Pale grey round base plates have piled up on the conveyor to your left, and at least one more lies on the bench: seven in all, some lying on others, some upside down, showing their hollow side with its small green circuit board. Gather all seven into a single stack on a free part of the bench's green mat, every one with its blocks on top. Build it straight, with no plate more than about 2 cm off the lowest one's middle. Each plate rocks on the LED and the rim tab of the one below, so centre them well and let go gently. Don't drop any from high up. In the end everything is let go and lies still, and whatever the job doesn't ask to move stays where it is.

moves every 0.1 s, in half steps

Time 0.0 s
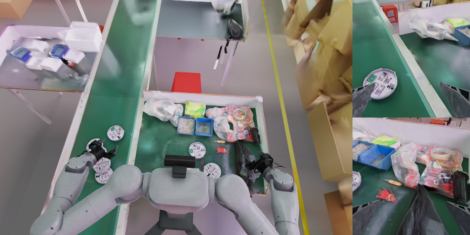C562 R603789348474557578595502530082e595722231 L408787363538556574589500455083e394706252

R492502503500496500500e504502504
R466508512497484497500e516504515
R430518525494468495500e535508533
R395524533494454492500e551512551
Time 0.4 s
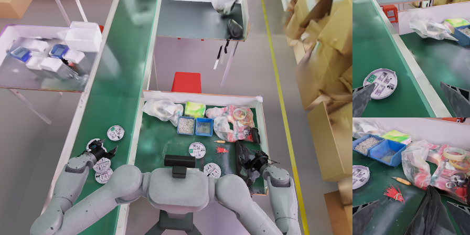C562 R594792350465560572590500544082e599723235 L408787363538556574589500455083e394706252

R371528529494440489500e561512569
R355532520492428482500e569508587
R353534504492422476500e570502604
R360536489492416471500e567496618
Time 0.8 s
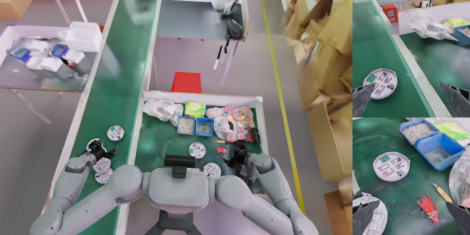C562 R567800352446571545558493581082e611724252 L408787363538556574589500455083e394706252

R380538472493412463500e559486630
R408538463497412459500e549474637
R438536458499414455500e535464638
R469536457499418452500e521456635
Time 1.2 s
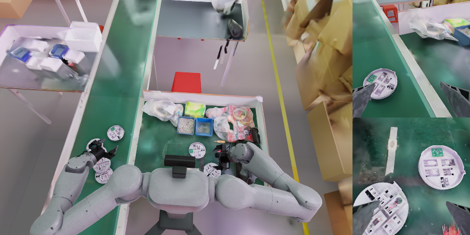C562 R553808344454588511499487599082e620719277 L408787363538556574589500455083e394706252

R495528465503422450500e507450630
R513526468501428452500e495446619
R532512486506436453500e486442605
R538504500509446459500e480446588
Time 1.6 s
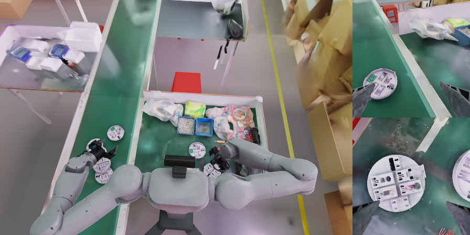C562 R556813339484599499450493586082e619709299 L408787363538556574589500455083e394706252

R537500499505458466500e479452569
R531496505505470474500e480464550
R519498507504480484500e487478532
R507498501501492493500e495490514
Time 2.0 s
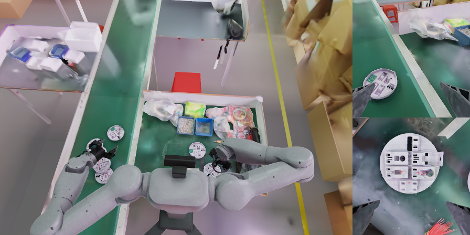C562 R562813340499600500434499576082e616703308 L408787363538556574589500455083e394706252

hold
hold
hold
hold
R498510496500500500460
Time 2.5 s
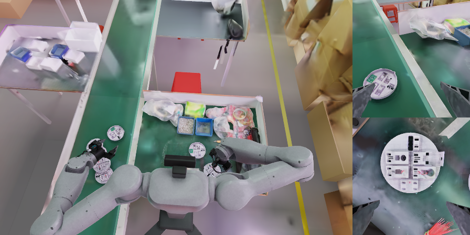C562 R562813340500600500434500575082e616703308 L408787363538556574589500455083e394706252

R500518492499500501460
R500526489499500501472
R500528492499500501492
R500528492
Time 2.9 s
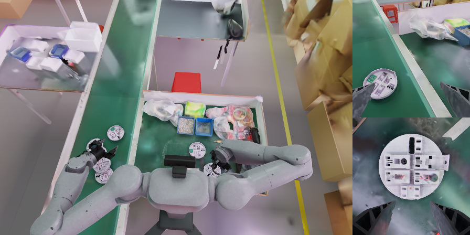C562 R561817338499600500434499575042e615704311 L408787363538556574589500455083e394706252

R501528493
R500526494
R500526497
R499528499
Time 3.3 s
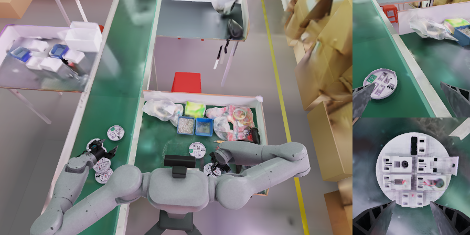C562 R561822337499600500434499575042e615706313 L408787363538556574589500455083e394706252

R501528499
R500522497
R500514500
R499508501
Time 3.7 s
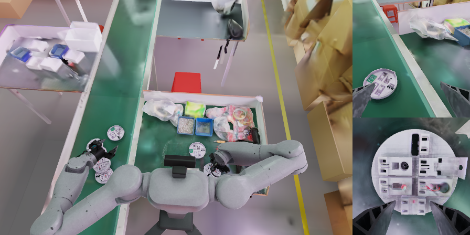C562 R561826337499600499434500575042e613707316 L408787363538556574589500455083e394706252

R500506500
R500504500499502501460
R501502501499502501460
R500500503501500501471
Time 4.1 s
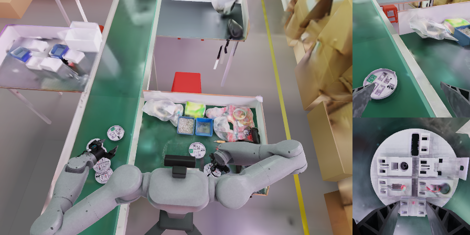C562 R561826337499600499434500575029e613708317 L408787363538556574589500455083e394706252

R500500503501500501471
R499484501500500500471
R499468501
R497444509499504501490
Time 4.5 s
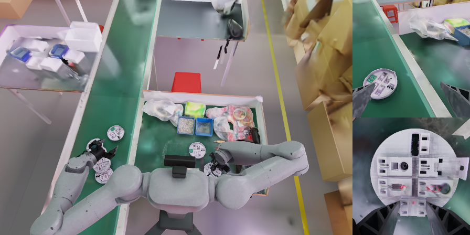C562 R561822337499600498435501576029e614706314 L408787363538556574589500455083e394706252

R499428516497510500490
R497420530499512499490
R495422537499512499490
R496424543499512499490
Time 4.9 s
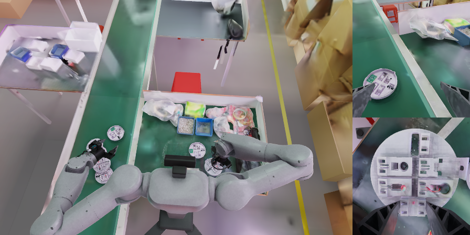C562 R561809340500600494440505580029e615702309 L408787363538556574589500455083e394706252

R496426548497510500490
R500456535
R501484520
hold
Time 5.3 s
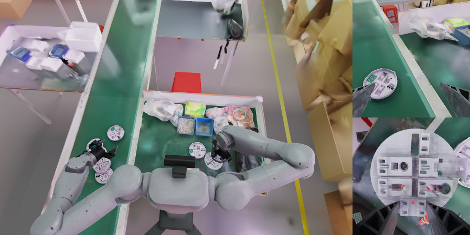C562 R560800345499600493444506583029e615699309 L408787363538556574589500455083e394706252

hold
R500500503500500497490e497496506
R500502511500502497490e489490520
R499506524498504496490e480484539
R497510538500506492490e468478558
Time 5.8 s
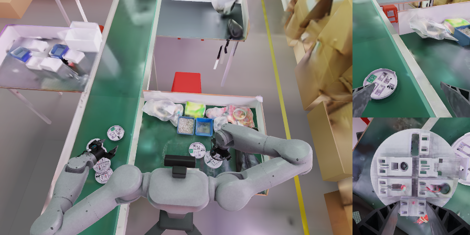C562 R560801349501600492447507584029e612696315 L408787363538556574589500455083e394706252

R486512553500506489490e453476576
R474516563500506489490e438476590
R458520571502506489490e422480597
R437524573504504490490e407488599
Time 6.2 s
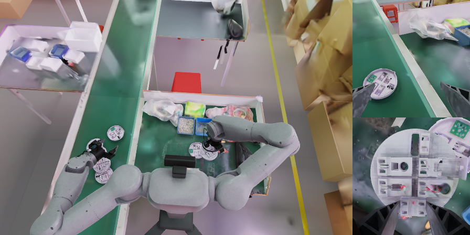C562 R555803359506600492452510587029e602692329 L408787363538556574589500455083e394706252

R413528572504502493490e394498598
R392534568507502496490e381508591
R370538556507500498490e372518583
R353540540506498500490e368528570
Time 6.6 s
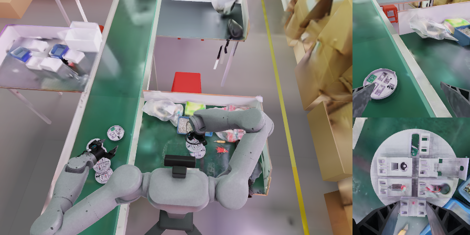C562 R531810374508600496457507590029e577694348 L408787363538556574589500455083e394706252

R341540523506498503490e367534556
R337540503504498504490e374538540
R344536488503496506490e382538526
R356530475500496508490e397534516
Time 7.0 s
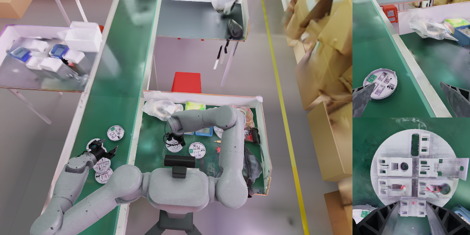C562 R501817375504600499457503590029e554701355 L408787363538556574589500455083e394706252

R380522470500498508490e417528507
R410516473e438522502
R446510482e462516500
R476506491e482508499
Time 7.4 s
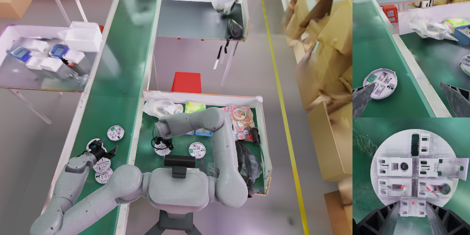C562 R486819371501600499456501590029e543704356 L408787363538556574589500455083e394706252

R493502496
hold
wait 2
R493510504
R488516510
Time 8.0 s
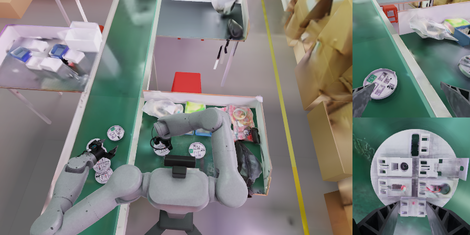C562 R485820372501600500456501590029e541705356 L408787363538556574589500455083e394706252

R485520510499500501490
R483520509
R483518509
R482516510
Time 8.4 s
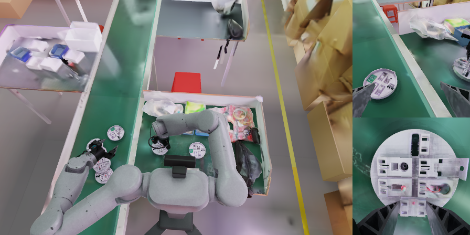C562 R481823374500600499457501590029e538709356 L408787363538556574589500455083e394706252

R489516506
R496516502
R500512497e507518501
R500508500e510516501
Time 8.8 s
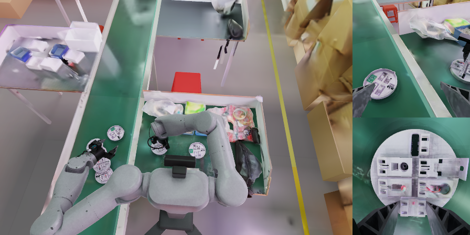C562 R480826375501600500456501590029e537712356 L408787363538556574589500455083e394706252

R500504497499500501514
R500500500499500501514
R500500500500500500512
hold
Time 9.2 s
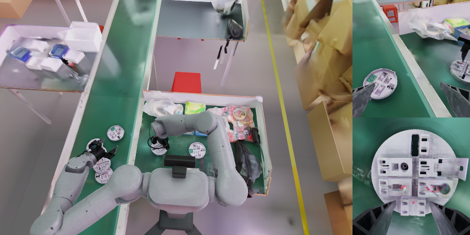C562 R480826375500600499456501590041e537713356 L408787363538556574589500455083e394706252

hold
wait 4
R500486500
R500472500
R509446503500500500514
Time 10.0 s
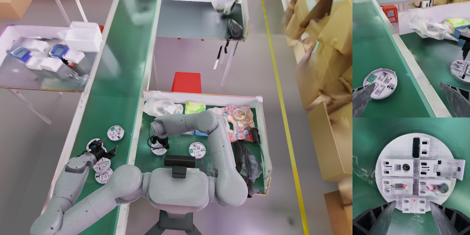C562 R480823374500600499455501589044e538710356 L408787363538556574589500455083e394706252

R514432505500500500514
R523426511500502500509
R529426510
R520454508
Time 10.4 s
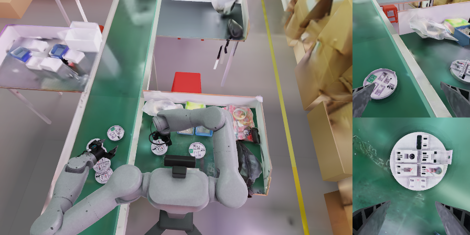C562 R484810375500600499456502590055e543701355 L408787363538556574589500455083e394706252

R509482505
hold
hold
hold
R517502502e513496501
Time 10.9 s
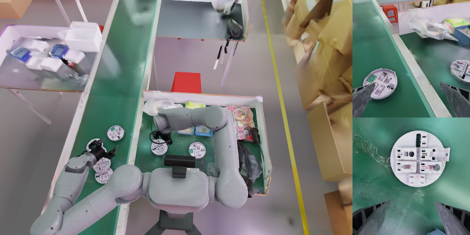C562 R485809375500600499456501590055e546699355 L408787363538556574589500455083e394706252

R558508505504506498500e541490500
R611518505506514497500e578484496
R654522488501522496500e609480487
R673524465500526497500e628478475
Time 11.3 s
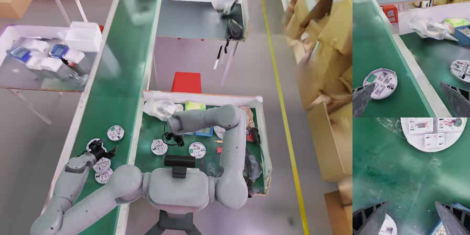C562 R507813374502600502465499594055e560697353 L408787363538556574589500455083e394706252

R665520439499528501500e636480461
R640514415496528504500e633486449
R606506408496526507500e616492444
R568502416496520507500e589496449
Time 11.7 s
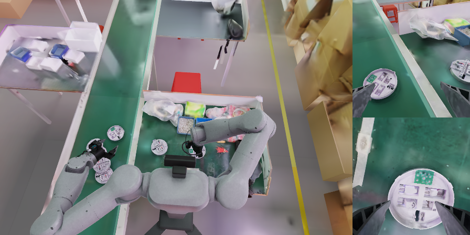C562 R532815358499600500482500598055e583694345 L408787363538556574589500455083e394706252

R537498444497514506500e556500464
R513498477499506504500e524500484
R504500496
hold
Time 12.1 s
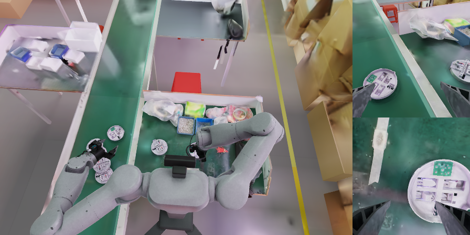C562 R535815354497600499486500599055e589694341 L408787363538556574589500455083e394706252

hold
hold
R498512496497500500461
R497522492497500500461
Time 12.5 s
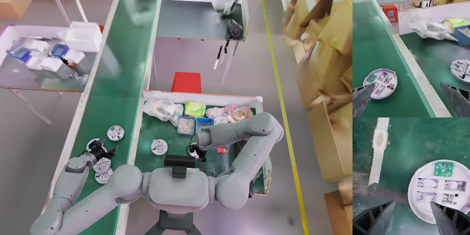C562 R535816353497600499486501599033e589695342 L408787363538556574589500455083e394706252

R498530490496500499474
R498530490496498499493
R500532494
R498532496
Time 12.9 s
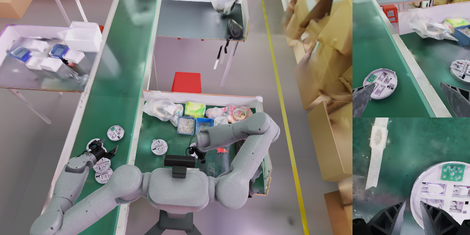C562 R534822352497600497485502599017e587698344 L408787363538556574589500455083e394706252

R498524496
R498516496
R499510499
R500508500
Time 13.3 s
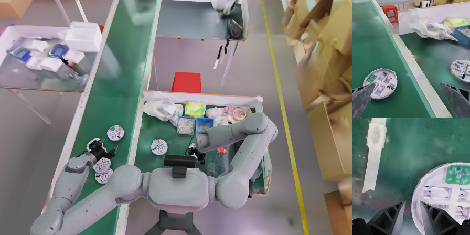C562 R534824352497600497485503599017e586701345 L408787363538556574589500455083e394706252

R500504500500500500482
R500502500500500500482
R500502500500500500494
hold
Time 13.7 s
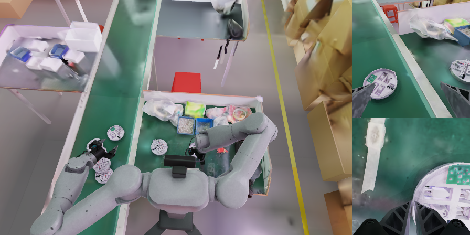C562 R534825352497600497485503599003e586700345 L408787363538556574589500455083e394706252

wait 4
R500484500
R500468500
R491444497496504507498
R484428496493508513498
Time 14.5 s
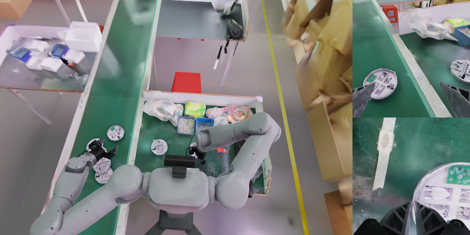C562 R533818350495600494487506599003e588696343 L408787363538556574589500455083e394706252

R473420497495508517498
R467422494495508517498
R477452498498506511498
R490482505
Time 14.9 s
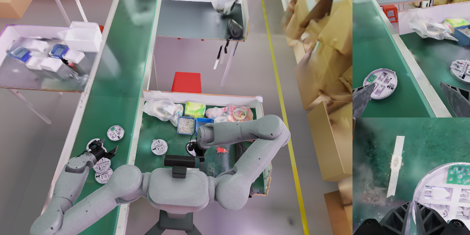C562 R529807349486599491490508599003e593691337 L408787363538556574589500455083e394706252

R499496501
hold
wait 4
R486498495496500504498e501506501
R447492478485502519498e506522505
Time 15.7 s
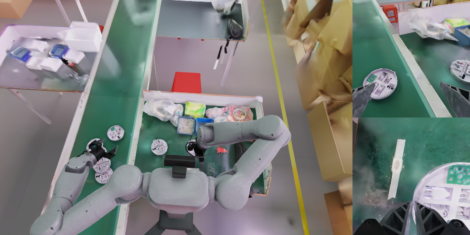C562 R528806349484598490491508599003e593691337 L408787363538556574589500455083e394706252

R403478460470504540498e513544507
R370456451459506558498e520562505
R356426458455508571498e524578501
R362396472454508581498e527586495
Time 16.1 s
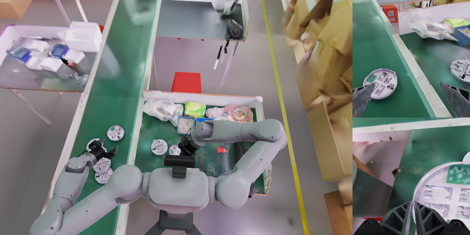C562 R499792339442573464483532593003e597704337 L408787363538556574589500455083e394706252

R387372495459510585498e526588486
R423364521466512583498e525584479
R459372538474512577498e523576475
R490396546482512563498e519564474
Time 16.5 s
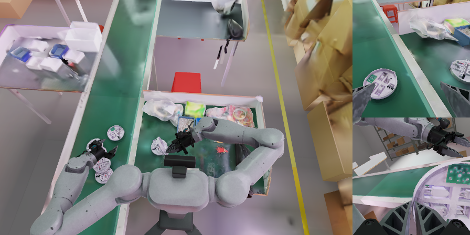C562 R485764342412521458467538587003e602718334 L408787363538556574589500455083e394706252

R508424541489512547498e515550476
R511458527495508528498e511530483
R506488511498504511498e504514493
R502498504
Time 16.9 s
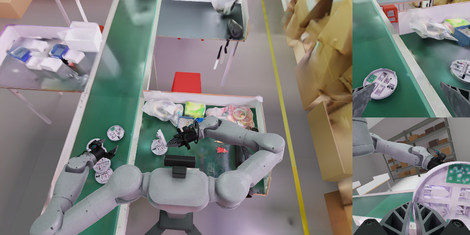C562 R486756347408504461465534587003e603724331 L408787363538556574589500455083e394706252

hold
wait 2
L535496503501506490500e496510504
L625480510506522462500e485536516
L722446509512544432500e473564538
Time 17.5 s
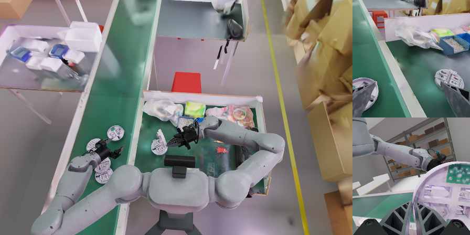C562 R486756347408504461465535587003e603724331 L418786363548550572586490449083e393709253

L766404492515560418500e466578556
L748372464516566419500e468574566
L688372449515560434500e474556563
L611412459510540457500e484534546
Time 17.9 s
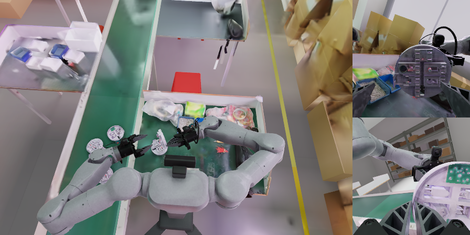C562 R486756347408503461465535587003e603724331 L467761357591502541538459417083e387723265

L545462482505516483500e494514521
L510492495
hold
hold
hold
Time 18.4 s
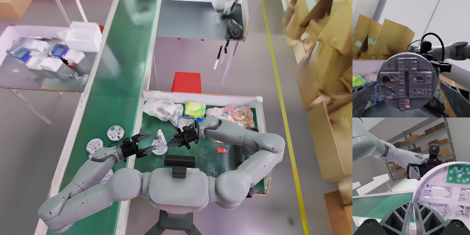C562 R486756347408503461465535587003e603724331 L471758355593497537533459415083e386724267

R497504497 L501496501500500500460
R496506496 L504494504499500501460
R496508493 L506492505499500501472
R494508492 L504492504500500500491
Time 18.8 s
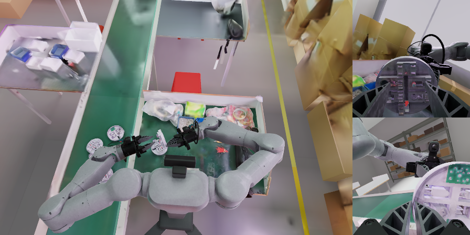C562 R486757347408503462465535587003e603725331 L471758356593497538533459415042e386724267

R496506493 L503496503
R494504495 L504498504
R493506493 L506496505497500500500
R493506493 L504496504
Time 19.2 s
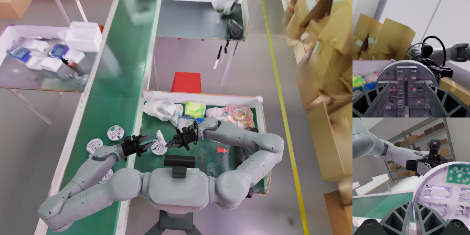C562 R485758346408503462465535587003e603725331 L472757356593498538533458416042e386724268

R494504492 L506496503
R493504490 L507496504
R494504492 L506496503
R491502492 L506496503
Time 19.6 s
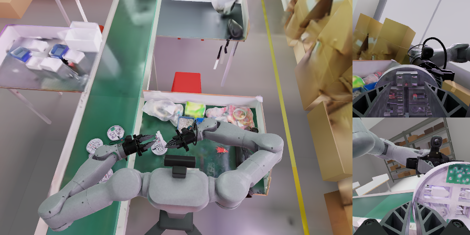C562 R484758346408503462465535587003e603725332 L473757357593498538533458416042e385724268

R490502493 L507498504
R493502493 L507498504
R493502493 L506498503
R491502492 L509498503
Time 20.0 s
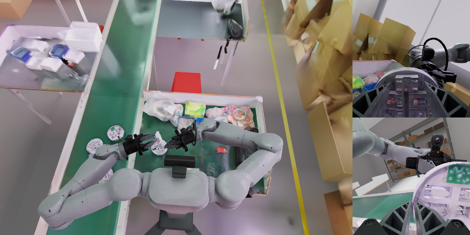C562 R483759345408504462465535587003e602726332 L474756358593498538533458416042e385724269

R491502492 L507498501
R494502495 L504498501500500500460
R498502496 L501500501500498500460
R497502497 L501498499500500500471
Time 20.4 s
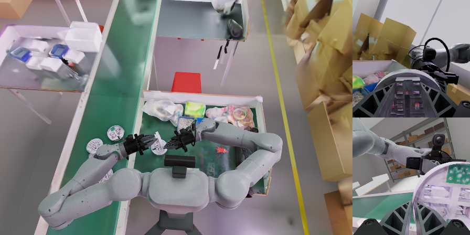C562 R482759345408503462465535587003e602726332 L474756358592498538534458416029e385724270

R497502497 L501498499500500500472
R497502497 L503498500500500500472
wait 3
R498500496
R498500496
R498500496
R498500496
R498500496
hold
hold
R498500496500500500514
R498500496500500500514
R500500497500498500511
hold
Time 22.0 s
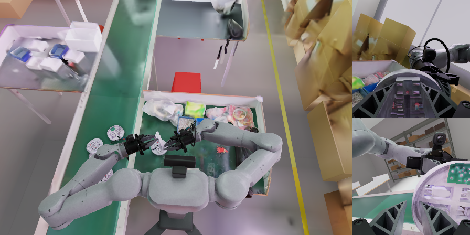C562 R482759344408503461465535587015e602726332 L475756358592498538534458416029e385724270

hold
hold
hold
R503500503 L496500499
R506500503 L491500497
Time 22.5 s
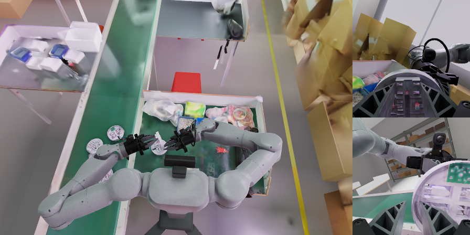C562 R482759344408503461464535587015e602726332 L475756358592498538534458416029e385724269

R506500503 L491500497
R507500504 L491502497
R509500505 L493502496
R509500505 L493502496
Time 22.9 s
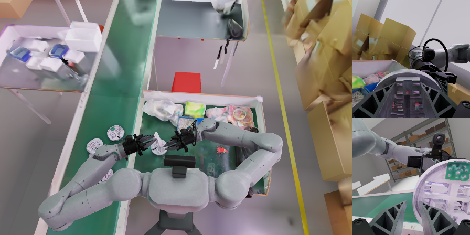C562 R483759344408503461464535587015e602726332 L473756357592498538534458416029e385724268

R509500505501502499540 L493502496
R509500505501502499540 L491500497
R507500504500500500527 L494500497
R503500503500500500508 L496500499
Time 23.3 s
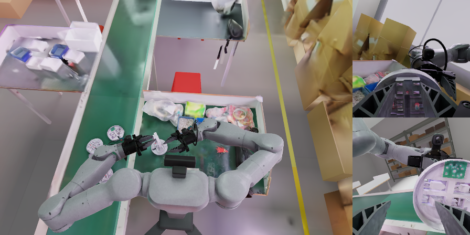C562 R485759345408504461464535587054e603725331 L472756357592498538534458416029e386724267

hold
hold
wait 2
R523504519505502494500e511490488
R584516563521510478500e534466464
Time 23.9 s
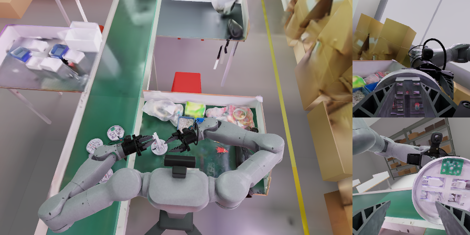C562 R488760347408509461466533588055e605724329 L472756357592498538534458416029e386724267

R659516614537522461500e559444426
R709502640541532454500e566438400
R710482624534534458500e555452398
R654476579522528471500e535472425
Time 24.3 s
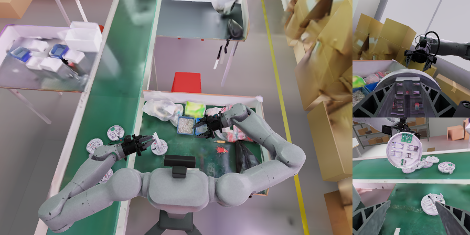C562 R525762369411543483490518598055e615714315 L472756357592498538534458416029e386724267

R569480535510514490500e516488463
R517492508
hold
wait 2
L503504497501502501490e499500504
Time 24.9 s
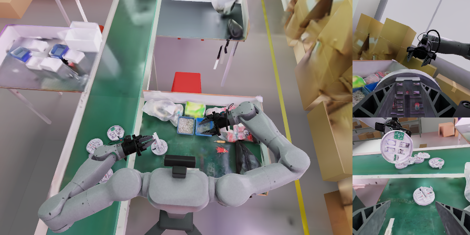C562 R530760372412545488494516599055e616713311 L472756357592498538534458416029e386724268

L513510493503508506490e495498514
L528518485505516513490e488496530
L539526476509526520490e483492547
L547536467515534525490e481490564
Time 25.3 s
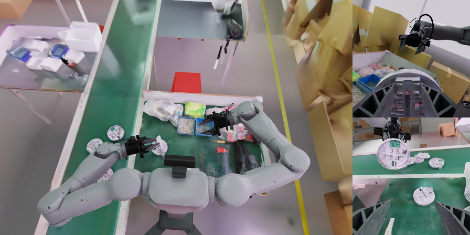C562 R530760372412545488494516599055e616713311 L476760354596506528528464411029e384723272

L550546462519540529490e481486578
L547554456524546533490e483482591
L540562452528552537490e487476601
L533568451531558540490e495472611
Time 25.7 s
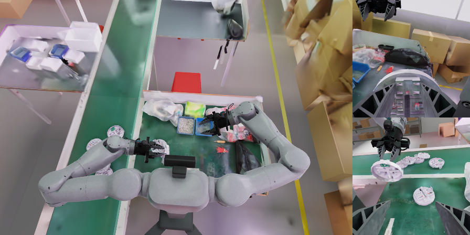C562 R530760372412545488494516599055e616713311 L485774343595531495500486401029e381719292

L521574454535562541490e505466620
L509576462541566541490e516462623
L496578469544568541490e528456622
L483576484546570541490e540448620
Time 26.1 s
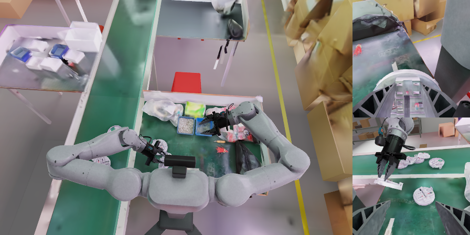C562 R530760372412545488494516599055e616713311 L485790336571563470455509411029e385711316

L474570498548572540490e554446617
L471564514548574537490e566444611
L468554528548576534490e578444604
L470546540548576531490e586444592
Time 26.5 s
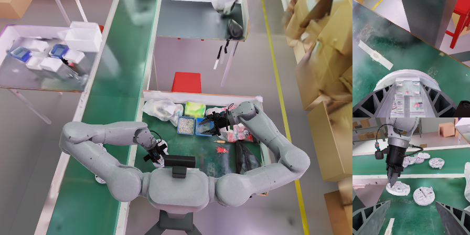C562 R530760372412545488494516599055e616713311 L479802339538587468418516446029e396702335

L477536550546574530490e593446579
L486526556543572527490e597450569
L495518558540568524490e596454555
L500512558536564523490e595458545
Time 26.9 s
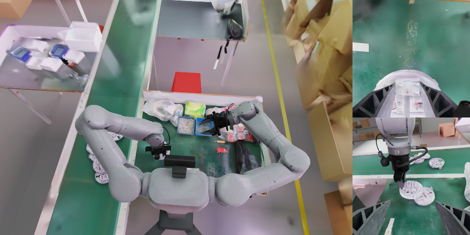C562 R530760372412545488494516599055e616713311 L476809353505599490400506504029e416691350

L506506552532558519490e590462533
L511502546526552516490e580466523
L514500538522546515490e570474516
L515498531517538511490e558480511
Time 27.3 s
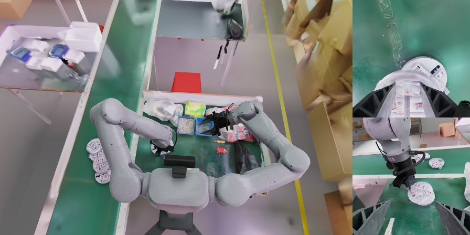C562 R530760372412545488494516599055e616713311 L478809361495600507407493535029e430686355

L511498521512526508490e541484506
L505498513507516504490e526490502
L502500504503506503490e511496500
hold
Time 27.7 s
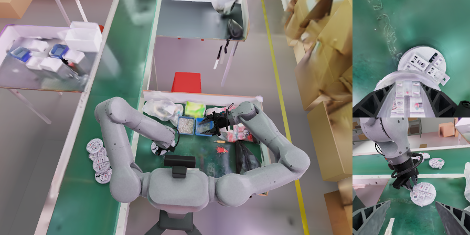C562 R530760372412545488494516599055e616713311 L479809364493599514412487546029e436684355

hold
hold
hold
L492508500
L483514500497500500490
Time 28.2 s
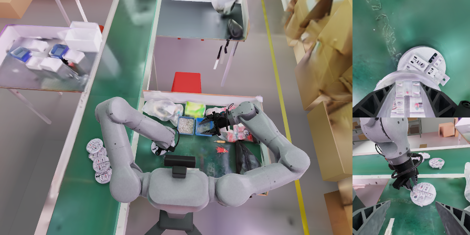C562 R530760372412545488494516599055e616713311 L479809364493599514412487546029e436684356

L479520499
L479520499496498499490
L479520499
L477520501496498499490
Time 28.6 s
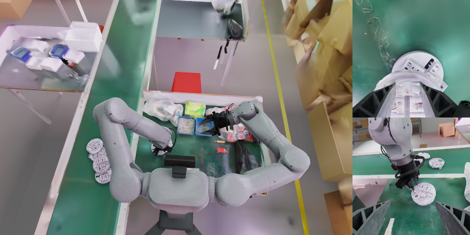C562 R530760372412545488494516599055e616713311 L475813365493599512412489546029e433686356

L477520498
L477520498494498500490
L477516498
L475512501
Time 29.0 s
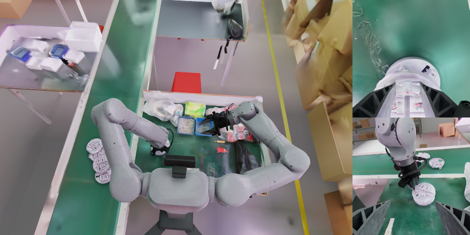C562 R530760372412545488494516599055e616713311 L471816365494599510412490546029e431688356

L476516499
L480520498
L489520498
L496516499
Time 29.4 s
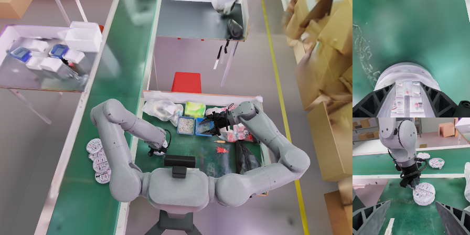C562 R530760372412545488494516599055e616713311 L468820365494599509411490545029e430690356

L499512499
L499508499
L499504499500500500514
L499502499500500500514
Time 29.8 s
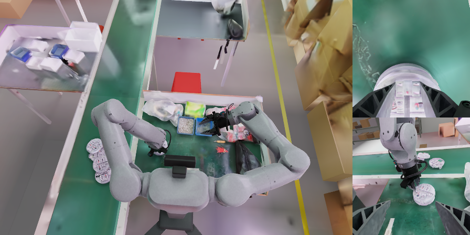C562 R530760372412545488494516599055e616713311 L468821365494599509411490545035e430691357

L499502499500500500512
hold
hold
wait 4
L501486499
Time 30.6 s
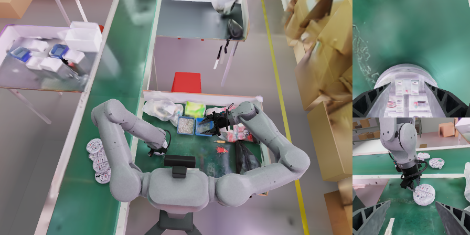C562 R530760372412545488494516599055e616713311 L468821365494599509411490545041e430690356

L501472499
L499448510500500500514
L499430521500500500514
L501424537503500500509
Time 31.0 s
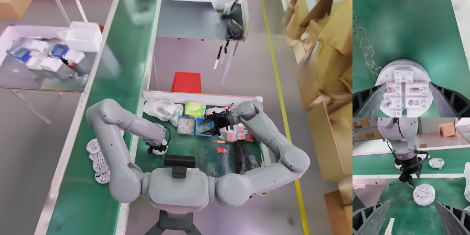C562 R530760372412545488494516599055e616713311 L467811366493599508412490546054e427684353

L501428545
L501456531
L503482517
L501496501
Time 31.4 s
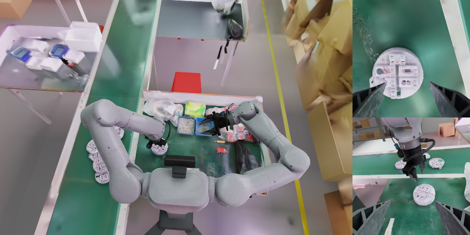C562 R530760372412545488494516599055e616713311 L467804371493599509412490545056e425679349

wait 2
L495500509501494499500e491502497
L471504528500472497500e479508494
L435510554500444494500e459516488
L393520572501422493500e441524481
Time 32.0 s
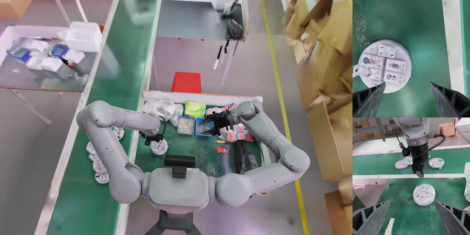C562 R530760372412545488494516599055e616713311 L462804375494600507404492528056e421680348

L359528573501404493500e430532475
L331534563500394494500e425540468
L309538545500390494500e425542463
L300542520500392494500e428544457
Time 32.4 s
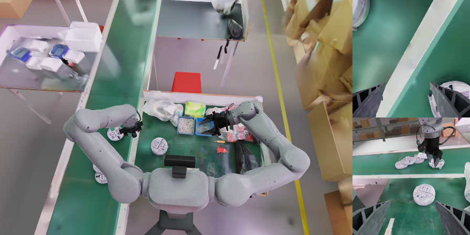C562 R530760372412545488494516599055e616713311 L427811388497600503414499449056e406688341

L306542496500400497500e436542457
L328540478499414499500e449538460
L365532471497436500500e462532467
L414520477499462501500e478520479
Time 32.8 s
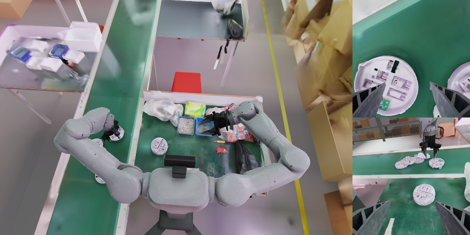C562 R530760372412545488494516599055e616713311 L397818385497600501453499412056e397695334

L463508490499484501500e491508492
L490502496
hold
hold
hold
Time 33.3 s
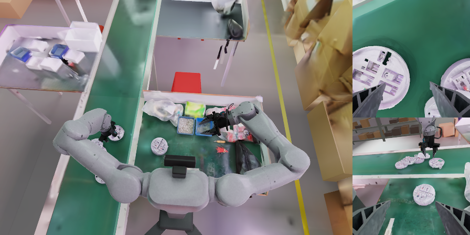C562 R530760372412545488494516599055e616713311 L394819384497600500456499410056e396695333

L497510500500500500461
L493520502501500501461
L493528502501500501474
L494528500500500500493
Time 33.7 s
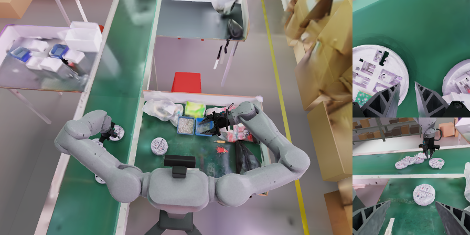C562 R530760372412545488494516599055e616713311 L393823384496600501457499410018e396698334

L497526500
L497526500
L499520501
L500514500
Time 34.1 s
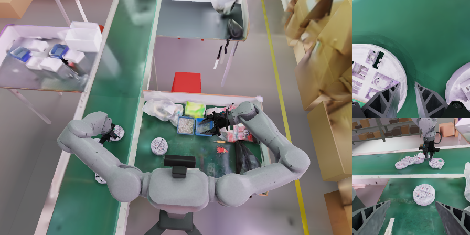C562 R530760372412545488494516599055e616713311 L392827384496600500457499410017e397701336

L501508501
L501504501
L500502503500500500482
L502500504500500500482
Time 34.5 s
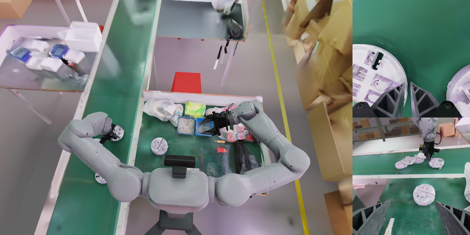C562 R530760372412545488494516599055e616713311 L392828384496600500457499410004e397701337

L501500501500502500494
hold
hold
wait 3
L500484500
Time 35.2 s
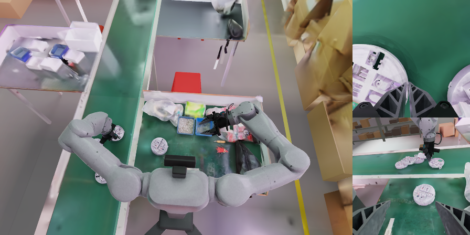C562 R530760372412545488494516599055e616713311 L393828384497600500456499410003e397701337

L499468501
L507444504501500499498
L514428502503500494498
L527424506503502491498
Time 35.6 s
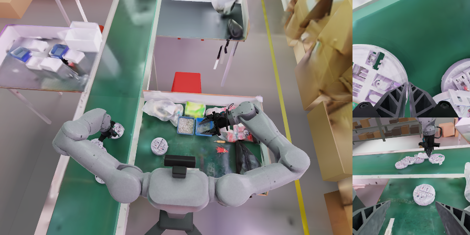C562 R530760372412545488494516599055e616713311 L395817385499600500455500411003e395695332

L533426506503502491498
L523456505503500494498
L507484504
hold
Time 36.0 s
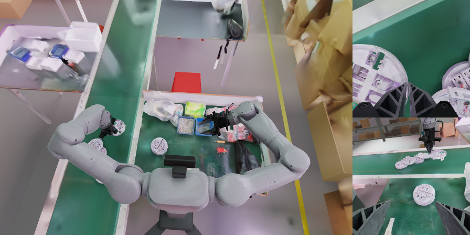C562 R530760372412545488494516599055e616713311 L398809386502600502455503411003e394691328

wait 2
L528506499500504492498e499504501
L609512498503512470498e496512502
L712508491510522440498e492524500
L793480472512530415498e487532499
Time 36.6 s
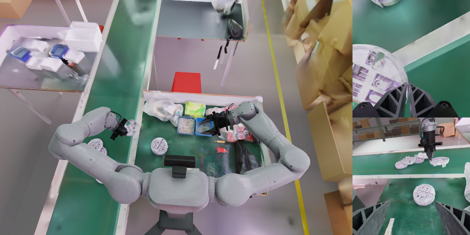C562 R530760372412545488494516599055e616713311 L428810385532595505449521417003e393694328

L830430448511530401498e486540498
L700442460505518439498e491526497
L682408449502514436498e491524495
L720348433503514412498e488530492
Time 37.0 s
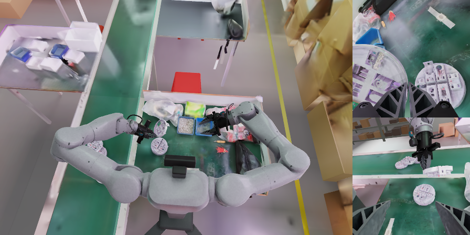C562 R530760372412545488494516599055e616713311 L477792375578562501459553426003e391700327

L714310413501516405498e487532490
L639334428498510426498e490526490
L574392454497506456498e493516493
L528456479500502483498e497506497
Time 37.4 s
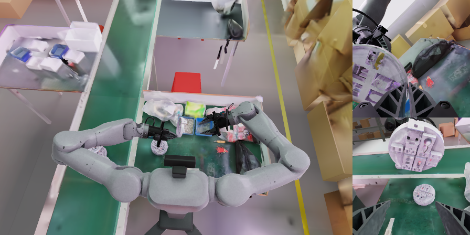C562 R530760372412545488494516599055e616713311 L502764363597523495481566427003e389704326

L506490497
hold
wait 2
R493500496499500504500e500504500
R473504488492498520500e497516509
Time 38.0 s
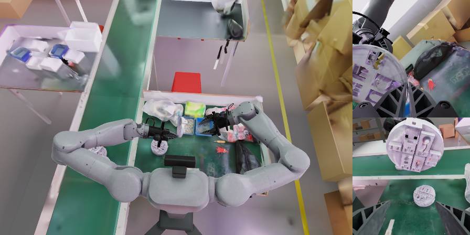C562 R530760372411544488494516599055e616713311 L503763363597522495482566427003e389704325

R451508479484500540500e492532517
R440516476478504553500e489546523
R441518481475510559500e485558522
R452524490473516557500e482566519
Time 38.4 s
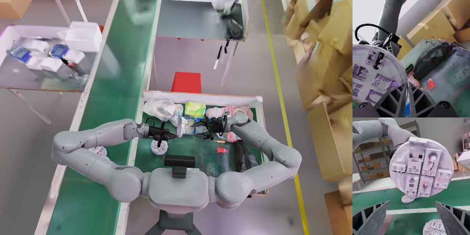C562 R519759369401508488490524597055e614721314 L503763363597522496482566427003e389704325

R466528501475522553500e483566512
R479530505479522540500e485556505
R489526500484516523500e492536500
R496514499492506509500e496516499
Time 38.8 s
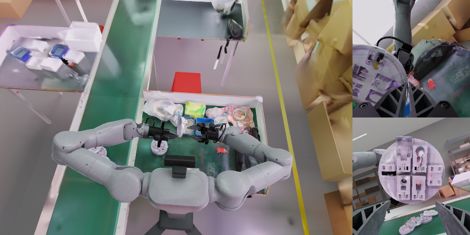C562 R514763370402478503495535594055e612732316 L503763363597522496482566427003e389704325

R499506499
hold
hold
hold
R496498499 L503502500
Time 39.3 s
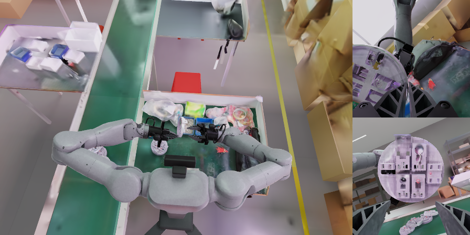C562 R514764370403477503495536593055e611732316 L503763363597522496482566427003e389704325

R493496499 L506504500
R494496500 L507506498
R494496500 L507504498
R493494502 L507504498
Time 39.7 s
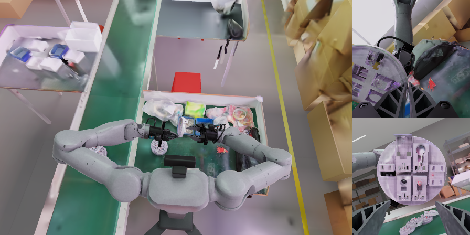C562 R513763369403477503495536593055e611732316 L504764363597522496482566427003e390704327

R493494499501500501500 L507502498
R492494500 L507502498
R492496500 L508502500
R494496500 L507504498
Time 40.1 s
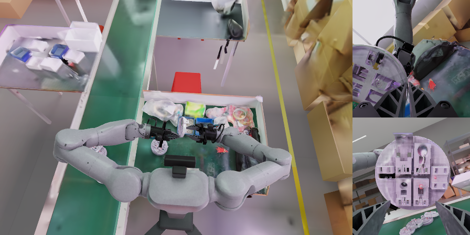C562 R512763369403477503495536593055e611733317 L505764363597522496482566427003e390704328

R494496500 L507504498
R492496500 L507502498
R492496500501500501500 L507502498
R492494500 L508502497
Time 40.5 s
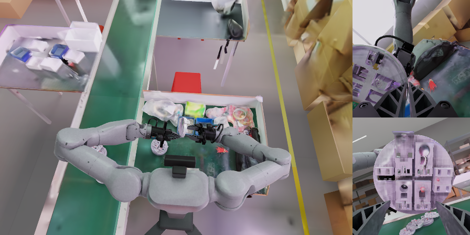C562 R511762369403477503495536593055e611733317 L506765363597522496482566427003e391704329

R492496500 L510502498
R493496502 L508502497
R496496502501500501460 L506502497
R497498500501500501460
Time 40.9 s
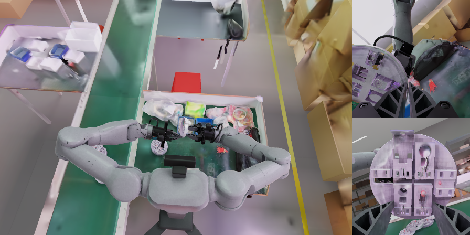C562 R510762370403476503495535593043e610733317 L507765363597522496482566427003e392704330

R500498500500500500460
R500498500500500500460
R500498500500500500460
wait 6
L501500499500502500514
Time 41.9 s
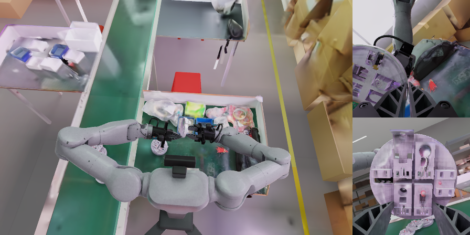C562 R510762370403476503495535593043e610733317 L507765363597522496482566427004e392704330

L501500499500502500514
R503498500 L496498499500500500511
R506502500 L493498499
R507502501 L493498499
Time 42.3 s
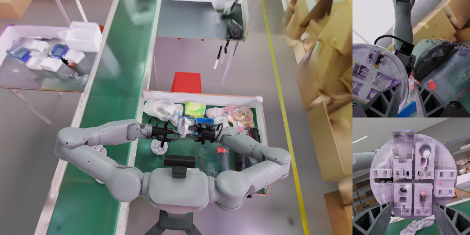C562 R510762369403476503494535593043e611733317 L507765363597522496482566427016e391704330

R510502501 L493498499
R511504502 L493498499
R510504501 L493498499
R510504501 L492498500499500499509
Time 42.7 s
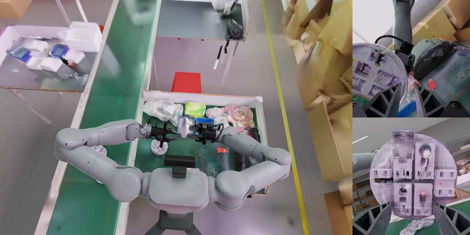C562 R511762369403476503494535593043e611733317 L506764363597522496482566427017e391704329

R510504501 L490498499499500499509
R510506501 L492500500500500500505
R507506501 L496500502
R504504501
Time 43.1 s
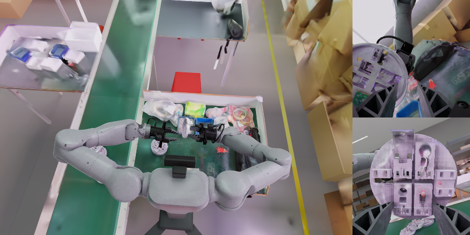C562 R512762369403476503494535593043e611733317 L505764363598522496482566427024e390704328

R504504501
R504504501
hold
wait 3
L494506500500502503500e500498500
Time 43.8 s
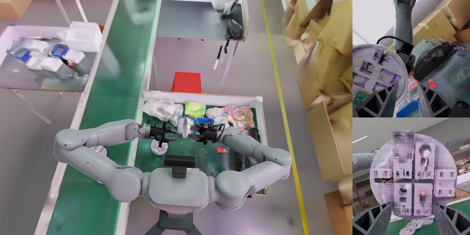C562 R512762369403476503494535593043e611733316 L505764363598522496482566427024e390704328

L482526499505502510500e500494497
L462554503511504521500e500488497
L439580503514506529500e501482496
L415598505517508538500e503478494
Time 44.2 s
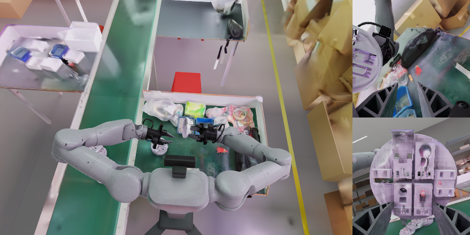C562 R512762369403476503494535593043e611733316 L495777363592538493467568434024e390701327

L388610505518508545500e501474490
L362614507518510550500e501470487
L333612505519512556500e501468484
L310604503517512558500e501466482
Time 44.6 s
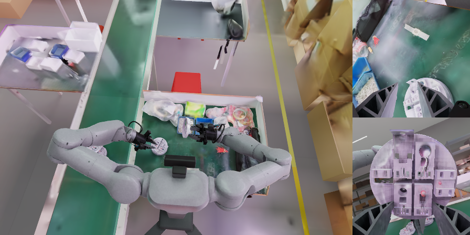C562 R512762369403476503494535593043e611733316 L465801363571570493437558448024e390696324

L292590496516512559500e501466479
L280572491512514560500e501466476
L280550482509514558500e499468475
L286532477506512555500e501470473
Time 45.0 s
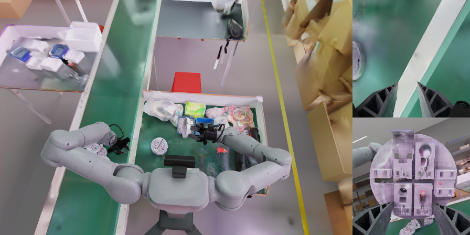C562 R513762369403476503494535593043e611733316 L420815359535593493413529460024e390690320

L301514472503510549500e499474475
L325502470501510542500e501478476
L355494470501508534500e501482479
L395492475499504524500e500486483
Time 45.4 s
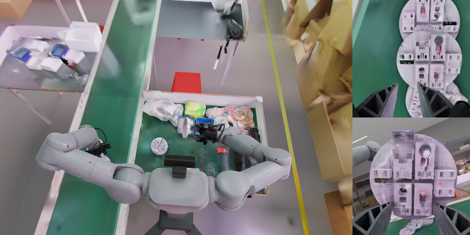C562 R513762369403476503494535593043e611733316 L387816353507599492406504467024e390686315

L440492485499502513500e501492490
L477496495e500496497
L497498500
hold
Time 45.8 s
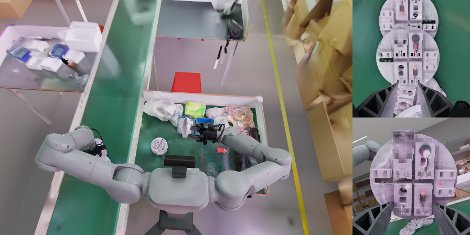C562 R513762369403476503494535593043e611733316 L382815351503600491405500467024e390685314

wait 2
R489502495501494499490e496500507
R460508481503482491490e485500527
R421516461504466481490e470498552
R392526442509452470490e454490575
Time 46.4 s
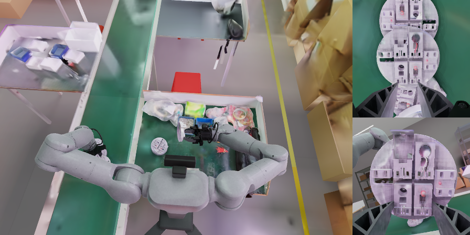C562 R506766365402483492486536592043e609733321 L382815352503600491405500468024e390685314

R380542423516442457490e436480594
R386562414524436446490e418464604
R406580416536432435490e401448608
R437600435550434426490e386432601
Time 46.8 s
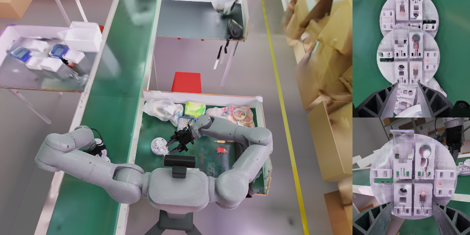C562 R486781349416525452461533586043e594727340 L382815352503600491405500467024e390685314

R471608470563438422490e377416587
R503604511573444420490e369406569
R521586556580452427490e367404548
R531560590583458435490e373406526
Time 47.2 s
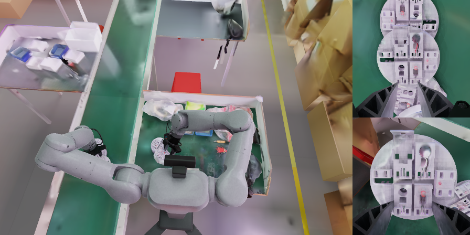C562 R486803351467584457445519581043e570710354 L382815352503600491405500467024e390685314

R531530607579462445490e384416512
R521504605569468456490e401432500
R512490586554476469490e423450494
R502488554533486482490e453470494
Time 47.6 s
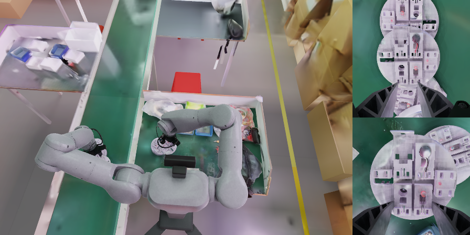C562 R492806372503600502431501572043e551696355 L382815352503600491405500467024e390685314

R501494523513494493490e479486496
R499498504
hold
hold
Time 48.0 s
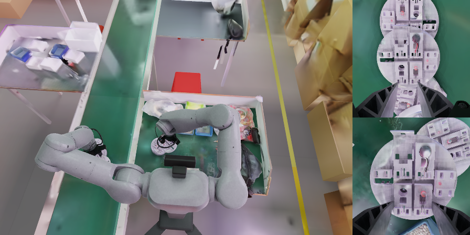C562 R492806374506600505430500571043e549695354 L382815352503600491405500467024e390685314

hold
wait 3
R489506500 L499510501500500500531
R479510502 L497518503499500499531
R473514502501500501490 L497524500499500499519
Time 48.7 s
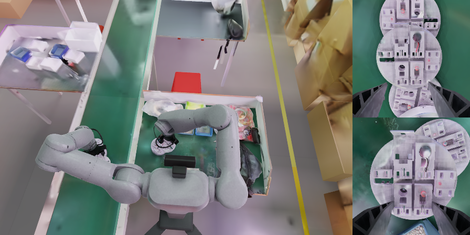C562 R490807374505600506430499571043e546696355 L382817352504600491405501468053e389687315

R475514501 L497524500
R473514499500500503490 L499520499
R472514501 L497514500499498501500
R472514501 L497512500
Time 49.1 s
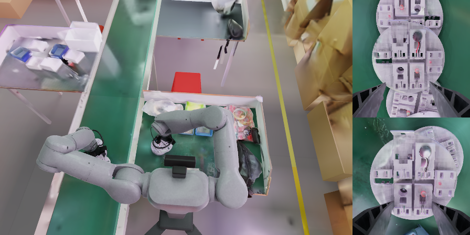C562 R485809375504600507430498571043e543699355 L382820352503599490406500467055e388690315

R472514501500500503490 L499512499
R473510499 L497514497
R473508499 L497514500
R473512499 L499512499
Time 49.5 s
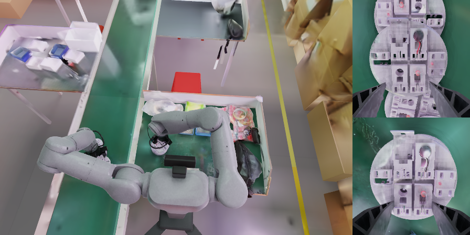C562 R480811376503600507430497571043e539702355 L382823352504599490406500467055e387693315

R479520499 L499512499
R489520498 L497512500
R496518499 L497512500
R499512501 L499508499
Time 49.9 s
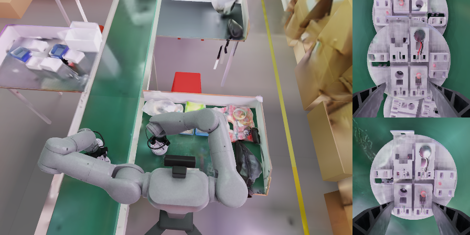C562 R478814376503600507430497571043e537704355 L382824351504599490406500467055e387695315

R500508500e506518503 L497506500
R500506500500500500514e509516503 L497502500500500500460
R500504497499502501514 L497502500500500500460
R501500501500502500512 L499502499500500500460
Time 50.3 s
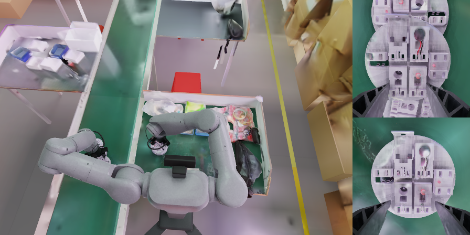C562 R478815376503600507430497571055e537706356 L382825352504599490406500467043e387695315

L499500499500500500460
R501486499 L499484499500500500460
R503472497 L499468499
R508448500 L499444510502510504490
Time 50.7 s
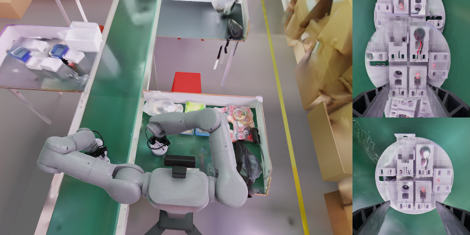C562 R478813375503600507430497571055e538705355 L382822351504599490406500467043e387692315

R513432504 L499430516503518506490
R520426511 L499424527504520507490
R527428512 L499424530504520507490
R519456509 L501454520504512504490
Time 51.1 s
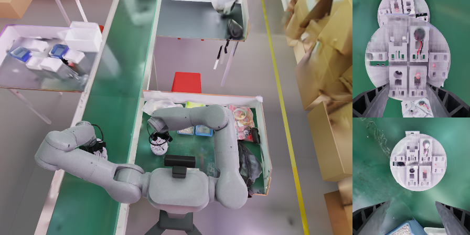C562 R482799376503600507430497571055e543695354 L382807356498600493402497480043e393680315

R506482505 L500484508e511482505
Le506494508
hold
hold
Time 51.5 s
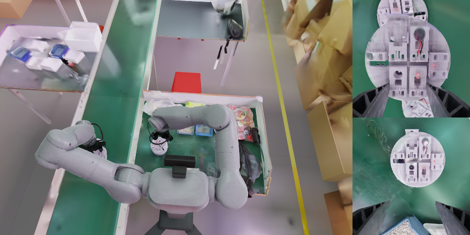C562 R482798376503600507430497571055e546693354 L382806356498600493402496481043e394678315

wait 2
R530498515500500497500e514490497
R605490549500502494500e552462489
R696478578501508493500e597430470
R751460575498516496500e627412447
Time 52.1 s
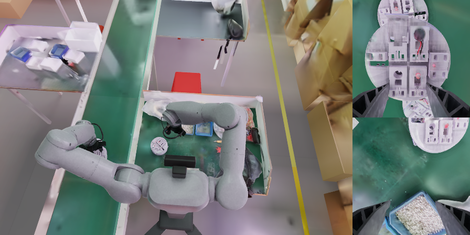C562 R500796383505600506429500571055e553687352 L382806356498600493402496481043e394678315

R750450538494520503500e632416430
R700452504492520512500e615434424
R623468489495516511500e578462444
R551484496500508506500e535484472
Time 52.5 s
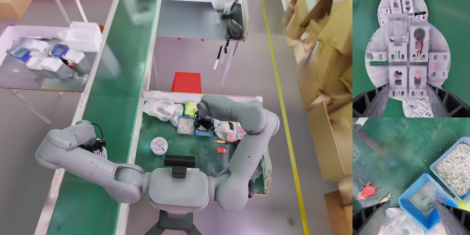C562 R540788386501600500438501579055e575675339 L382806356498600493402497481043e394678315

R511496497
hold
hold
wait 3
L500498503500502500490e501498501
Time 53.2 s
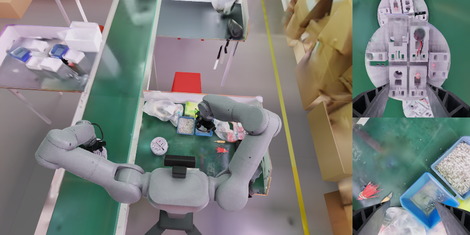C562 R540788386500600500438500579055e576674338 L382806356498600493402497481043e395678315

L503496511501510501490e504496504
L506490522504518504490e509492508
L514486535507526507490e512488511
L523482546507536507490e516486515
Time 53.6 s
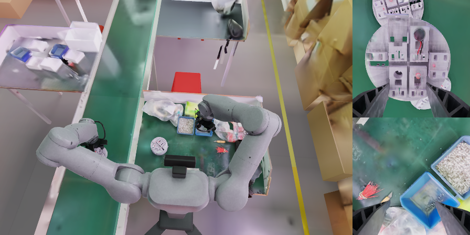C562 R541788386500600500438500579055e576674338 L384804362494600498400494496043e396676317

L534480554509544508490e520484519
L544478561509552508490e525482523
L561476563509560508490e529480527
L574478564509564508490e533480529
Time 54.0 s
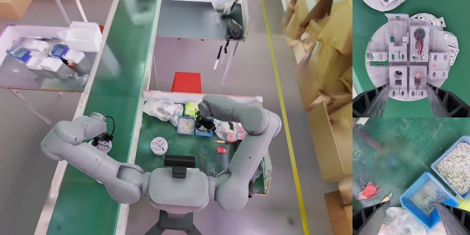C562 R541788386500600500438500579055e576674338 L394800375489599508407487534043e402673322

L591480558506570505490e536480531
L605484549504576504490e539480531
L616486538503582506490e543482533
L625492522499584504490e545484534
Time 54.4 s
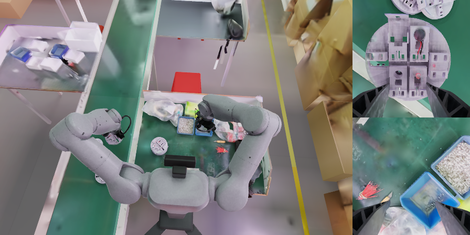C562 R541788386500600500438500579055e576674338 L416796384492598517440482578043e410669328

L632498506496586504490e546486535
L633502488493588504490e549490535
L631508469490588505490e551492534
L622510455490588505490e549494533
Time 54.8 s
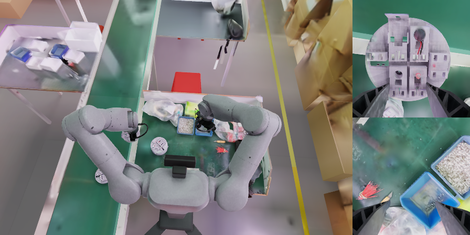C562 R541788386500600500438500579055e576674338 L439797382499599515491485598043e418667334

L612512443489586506490e548496531
L597514435487582507490e548500528
L584514431486578506490e546502527
L570514431486572506490e543502524
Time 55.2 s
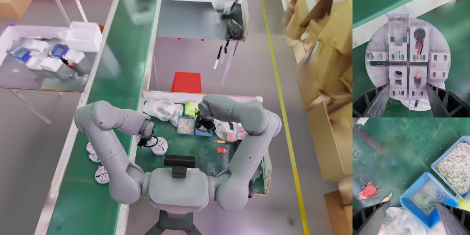C562 R541788386500600500438500579055e576674338 L459799370501600506549494587043e427667340

L556512435489564506490e539504520
L545510441492558506490e533504517
L532508448492550506490e529504513
L526506458493540504490e523504511
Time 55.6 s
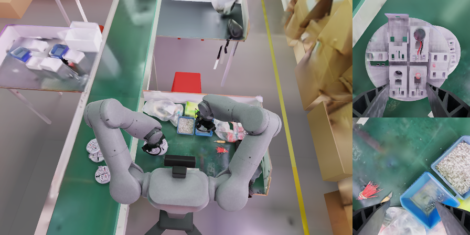C562 R541788386500600500438500579055e576674338 L469801357497600499583503556043e435668344

L518504470496528502490e517502508
L511502483497516500490e510500504
L503500494499506501490e504500501
hold
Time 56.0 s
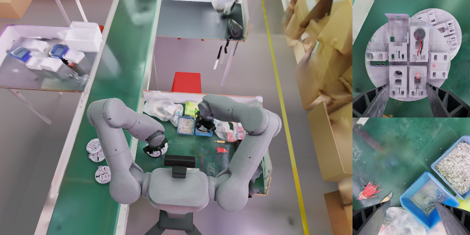C562 R541788386500600500438500579055e576674338 L471802354496600497588505547043e437668345

hold
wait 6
L503506508
L509512517501500499490
L509516520
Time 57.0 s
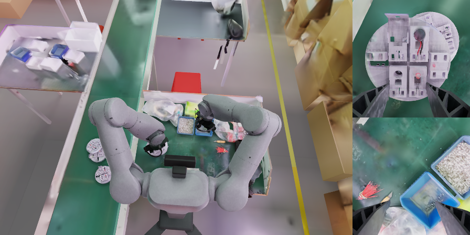C562 R541788386500600500438500579055e576674338 L471803356496600498588505547043e437669346

L510516518
L512516519500500497490
L513518521
L512514522
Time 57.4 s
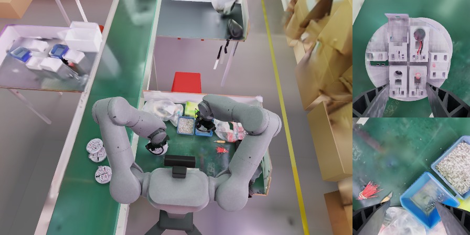C562 R541788386500600500438500579055e576674338 L473806360497600498588503548043e439672349

L512510522
L509512517
L506518511
L504520504
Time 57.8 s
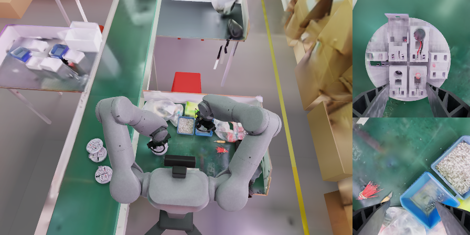C562 R541788386500600500438500579055e576674338 L475809364497600498588503547043e441675351

L504516501
L500510500
L501506501
L501504501501500499514
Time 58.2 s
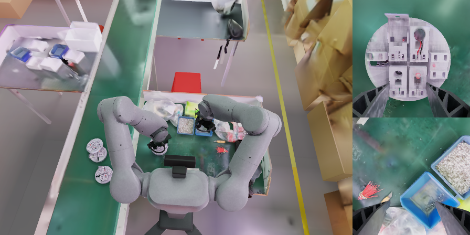C562 R541788386500600500438500579055e576674338 L475811364497600498588503547043e441677353

L500502500501500499514
L499500499500500500512
hold
hold
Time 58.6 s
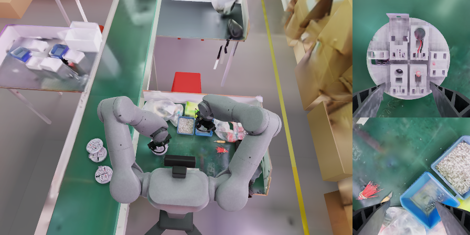C562 R541788386500600500438500579055e576674338 L475811364498600499588503547055e441676352

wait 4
L499486499
L499472499
L494450500
L490434499
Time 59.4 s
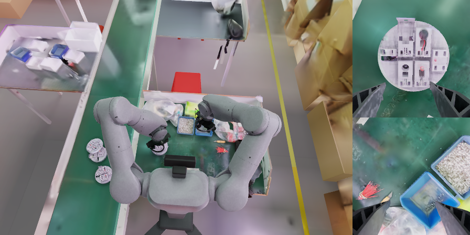C562 R541788386500600500438500579055e576674338 L474804363497600498588504547055e439672349

L484428502
L477428501
L484458502
L496484504
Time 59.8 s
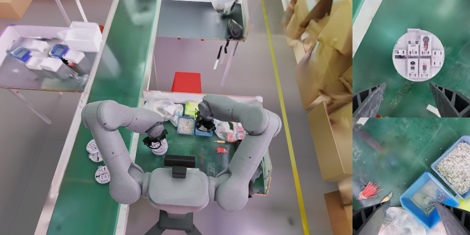C562 R541788386500600500438500579055e576674338 L471794363498600499588503547055e434664341

hold
hold
L499500504500496500500e497502500
L495502520501488499500e490508505
L487504543501478499500e482518510
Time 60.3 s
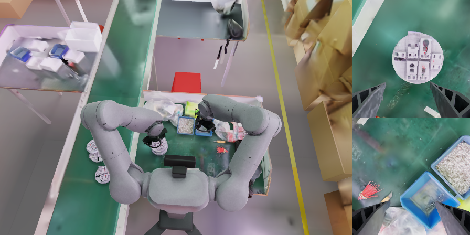C562 R541788386500600500438500579055e576674338 L470794366498600499585502552055e432665341

L475508562499468499500e472528515
L461512576499456499500e464538518
L446518584499446499500e457546520
L426524584496438499500e452552518
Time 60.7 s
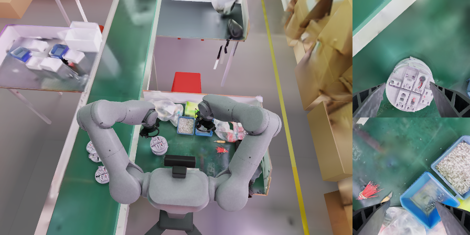C562 R541788386500600500438500579055e576674338 L462796380500600497564503577055e425673344

L405532581493432499500e448560517
L383538571489426500500e444566513
L363544555486422500500e442570506
L347548537484420499500e442572500
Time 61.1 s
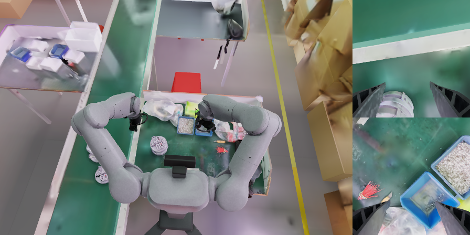C562 R541788386500600500438500579055e576674338 L438803393504599489517510598055e414685346

L334550516483418500500e443572493
L324550497482420502500e446570487
L324546477482422502500e449568482
L325542461486424503500e450564475
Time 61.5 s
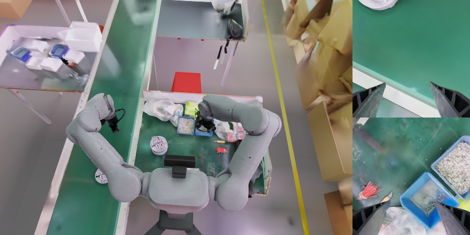C562 R541788386500600500438500579055e576674338 L405811392513597481462523590055e404699343

L334534448487430505500e454556470
L347524441487436505500e461550469
L364514440490444505500e468544470
L381508443493454504500e472534471
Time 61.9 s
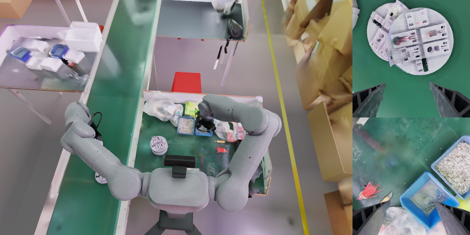C562 R541788386500600500438500579055e576674338 L376815381520596481428528564055e396708337

L404504448496462504500e478526474
L428502460497472506500e484518479
L457500473497484503500e491510489
L483500489499494501500e497506497
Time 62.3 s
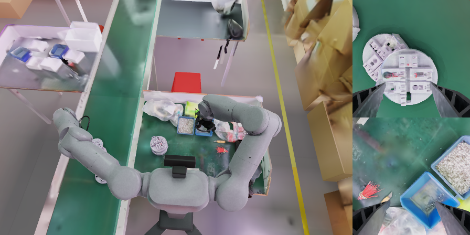C562 R541788386500600500438500579055e576674338 L364815374521596482418527551055e393711334

L494500497
hold
hold
hold
L495506490500500500486
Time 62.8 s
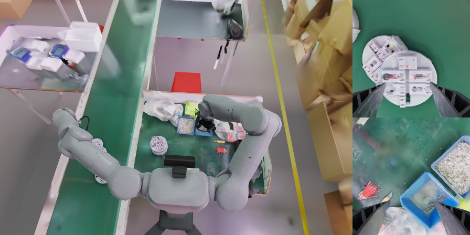C562 R541788386500600500438500579055e576674338 L364815374521596482418527550055e393711334

L492512482499500499486
L492516476497500500491
L494520478
L497522480
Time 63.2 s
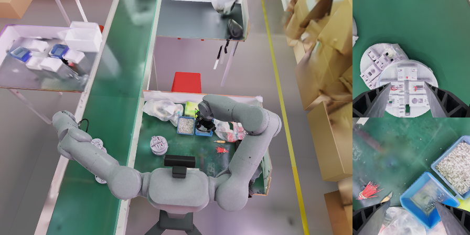C562 R541788386500600500438500579055e576674338 L362819370520596481418527550042e393712333

L498524482
L504526487
L507528490
L505522494
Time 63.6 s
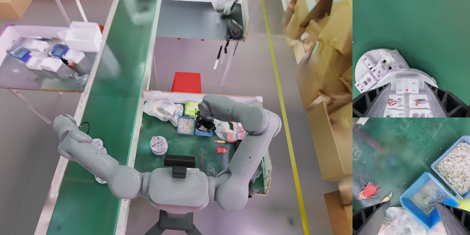C562 R541788386500600500438500579055e576674338 L363823367520596481418527550042e392714332

L504514496
L503508500
L501504501
L501504501499500499460
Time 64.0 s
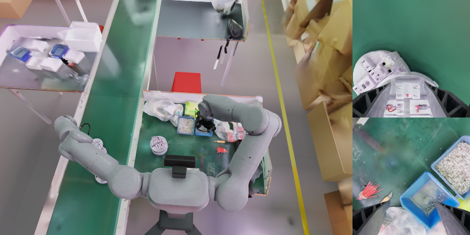C562 R541788386500600500438500579055e576674338 L363825367520596481418528550035e392715333

L501502501499500499460
L501502501500502500472
L501500501500502500472
L501500501500500500472
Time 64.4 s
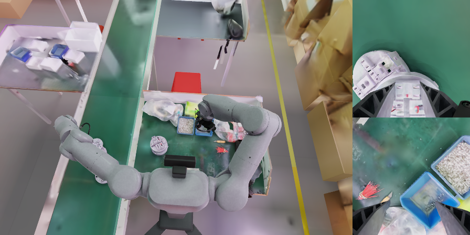C562 R541788386500600500438500579055e576674338 L363825367520596480418528550029e393716333

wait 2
L501484501
L501468501
L506444508503502500490
L510428512
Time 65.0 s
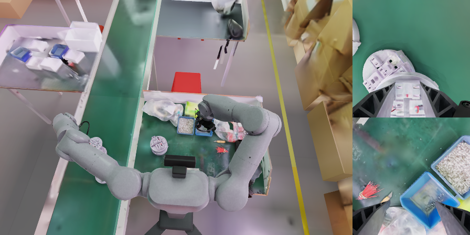C562 R541788386500600500438500579055e576674338 L364818368520596480418527551029e391710331

L521422525506502500490
L526426530506504500490
L519456521
L506484508
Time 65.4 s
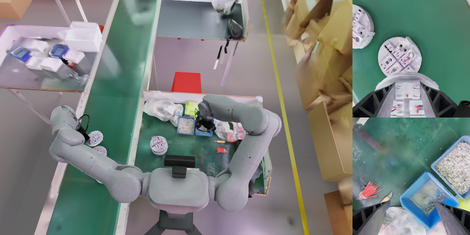C562 R541788386500600500438500579055e576674338 L367806372520596482420526553029e391701327

hold
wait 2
L507500507501500499490e501498501
L534500534506506500490e507490510
L571498567511512502490e518480522
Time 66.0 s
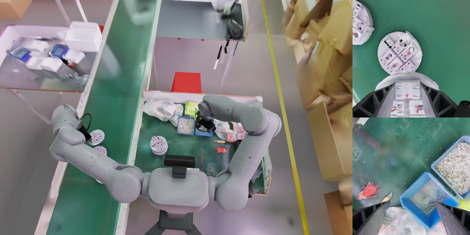C562 R541788386500600500438500579055e576674338 L369807374519597483420525554029e391701328

L613496596517520502490e529470533
L649490605520526502490e538462541
L678486599520530505490e547458544
L700482579519532507490e555454544
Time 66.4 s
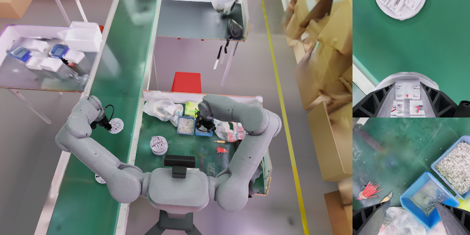C562 R541788386500600500438500579055e576674338 L401805396513599495430513570029e400693336

L711482550516536507490e562452545
L706484515513538510490e568452542
L693486484512538514490e572452538
L670488457509538517490e573456530
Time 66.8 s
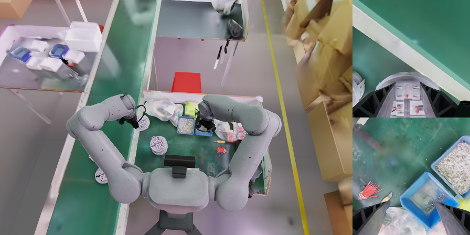C562 R541788386500600500438500579055e576674338 L440803398505600503449500586029e413684344

L641490438505538518490e570460525
L608494429505536518490e563466518
L579496434505530515490e554472513
L551496446502522513490e540480507
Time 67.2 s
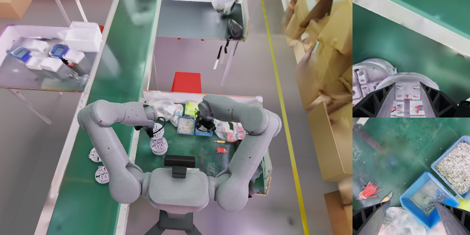C562 R541788386500600500438500579055e576674338 L460802385494600506469492595029e424678347

L527496468502514507490e524488504
L512498487503506503490e510494501
L504498498
hold
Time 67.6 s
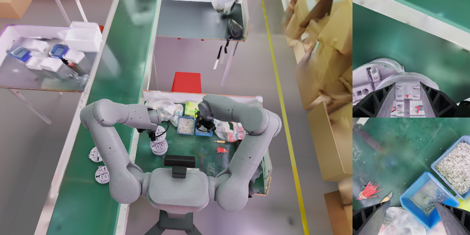C562 R541788386500600500438500579055e576674338 L462802382491599507473491596029e426677348

hold
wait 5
L501500490
L501500479497500500490
L502500472
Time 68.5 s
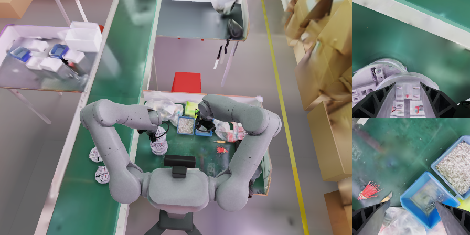C562 R541788386500600500438500579056e576674338 L462801380491599507473491596029e426676347

L503498473
L502498472497500497490e508484494
L503498470e510484493
L499502472
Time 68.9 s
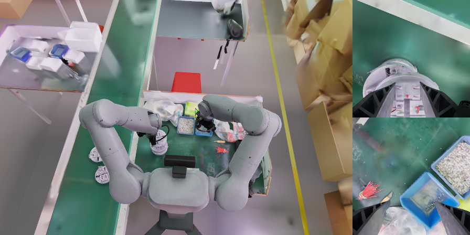C562 R541788386500600500438500579056e576674338 L463801374492600506473493596029e427674346

L501504473
L501512479
L500520483
L498522487
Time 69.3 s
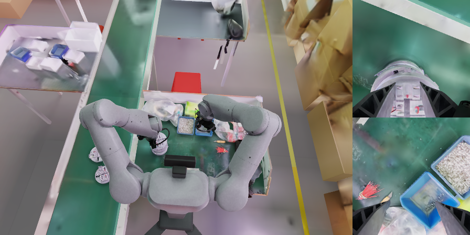C562 R541788386500600500438500579056e576674338 L463803371492600506473492596029e427675347

L500518492
L500512497
L499508499
L500504500500500500514
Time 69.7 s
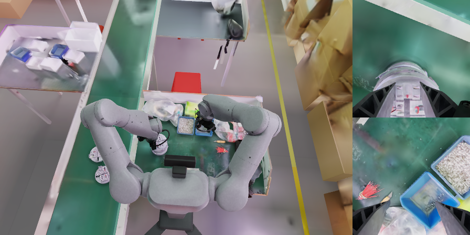C562 R541788386500600500438500579056e576674338 L463805370492600505473493596029e427676348

L500504500500500500514
L500502500500500500512
L499502501
hold
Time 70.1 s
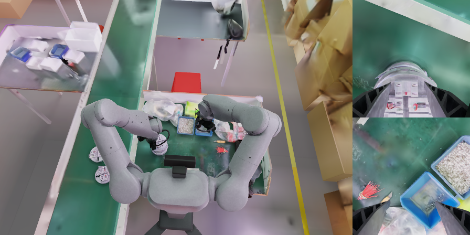C562 R541788386500600500438500579056e576674338 L463805370492600506473492596041e427676348

hold
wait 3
L500486500
L500472500
L507448504500500500514
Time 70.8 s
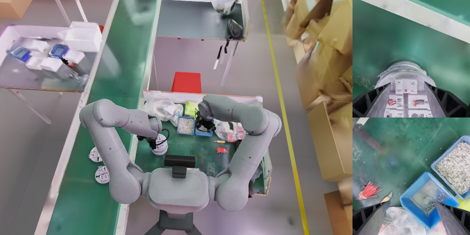C562 R541788386500600500438500579056e576674338 L463803370492600505473493596041e427674347

L517432508500500500514
L529426516503500500508e523446464
L536428517e536448465
L522456515
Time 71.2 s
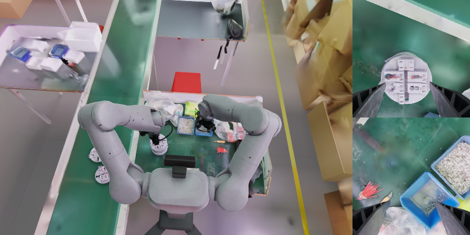C562 R541788386500600500438500579056e576674338 L468789372492600505473493596055e430665340

L507482510
hold
hold
L492500509500494497500e490502499
L467502535501474493500e469512498
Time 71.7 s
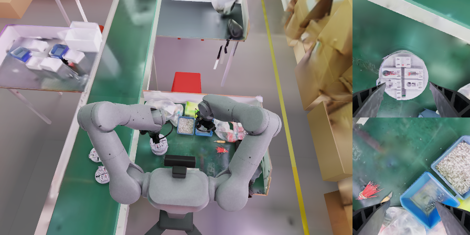C562 R541788386500600500438500579056e576674338 L468788373493600505472493596055e431664339

L427510569502448489500e442526497
L378522588504426484500e419542492
L327540584502412483500e402554484
L281560560500402486500e395568475
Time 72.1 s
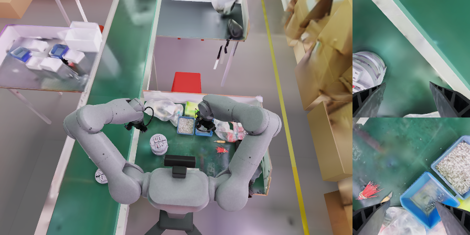C562 R541788386500600500438500579056e576674338 L441793390502600505425498566055e414673336

L247582517495398490500e396576465
L237596470493400496500e404580456
L249602425492410500500e417578452
L288594399490426502500e435568452
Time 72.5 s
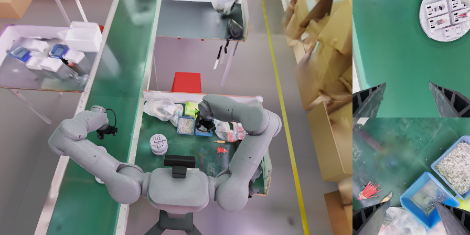C562 R541788386500600500438500579056e576674338 L392811383502600502400502507055e396687329

L339576397490444505500e454554459
L403546428493466504500e472534474
L461518469497486503500e488514489
L491504495
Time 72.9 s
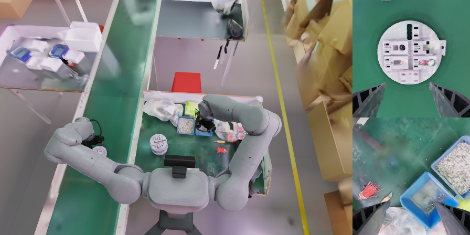C562 R541788386500600500438500579056e576674338 L375819371500600498401499486055e391694324

hold
hold
hold
L499512501500498500486
L499522501500498500486
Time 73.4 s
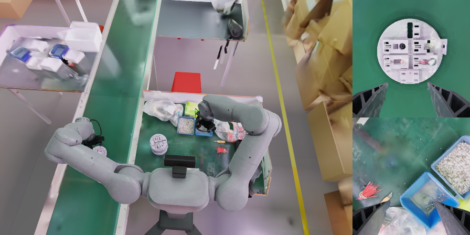C562 R541788386500600500438500579056e576674338 L374821371500600499401499485046e391695325

L496530499500500500492
L496530499
L499530499
L500530497
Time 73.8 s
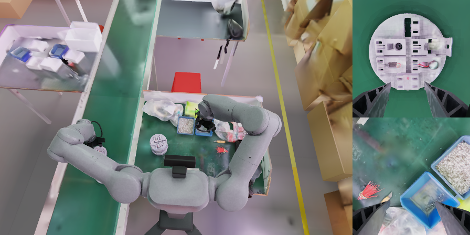C562 R541788386500600500438500579056e576674338 L374826371499600499401499485042e391699326

L500522497
L500514497
L501508501
L501504501
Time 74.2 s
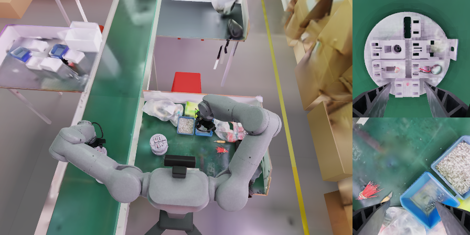C562 R541788386500600500438500579056e576674338 L374829371499600498401499485042e391701328

L501502501500500500460
L501500501500500500460
L499500499499500501471
L499500499499500501471
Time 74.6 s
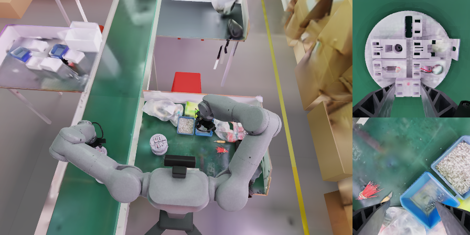C562 R541788386500600500438500579056e576674338 L374829371500600498401499485029e391700328

L499484499499500501471
L499468499
L506444508503502500490
L512430514503506500490
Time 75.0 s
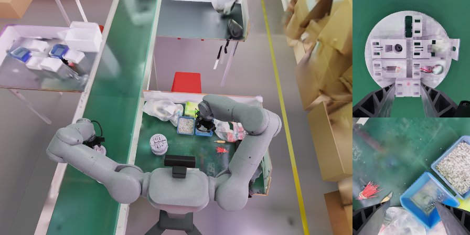C562 R541788386500600500438500579056e576674338 L374823371499600498401498486029e391697326

L519424523503508500490
L524424530503508500490
L518454519
L506482508e512482508
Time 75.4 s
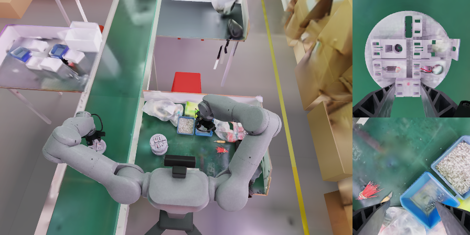C562 R541788386500600500438500579056e576674338 L378810376499600500400499490029e393688323

Le509492508
hold
hold
hold
L516492512500504500490e507494507
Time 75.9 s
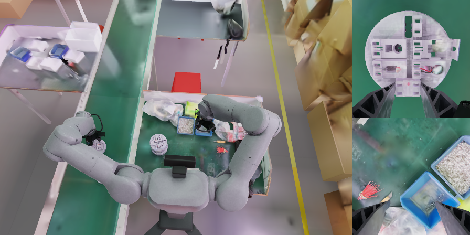C562 R541788386500600500438500579056e576674338 L378810376499600499400499491029e395687325

L558470549503520500490e525478523
L621444590507542501490e551458545
L686430606507560501490e578444563
L739434588503574500490e601444571
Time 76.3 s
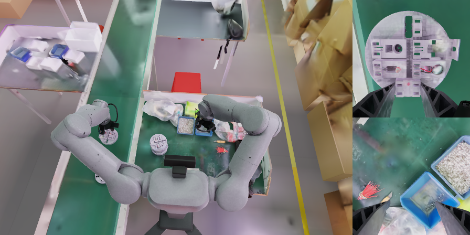C562 R541788386500600500438500579056e576674338 L405799392498600504402498521029e405679333

L769452547497582500490e617450572
L769474498490582502490e622462563
L741492455487576502490e616476552
L686504437487560502490e594486537
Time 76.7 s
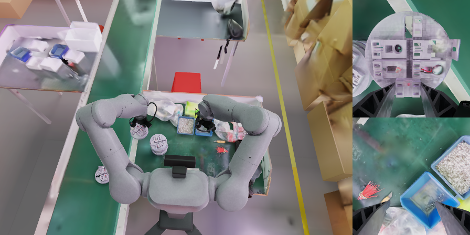C562 R541788386500600500438500579056e576674338 L454794391499600499427500568029e426672345

L612508449492538500490e560494521
L546504475496516502490e526498508
L510502493
hold
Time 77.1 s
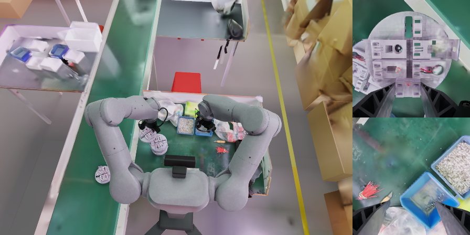C562 R541788386500600500438500579056e576674338 L464795386498600496435501576029e433672347

hold
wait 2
L511502494
L521502489
L526504486501500499490
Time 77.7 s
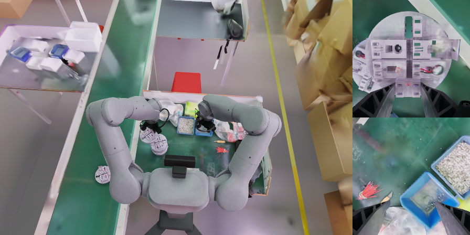C562 R541788386500600500438500579056e576674338 L465795385498600496435501576029e434672347

L526504486
L525504485503502500490e531488499
L525502488e535488500
L519502488
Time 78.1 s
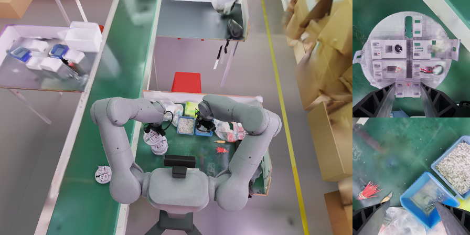C562 R541788386500600500438500579056e576674338 L471796382498600498435501576029e439670347

L521502489
L525502488501500501490
L525504488
L526506486
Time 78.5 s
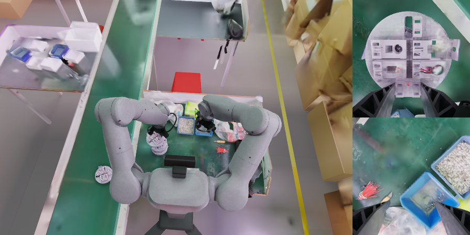C562 R541788386500600500438500579056e576674338 L475797380497600498435499576029e442670348

L525508488
L521514489
L515520492
L508518494
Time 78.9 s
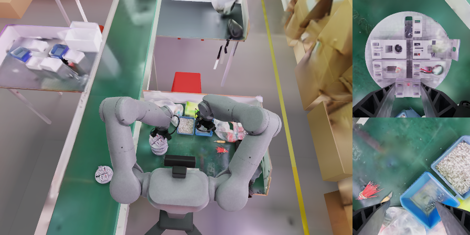C562 R541788386500600500438500579056e576674338 L479800378497600498435500576029e446671349

L503514500
L502510504
L500508503
L500504503501500499514
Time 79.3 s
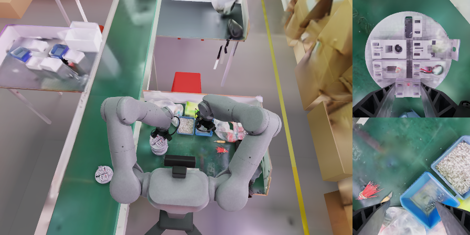C562 R541788386500600500438500579056e576674338 L480802378498600498435500576029e446672350

L500500503501500499514
L499500501500498500512
hold
L499486501
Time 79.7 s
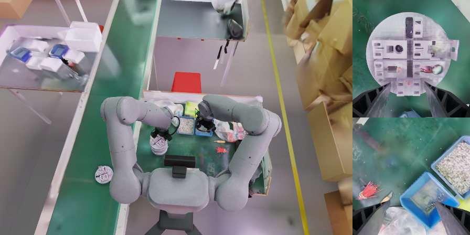C562 R541788386500600500438500579056e576674338 L480802378498600498435500576041e446672350

L500472500
L496448499500500500514
L490432499501500499514
L482426502501500499508
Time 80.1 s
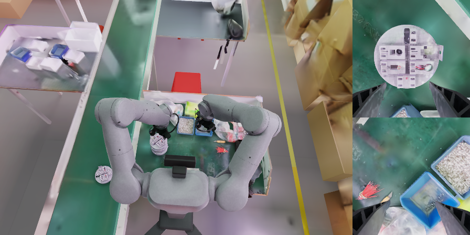C562 R541788386500600500438500579056e576674338 L478791377497600498435500576055e443666345

L475428501
L484456502
L496484502e502486486
Le511492494
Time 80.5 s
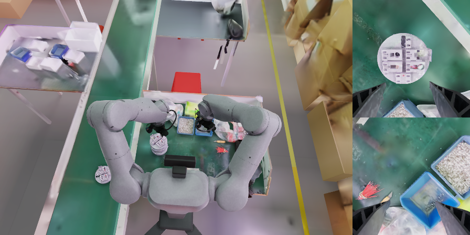C562 R541788386500600500438500579056e576674338 L475784377498600498435500576055e440662340

hold
hold
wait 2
L497500503501496499500e497498497
L487500507503486494500e489498495
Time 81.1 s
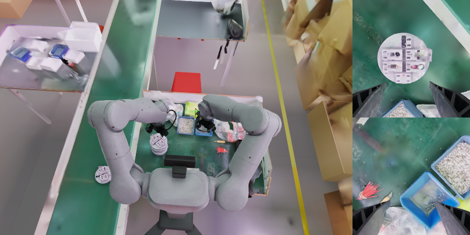C562 R541788386500600500438500579056e576674338 L475784378499600499433500574055e440661339

L471498516504472490500e477496489
L453498527505458486500e466496484
L437496534507446484500e454496479
L419498539508434480500e444498475
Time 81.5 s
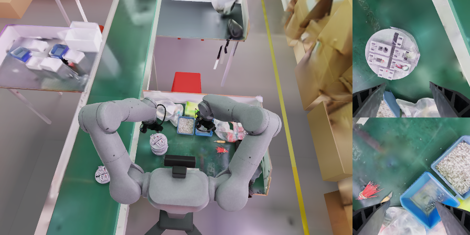C562 R541788386500600500438500579056e576674338 L466784383510599504413507549055e432661335

L404498541511422477500e437500468
L381504536512412478500e431504462
L366510525511406480500e428508457
L350518507508400480500e427514455
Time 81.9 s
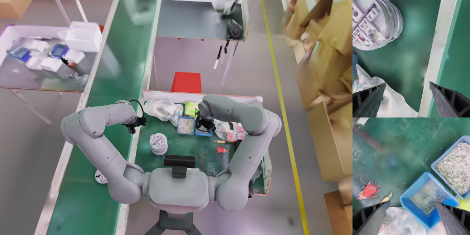C562 R541788386500600500438500579056e576674338 L442785390518596522403521488055e419662328

L340530486504396481500e426520453
L336544458498394484500e428526451
L342558428494394486500e431532451
L360570398487396488500e435536452
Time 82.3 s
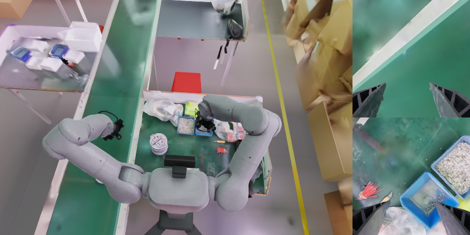C562 R541788386500600500438500579056e576674338 L414792384509595531433529431055e407666320

L382580372481400488500e441540455
L411582355477410489500e448540459
L439580346473418491500e455540463
L467572351471430490500e461540469
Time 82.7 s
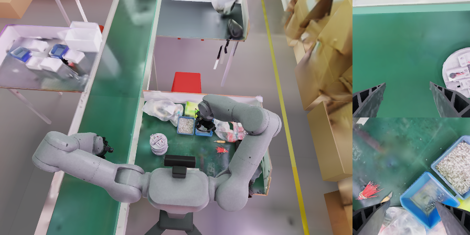C562 R541788386500600500438500579056e576674338 L393810352498599516500516401055e395674311

L489562363471442490500e468536473
L501548385474452492500e475530480
L509534415481466493500e484522485
L510518449490482496500e490514490
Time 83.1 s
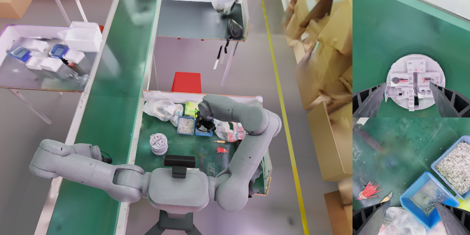C562 R541788386500600500438500579056e576674338 L393819332500600500530500405055e391680307

L504508479496492499500e496506496
L501502496
hold
hold
hold
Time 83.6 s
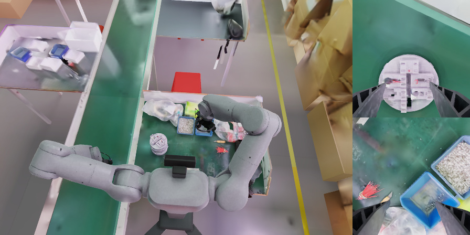C562 R541788386500600500438500579056e576674338 L393819330501600499532499405055e390680307

L507506501499500501486
L514512502499500501486
L521518504500502500492
L519520504
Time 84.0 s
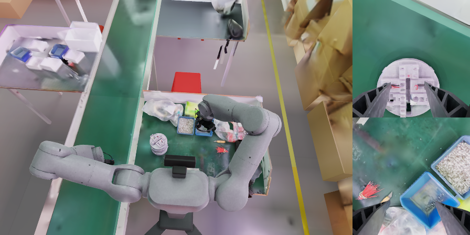C562 R541788386500600500438500579056e576674338 L395821330499600498532499405042e389683307

L516522501
L511524502
L506526503
L504526501
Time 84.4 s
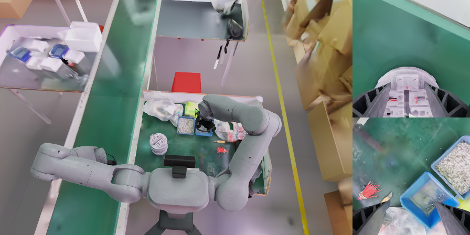C562 R541788386500600500438500579056e576674338 L397826331500600498532498405042e387688307

L503520500
L501514501
L500508503
L499504501
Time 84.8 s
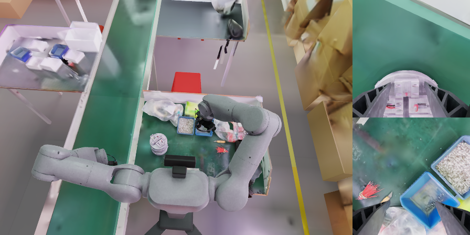C562 R541788386500600500438500579056e576674338 L397829330500600498532498405042e386691307

L499502501501500501460
L499500501501500501460
L500500500500500500472
L501500499500500500472
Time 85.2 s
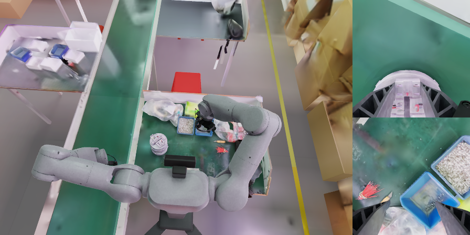C562 R541788386500600500438500579056e576674338 L397829331499600499532499405029e386690307

L500484500500500500472
L500468500
L499444510501506501490
L500428514503510503490
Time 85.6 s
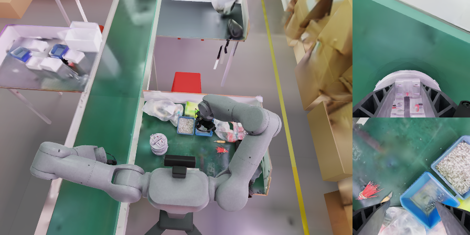C562 R541788386500600500438500579056e576674338 L397823331499600499531499405029e388685307

L499424527504512504490
L502426532503512503490
L501456525504508501490
L499484513
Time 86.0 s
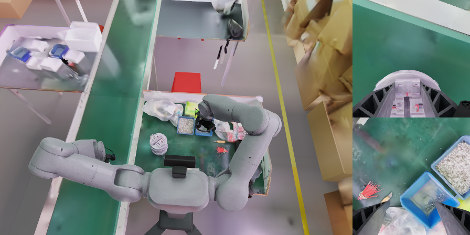C562 R541788386500600500438500579056e576674338 L398810336498600501524502403029e395673306

hold
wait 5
L500496506e501498501
L503488520501508501490e507492507
L508478541503520503490e515486517
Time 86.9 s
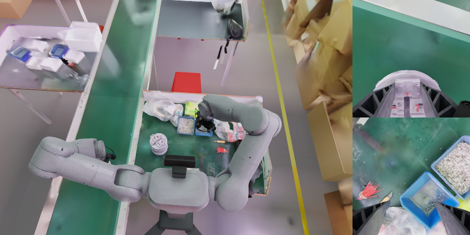C562 R541788386500600500438500579056e576674338 L398809339497600503520503402029e396672307

L517468558503530506490e523480525
L526460571504540507490e531474532
L541456579504548507490e539470540
L558456579502554507490e547470547
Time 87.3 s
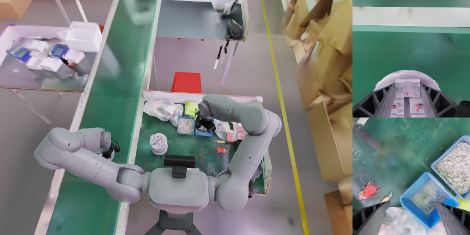C562 R541788386500600500438500579056e576674338 L405800353494600507490506401029e402667313

L576456577499562510490e552472552
L591460572496568510490e558476555
L606468559495570509490e561480558
L616478546493572510490e565486559
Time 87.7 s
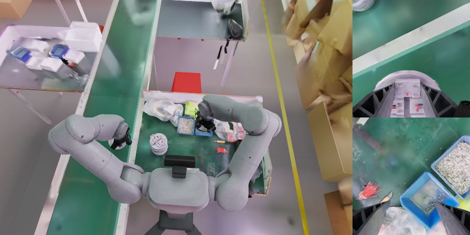C562 R541788386500600500438500579056e576674338 L423793367491599508445502416029e414662324

L624486529490572510490e567492557
L628492513489572509490e565498556
L624498499487568507490e562502551
L614502487489560506490e558506544
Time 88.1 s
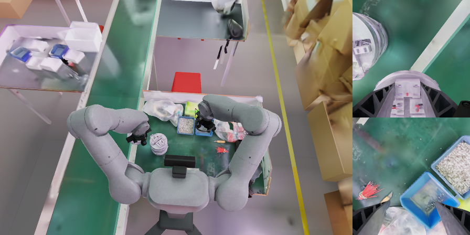C562 R541788386500600500438500579056e576674338 L445791369489599506415493447029e425662333

L601504483490554505490e551508537
L583504479492544503490e542508528
L562504481494532503490e532508522
L536502488499520501490e519506512
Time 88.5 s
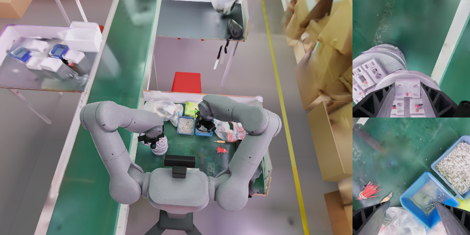C562 R541788386500600500438500579056e576674338 L462792366487599504403489478029e434663339

L518502492497508500490e507502507
L506502497
hold
hold
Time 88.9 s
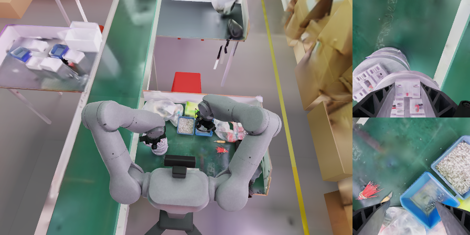C562 R541788386500600500438500579056e576674338 L464792365487599504403488480029e435663340

hold
L508500500
L518498498
L524498498
L525498499500500497490
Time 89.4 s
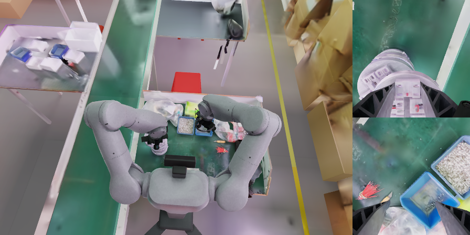C562 R541788386500600500438500579056e576674338 L467792364488599503403489480029e437663340

L524498501
L524498501
L523502499
L520504499
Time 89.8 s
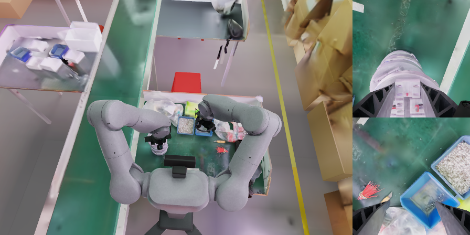C562 R541788386500600500438500579056e576674338 L472792364489599503403490480029e439664342

L516512498
L511518500
L507520498
L503516500
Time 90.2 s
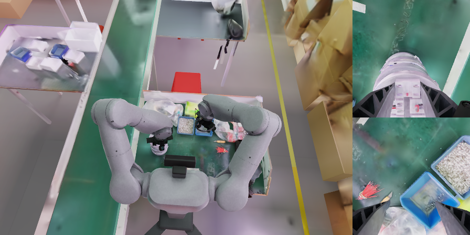C562 R541788386500600500438500579056e576674338 L473794364488599503403489480029e441666344

L500510500
L499506501
L499504501500498500514
L500502503500498500514
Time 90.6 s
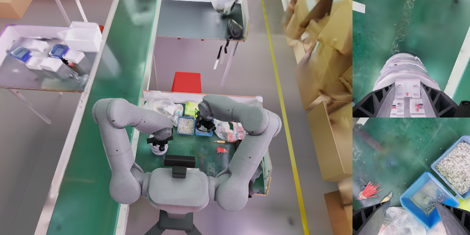C562 R541788386500600500438500579056e576674338 L473796364489599503403489480030e441666345

L500502503500500500512
hold
hold
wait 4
L500486500
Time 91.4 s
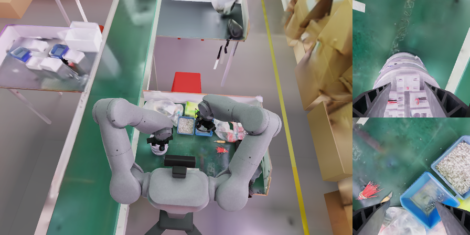C562 R541788386500600500438500579056e576674338 L473796364489599503403489480041e441666344

L501472501
L496432507500500500540
L490402510501500499540
L482388525504500498527
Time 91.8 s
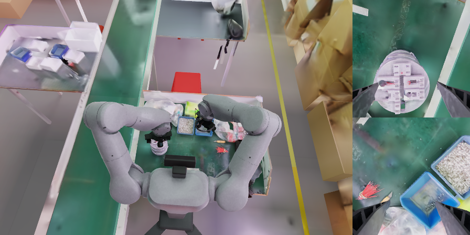C562 R541788386500600500438500579056e576674338 L471782365488599501403488481077e436660336

L475390529504500498508
L487432523
L496476513
hold
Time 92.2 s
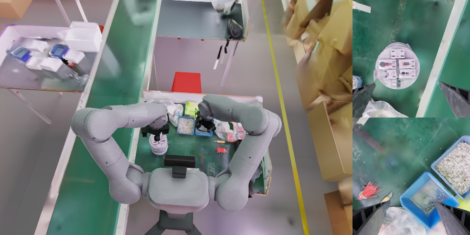C562 R541788386500600500438500579056e576674338 L469771368489599503403490480082e431656328

hold
hold
hold
hold
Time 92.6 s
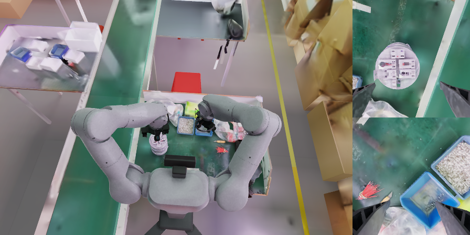C562 R541788386500600500438500579056e576674338 L469771368489599503403490480082e431656328

hold
hold
hold
hold
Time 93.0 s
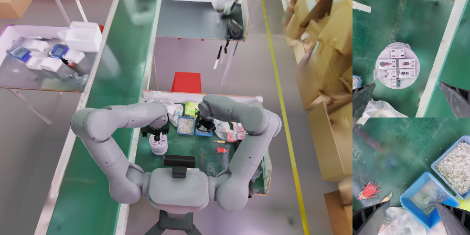C562 R541788386500600500438500579056e576674338 L469771368489599503403490480082e431656328

hold
hold
hold
hold
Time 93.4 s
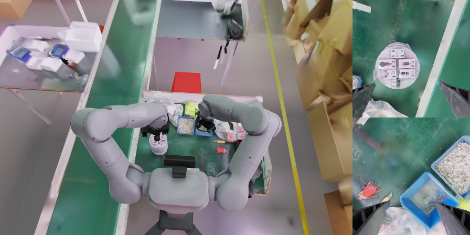C562 R541788386500600500438500579056e576674338 L469771368489599503403490480082e431656328

done
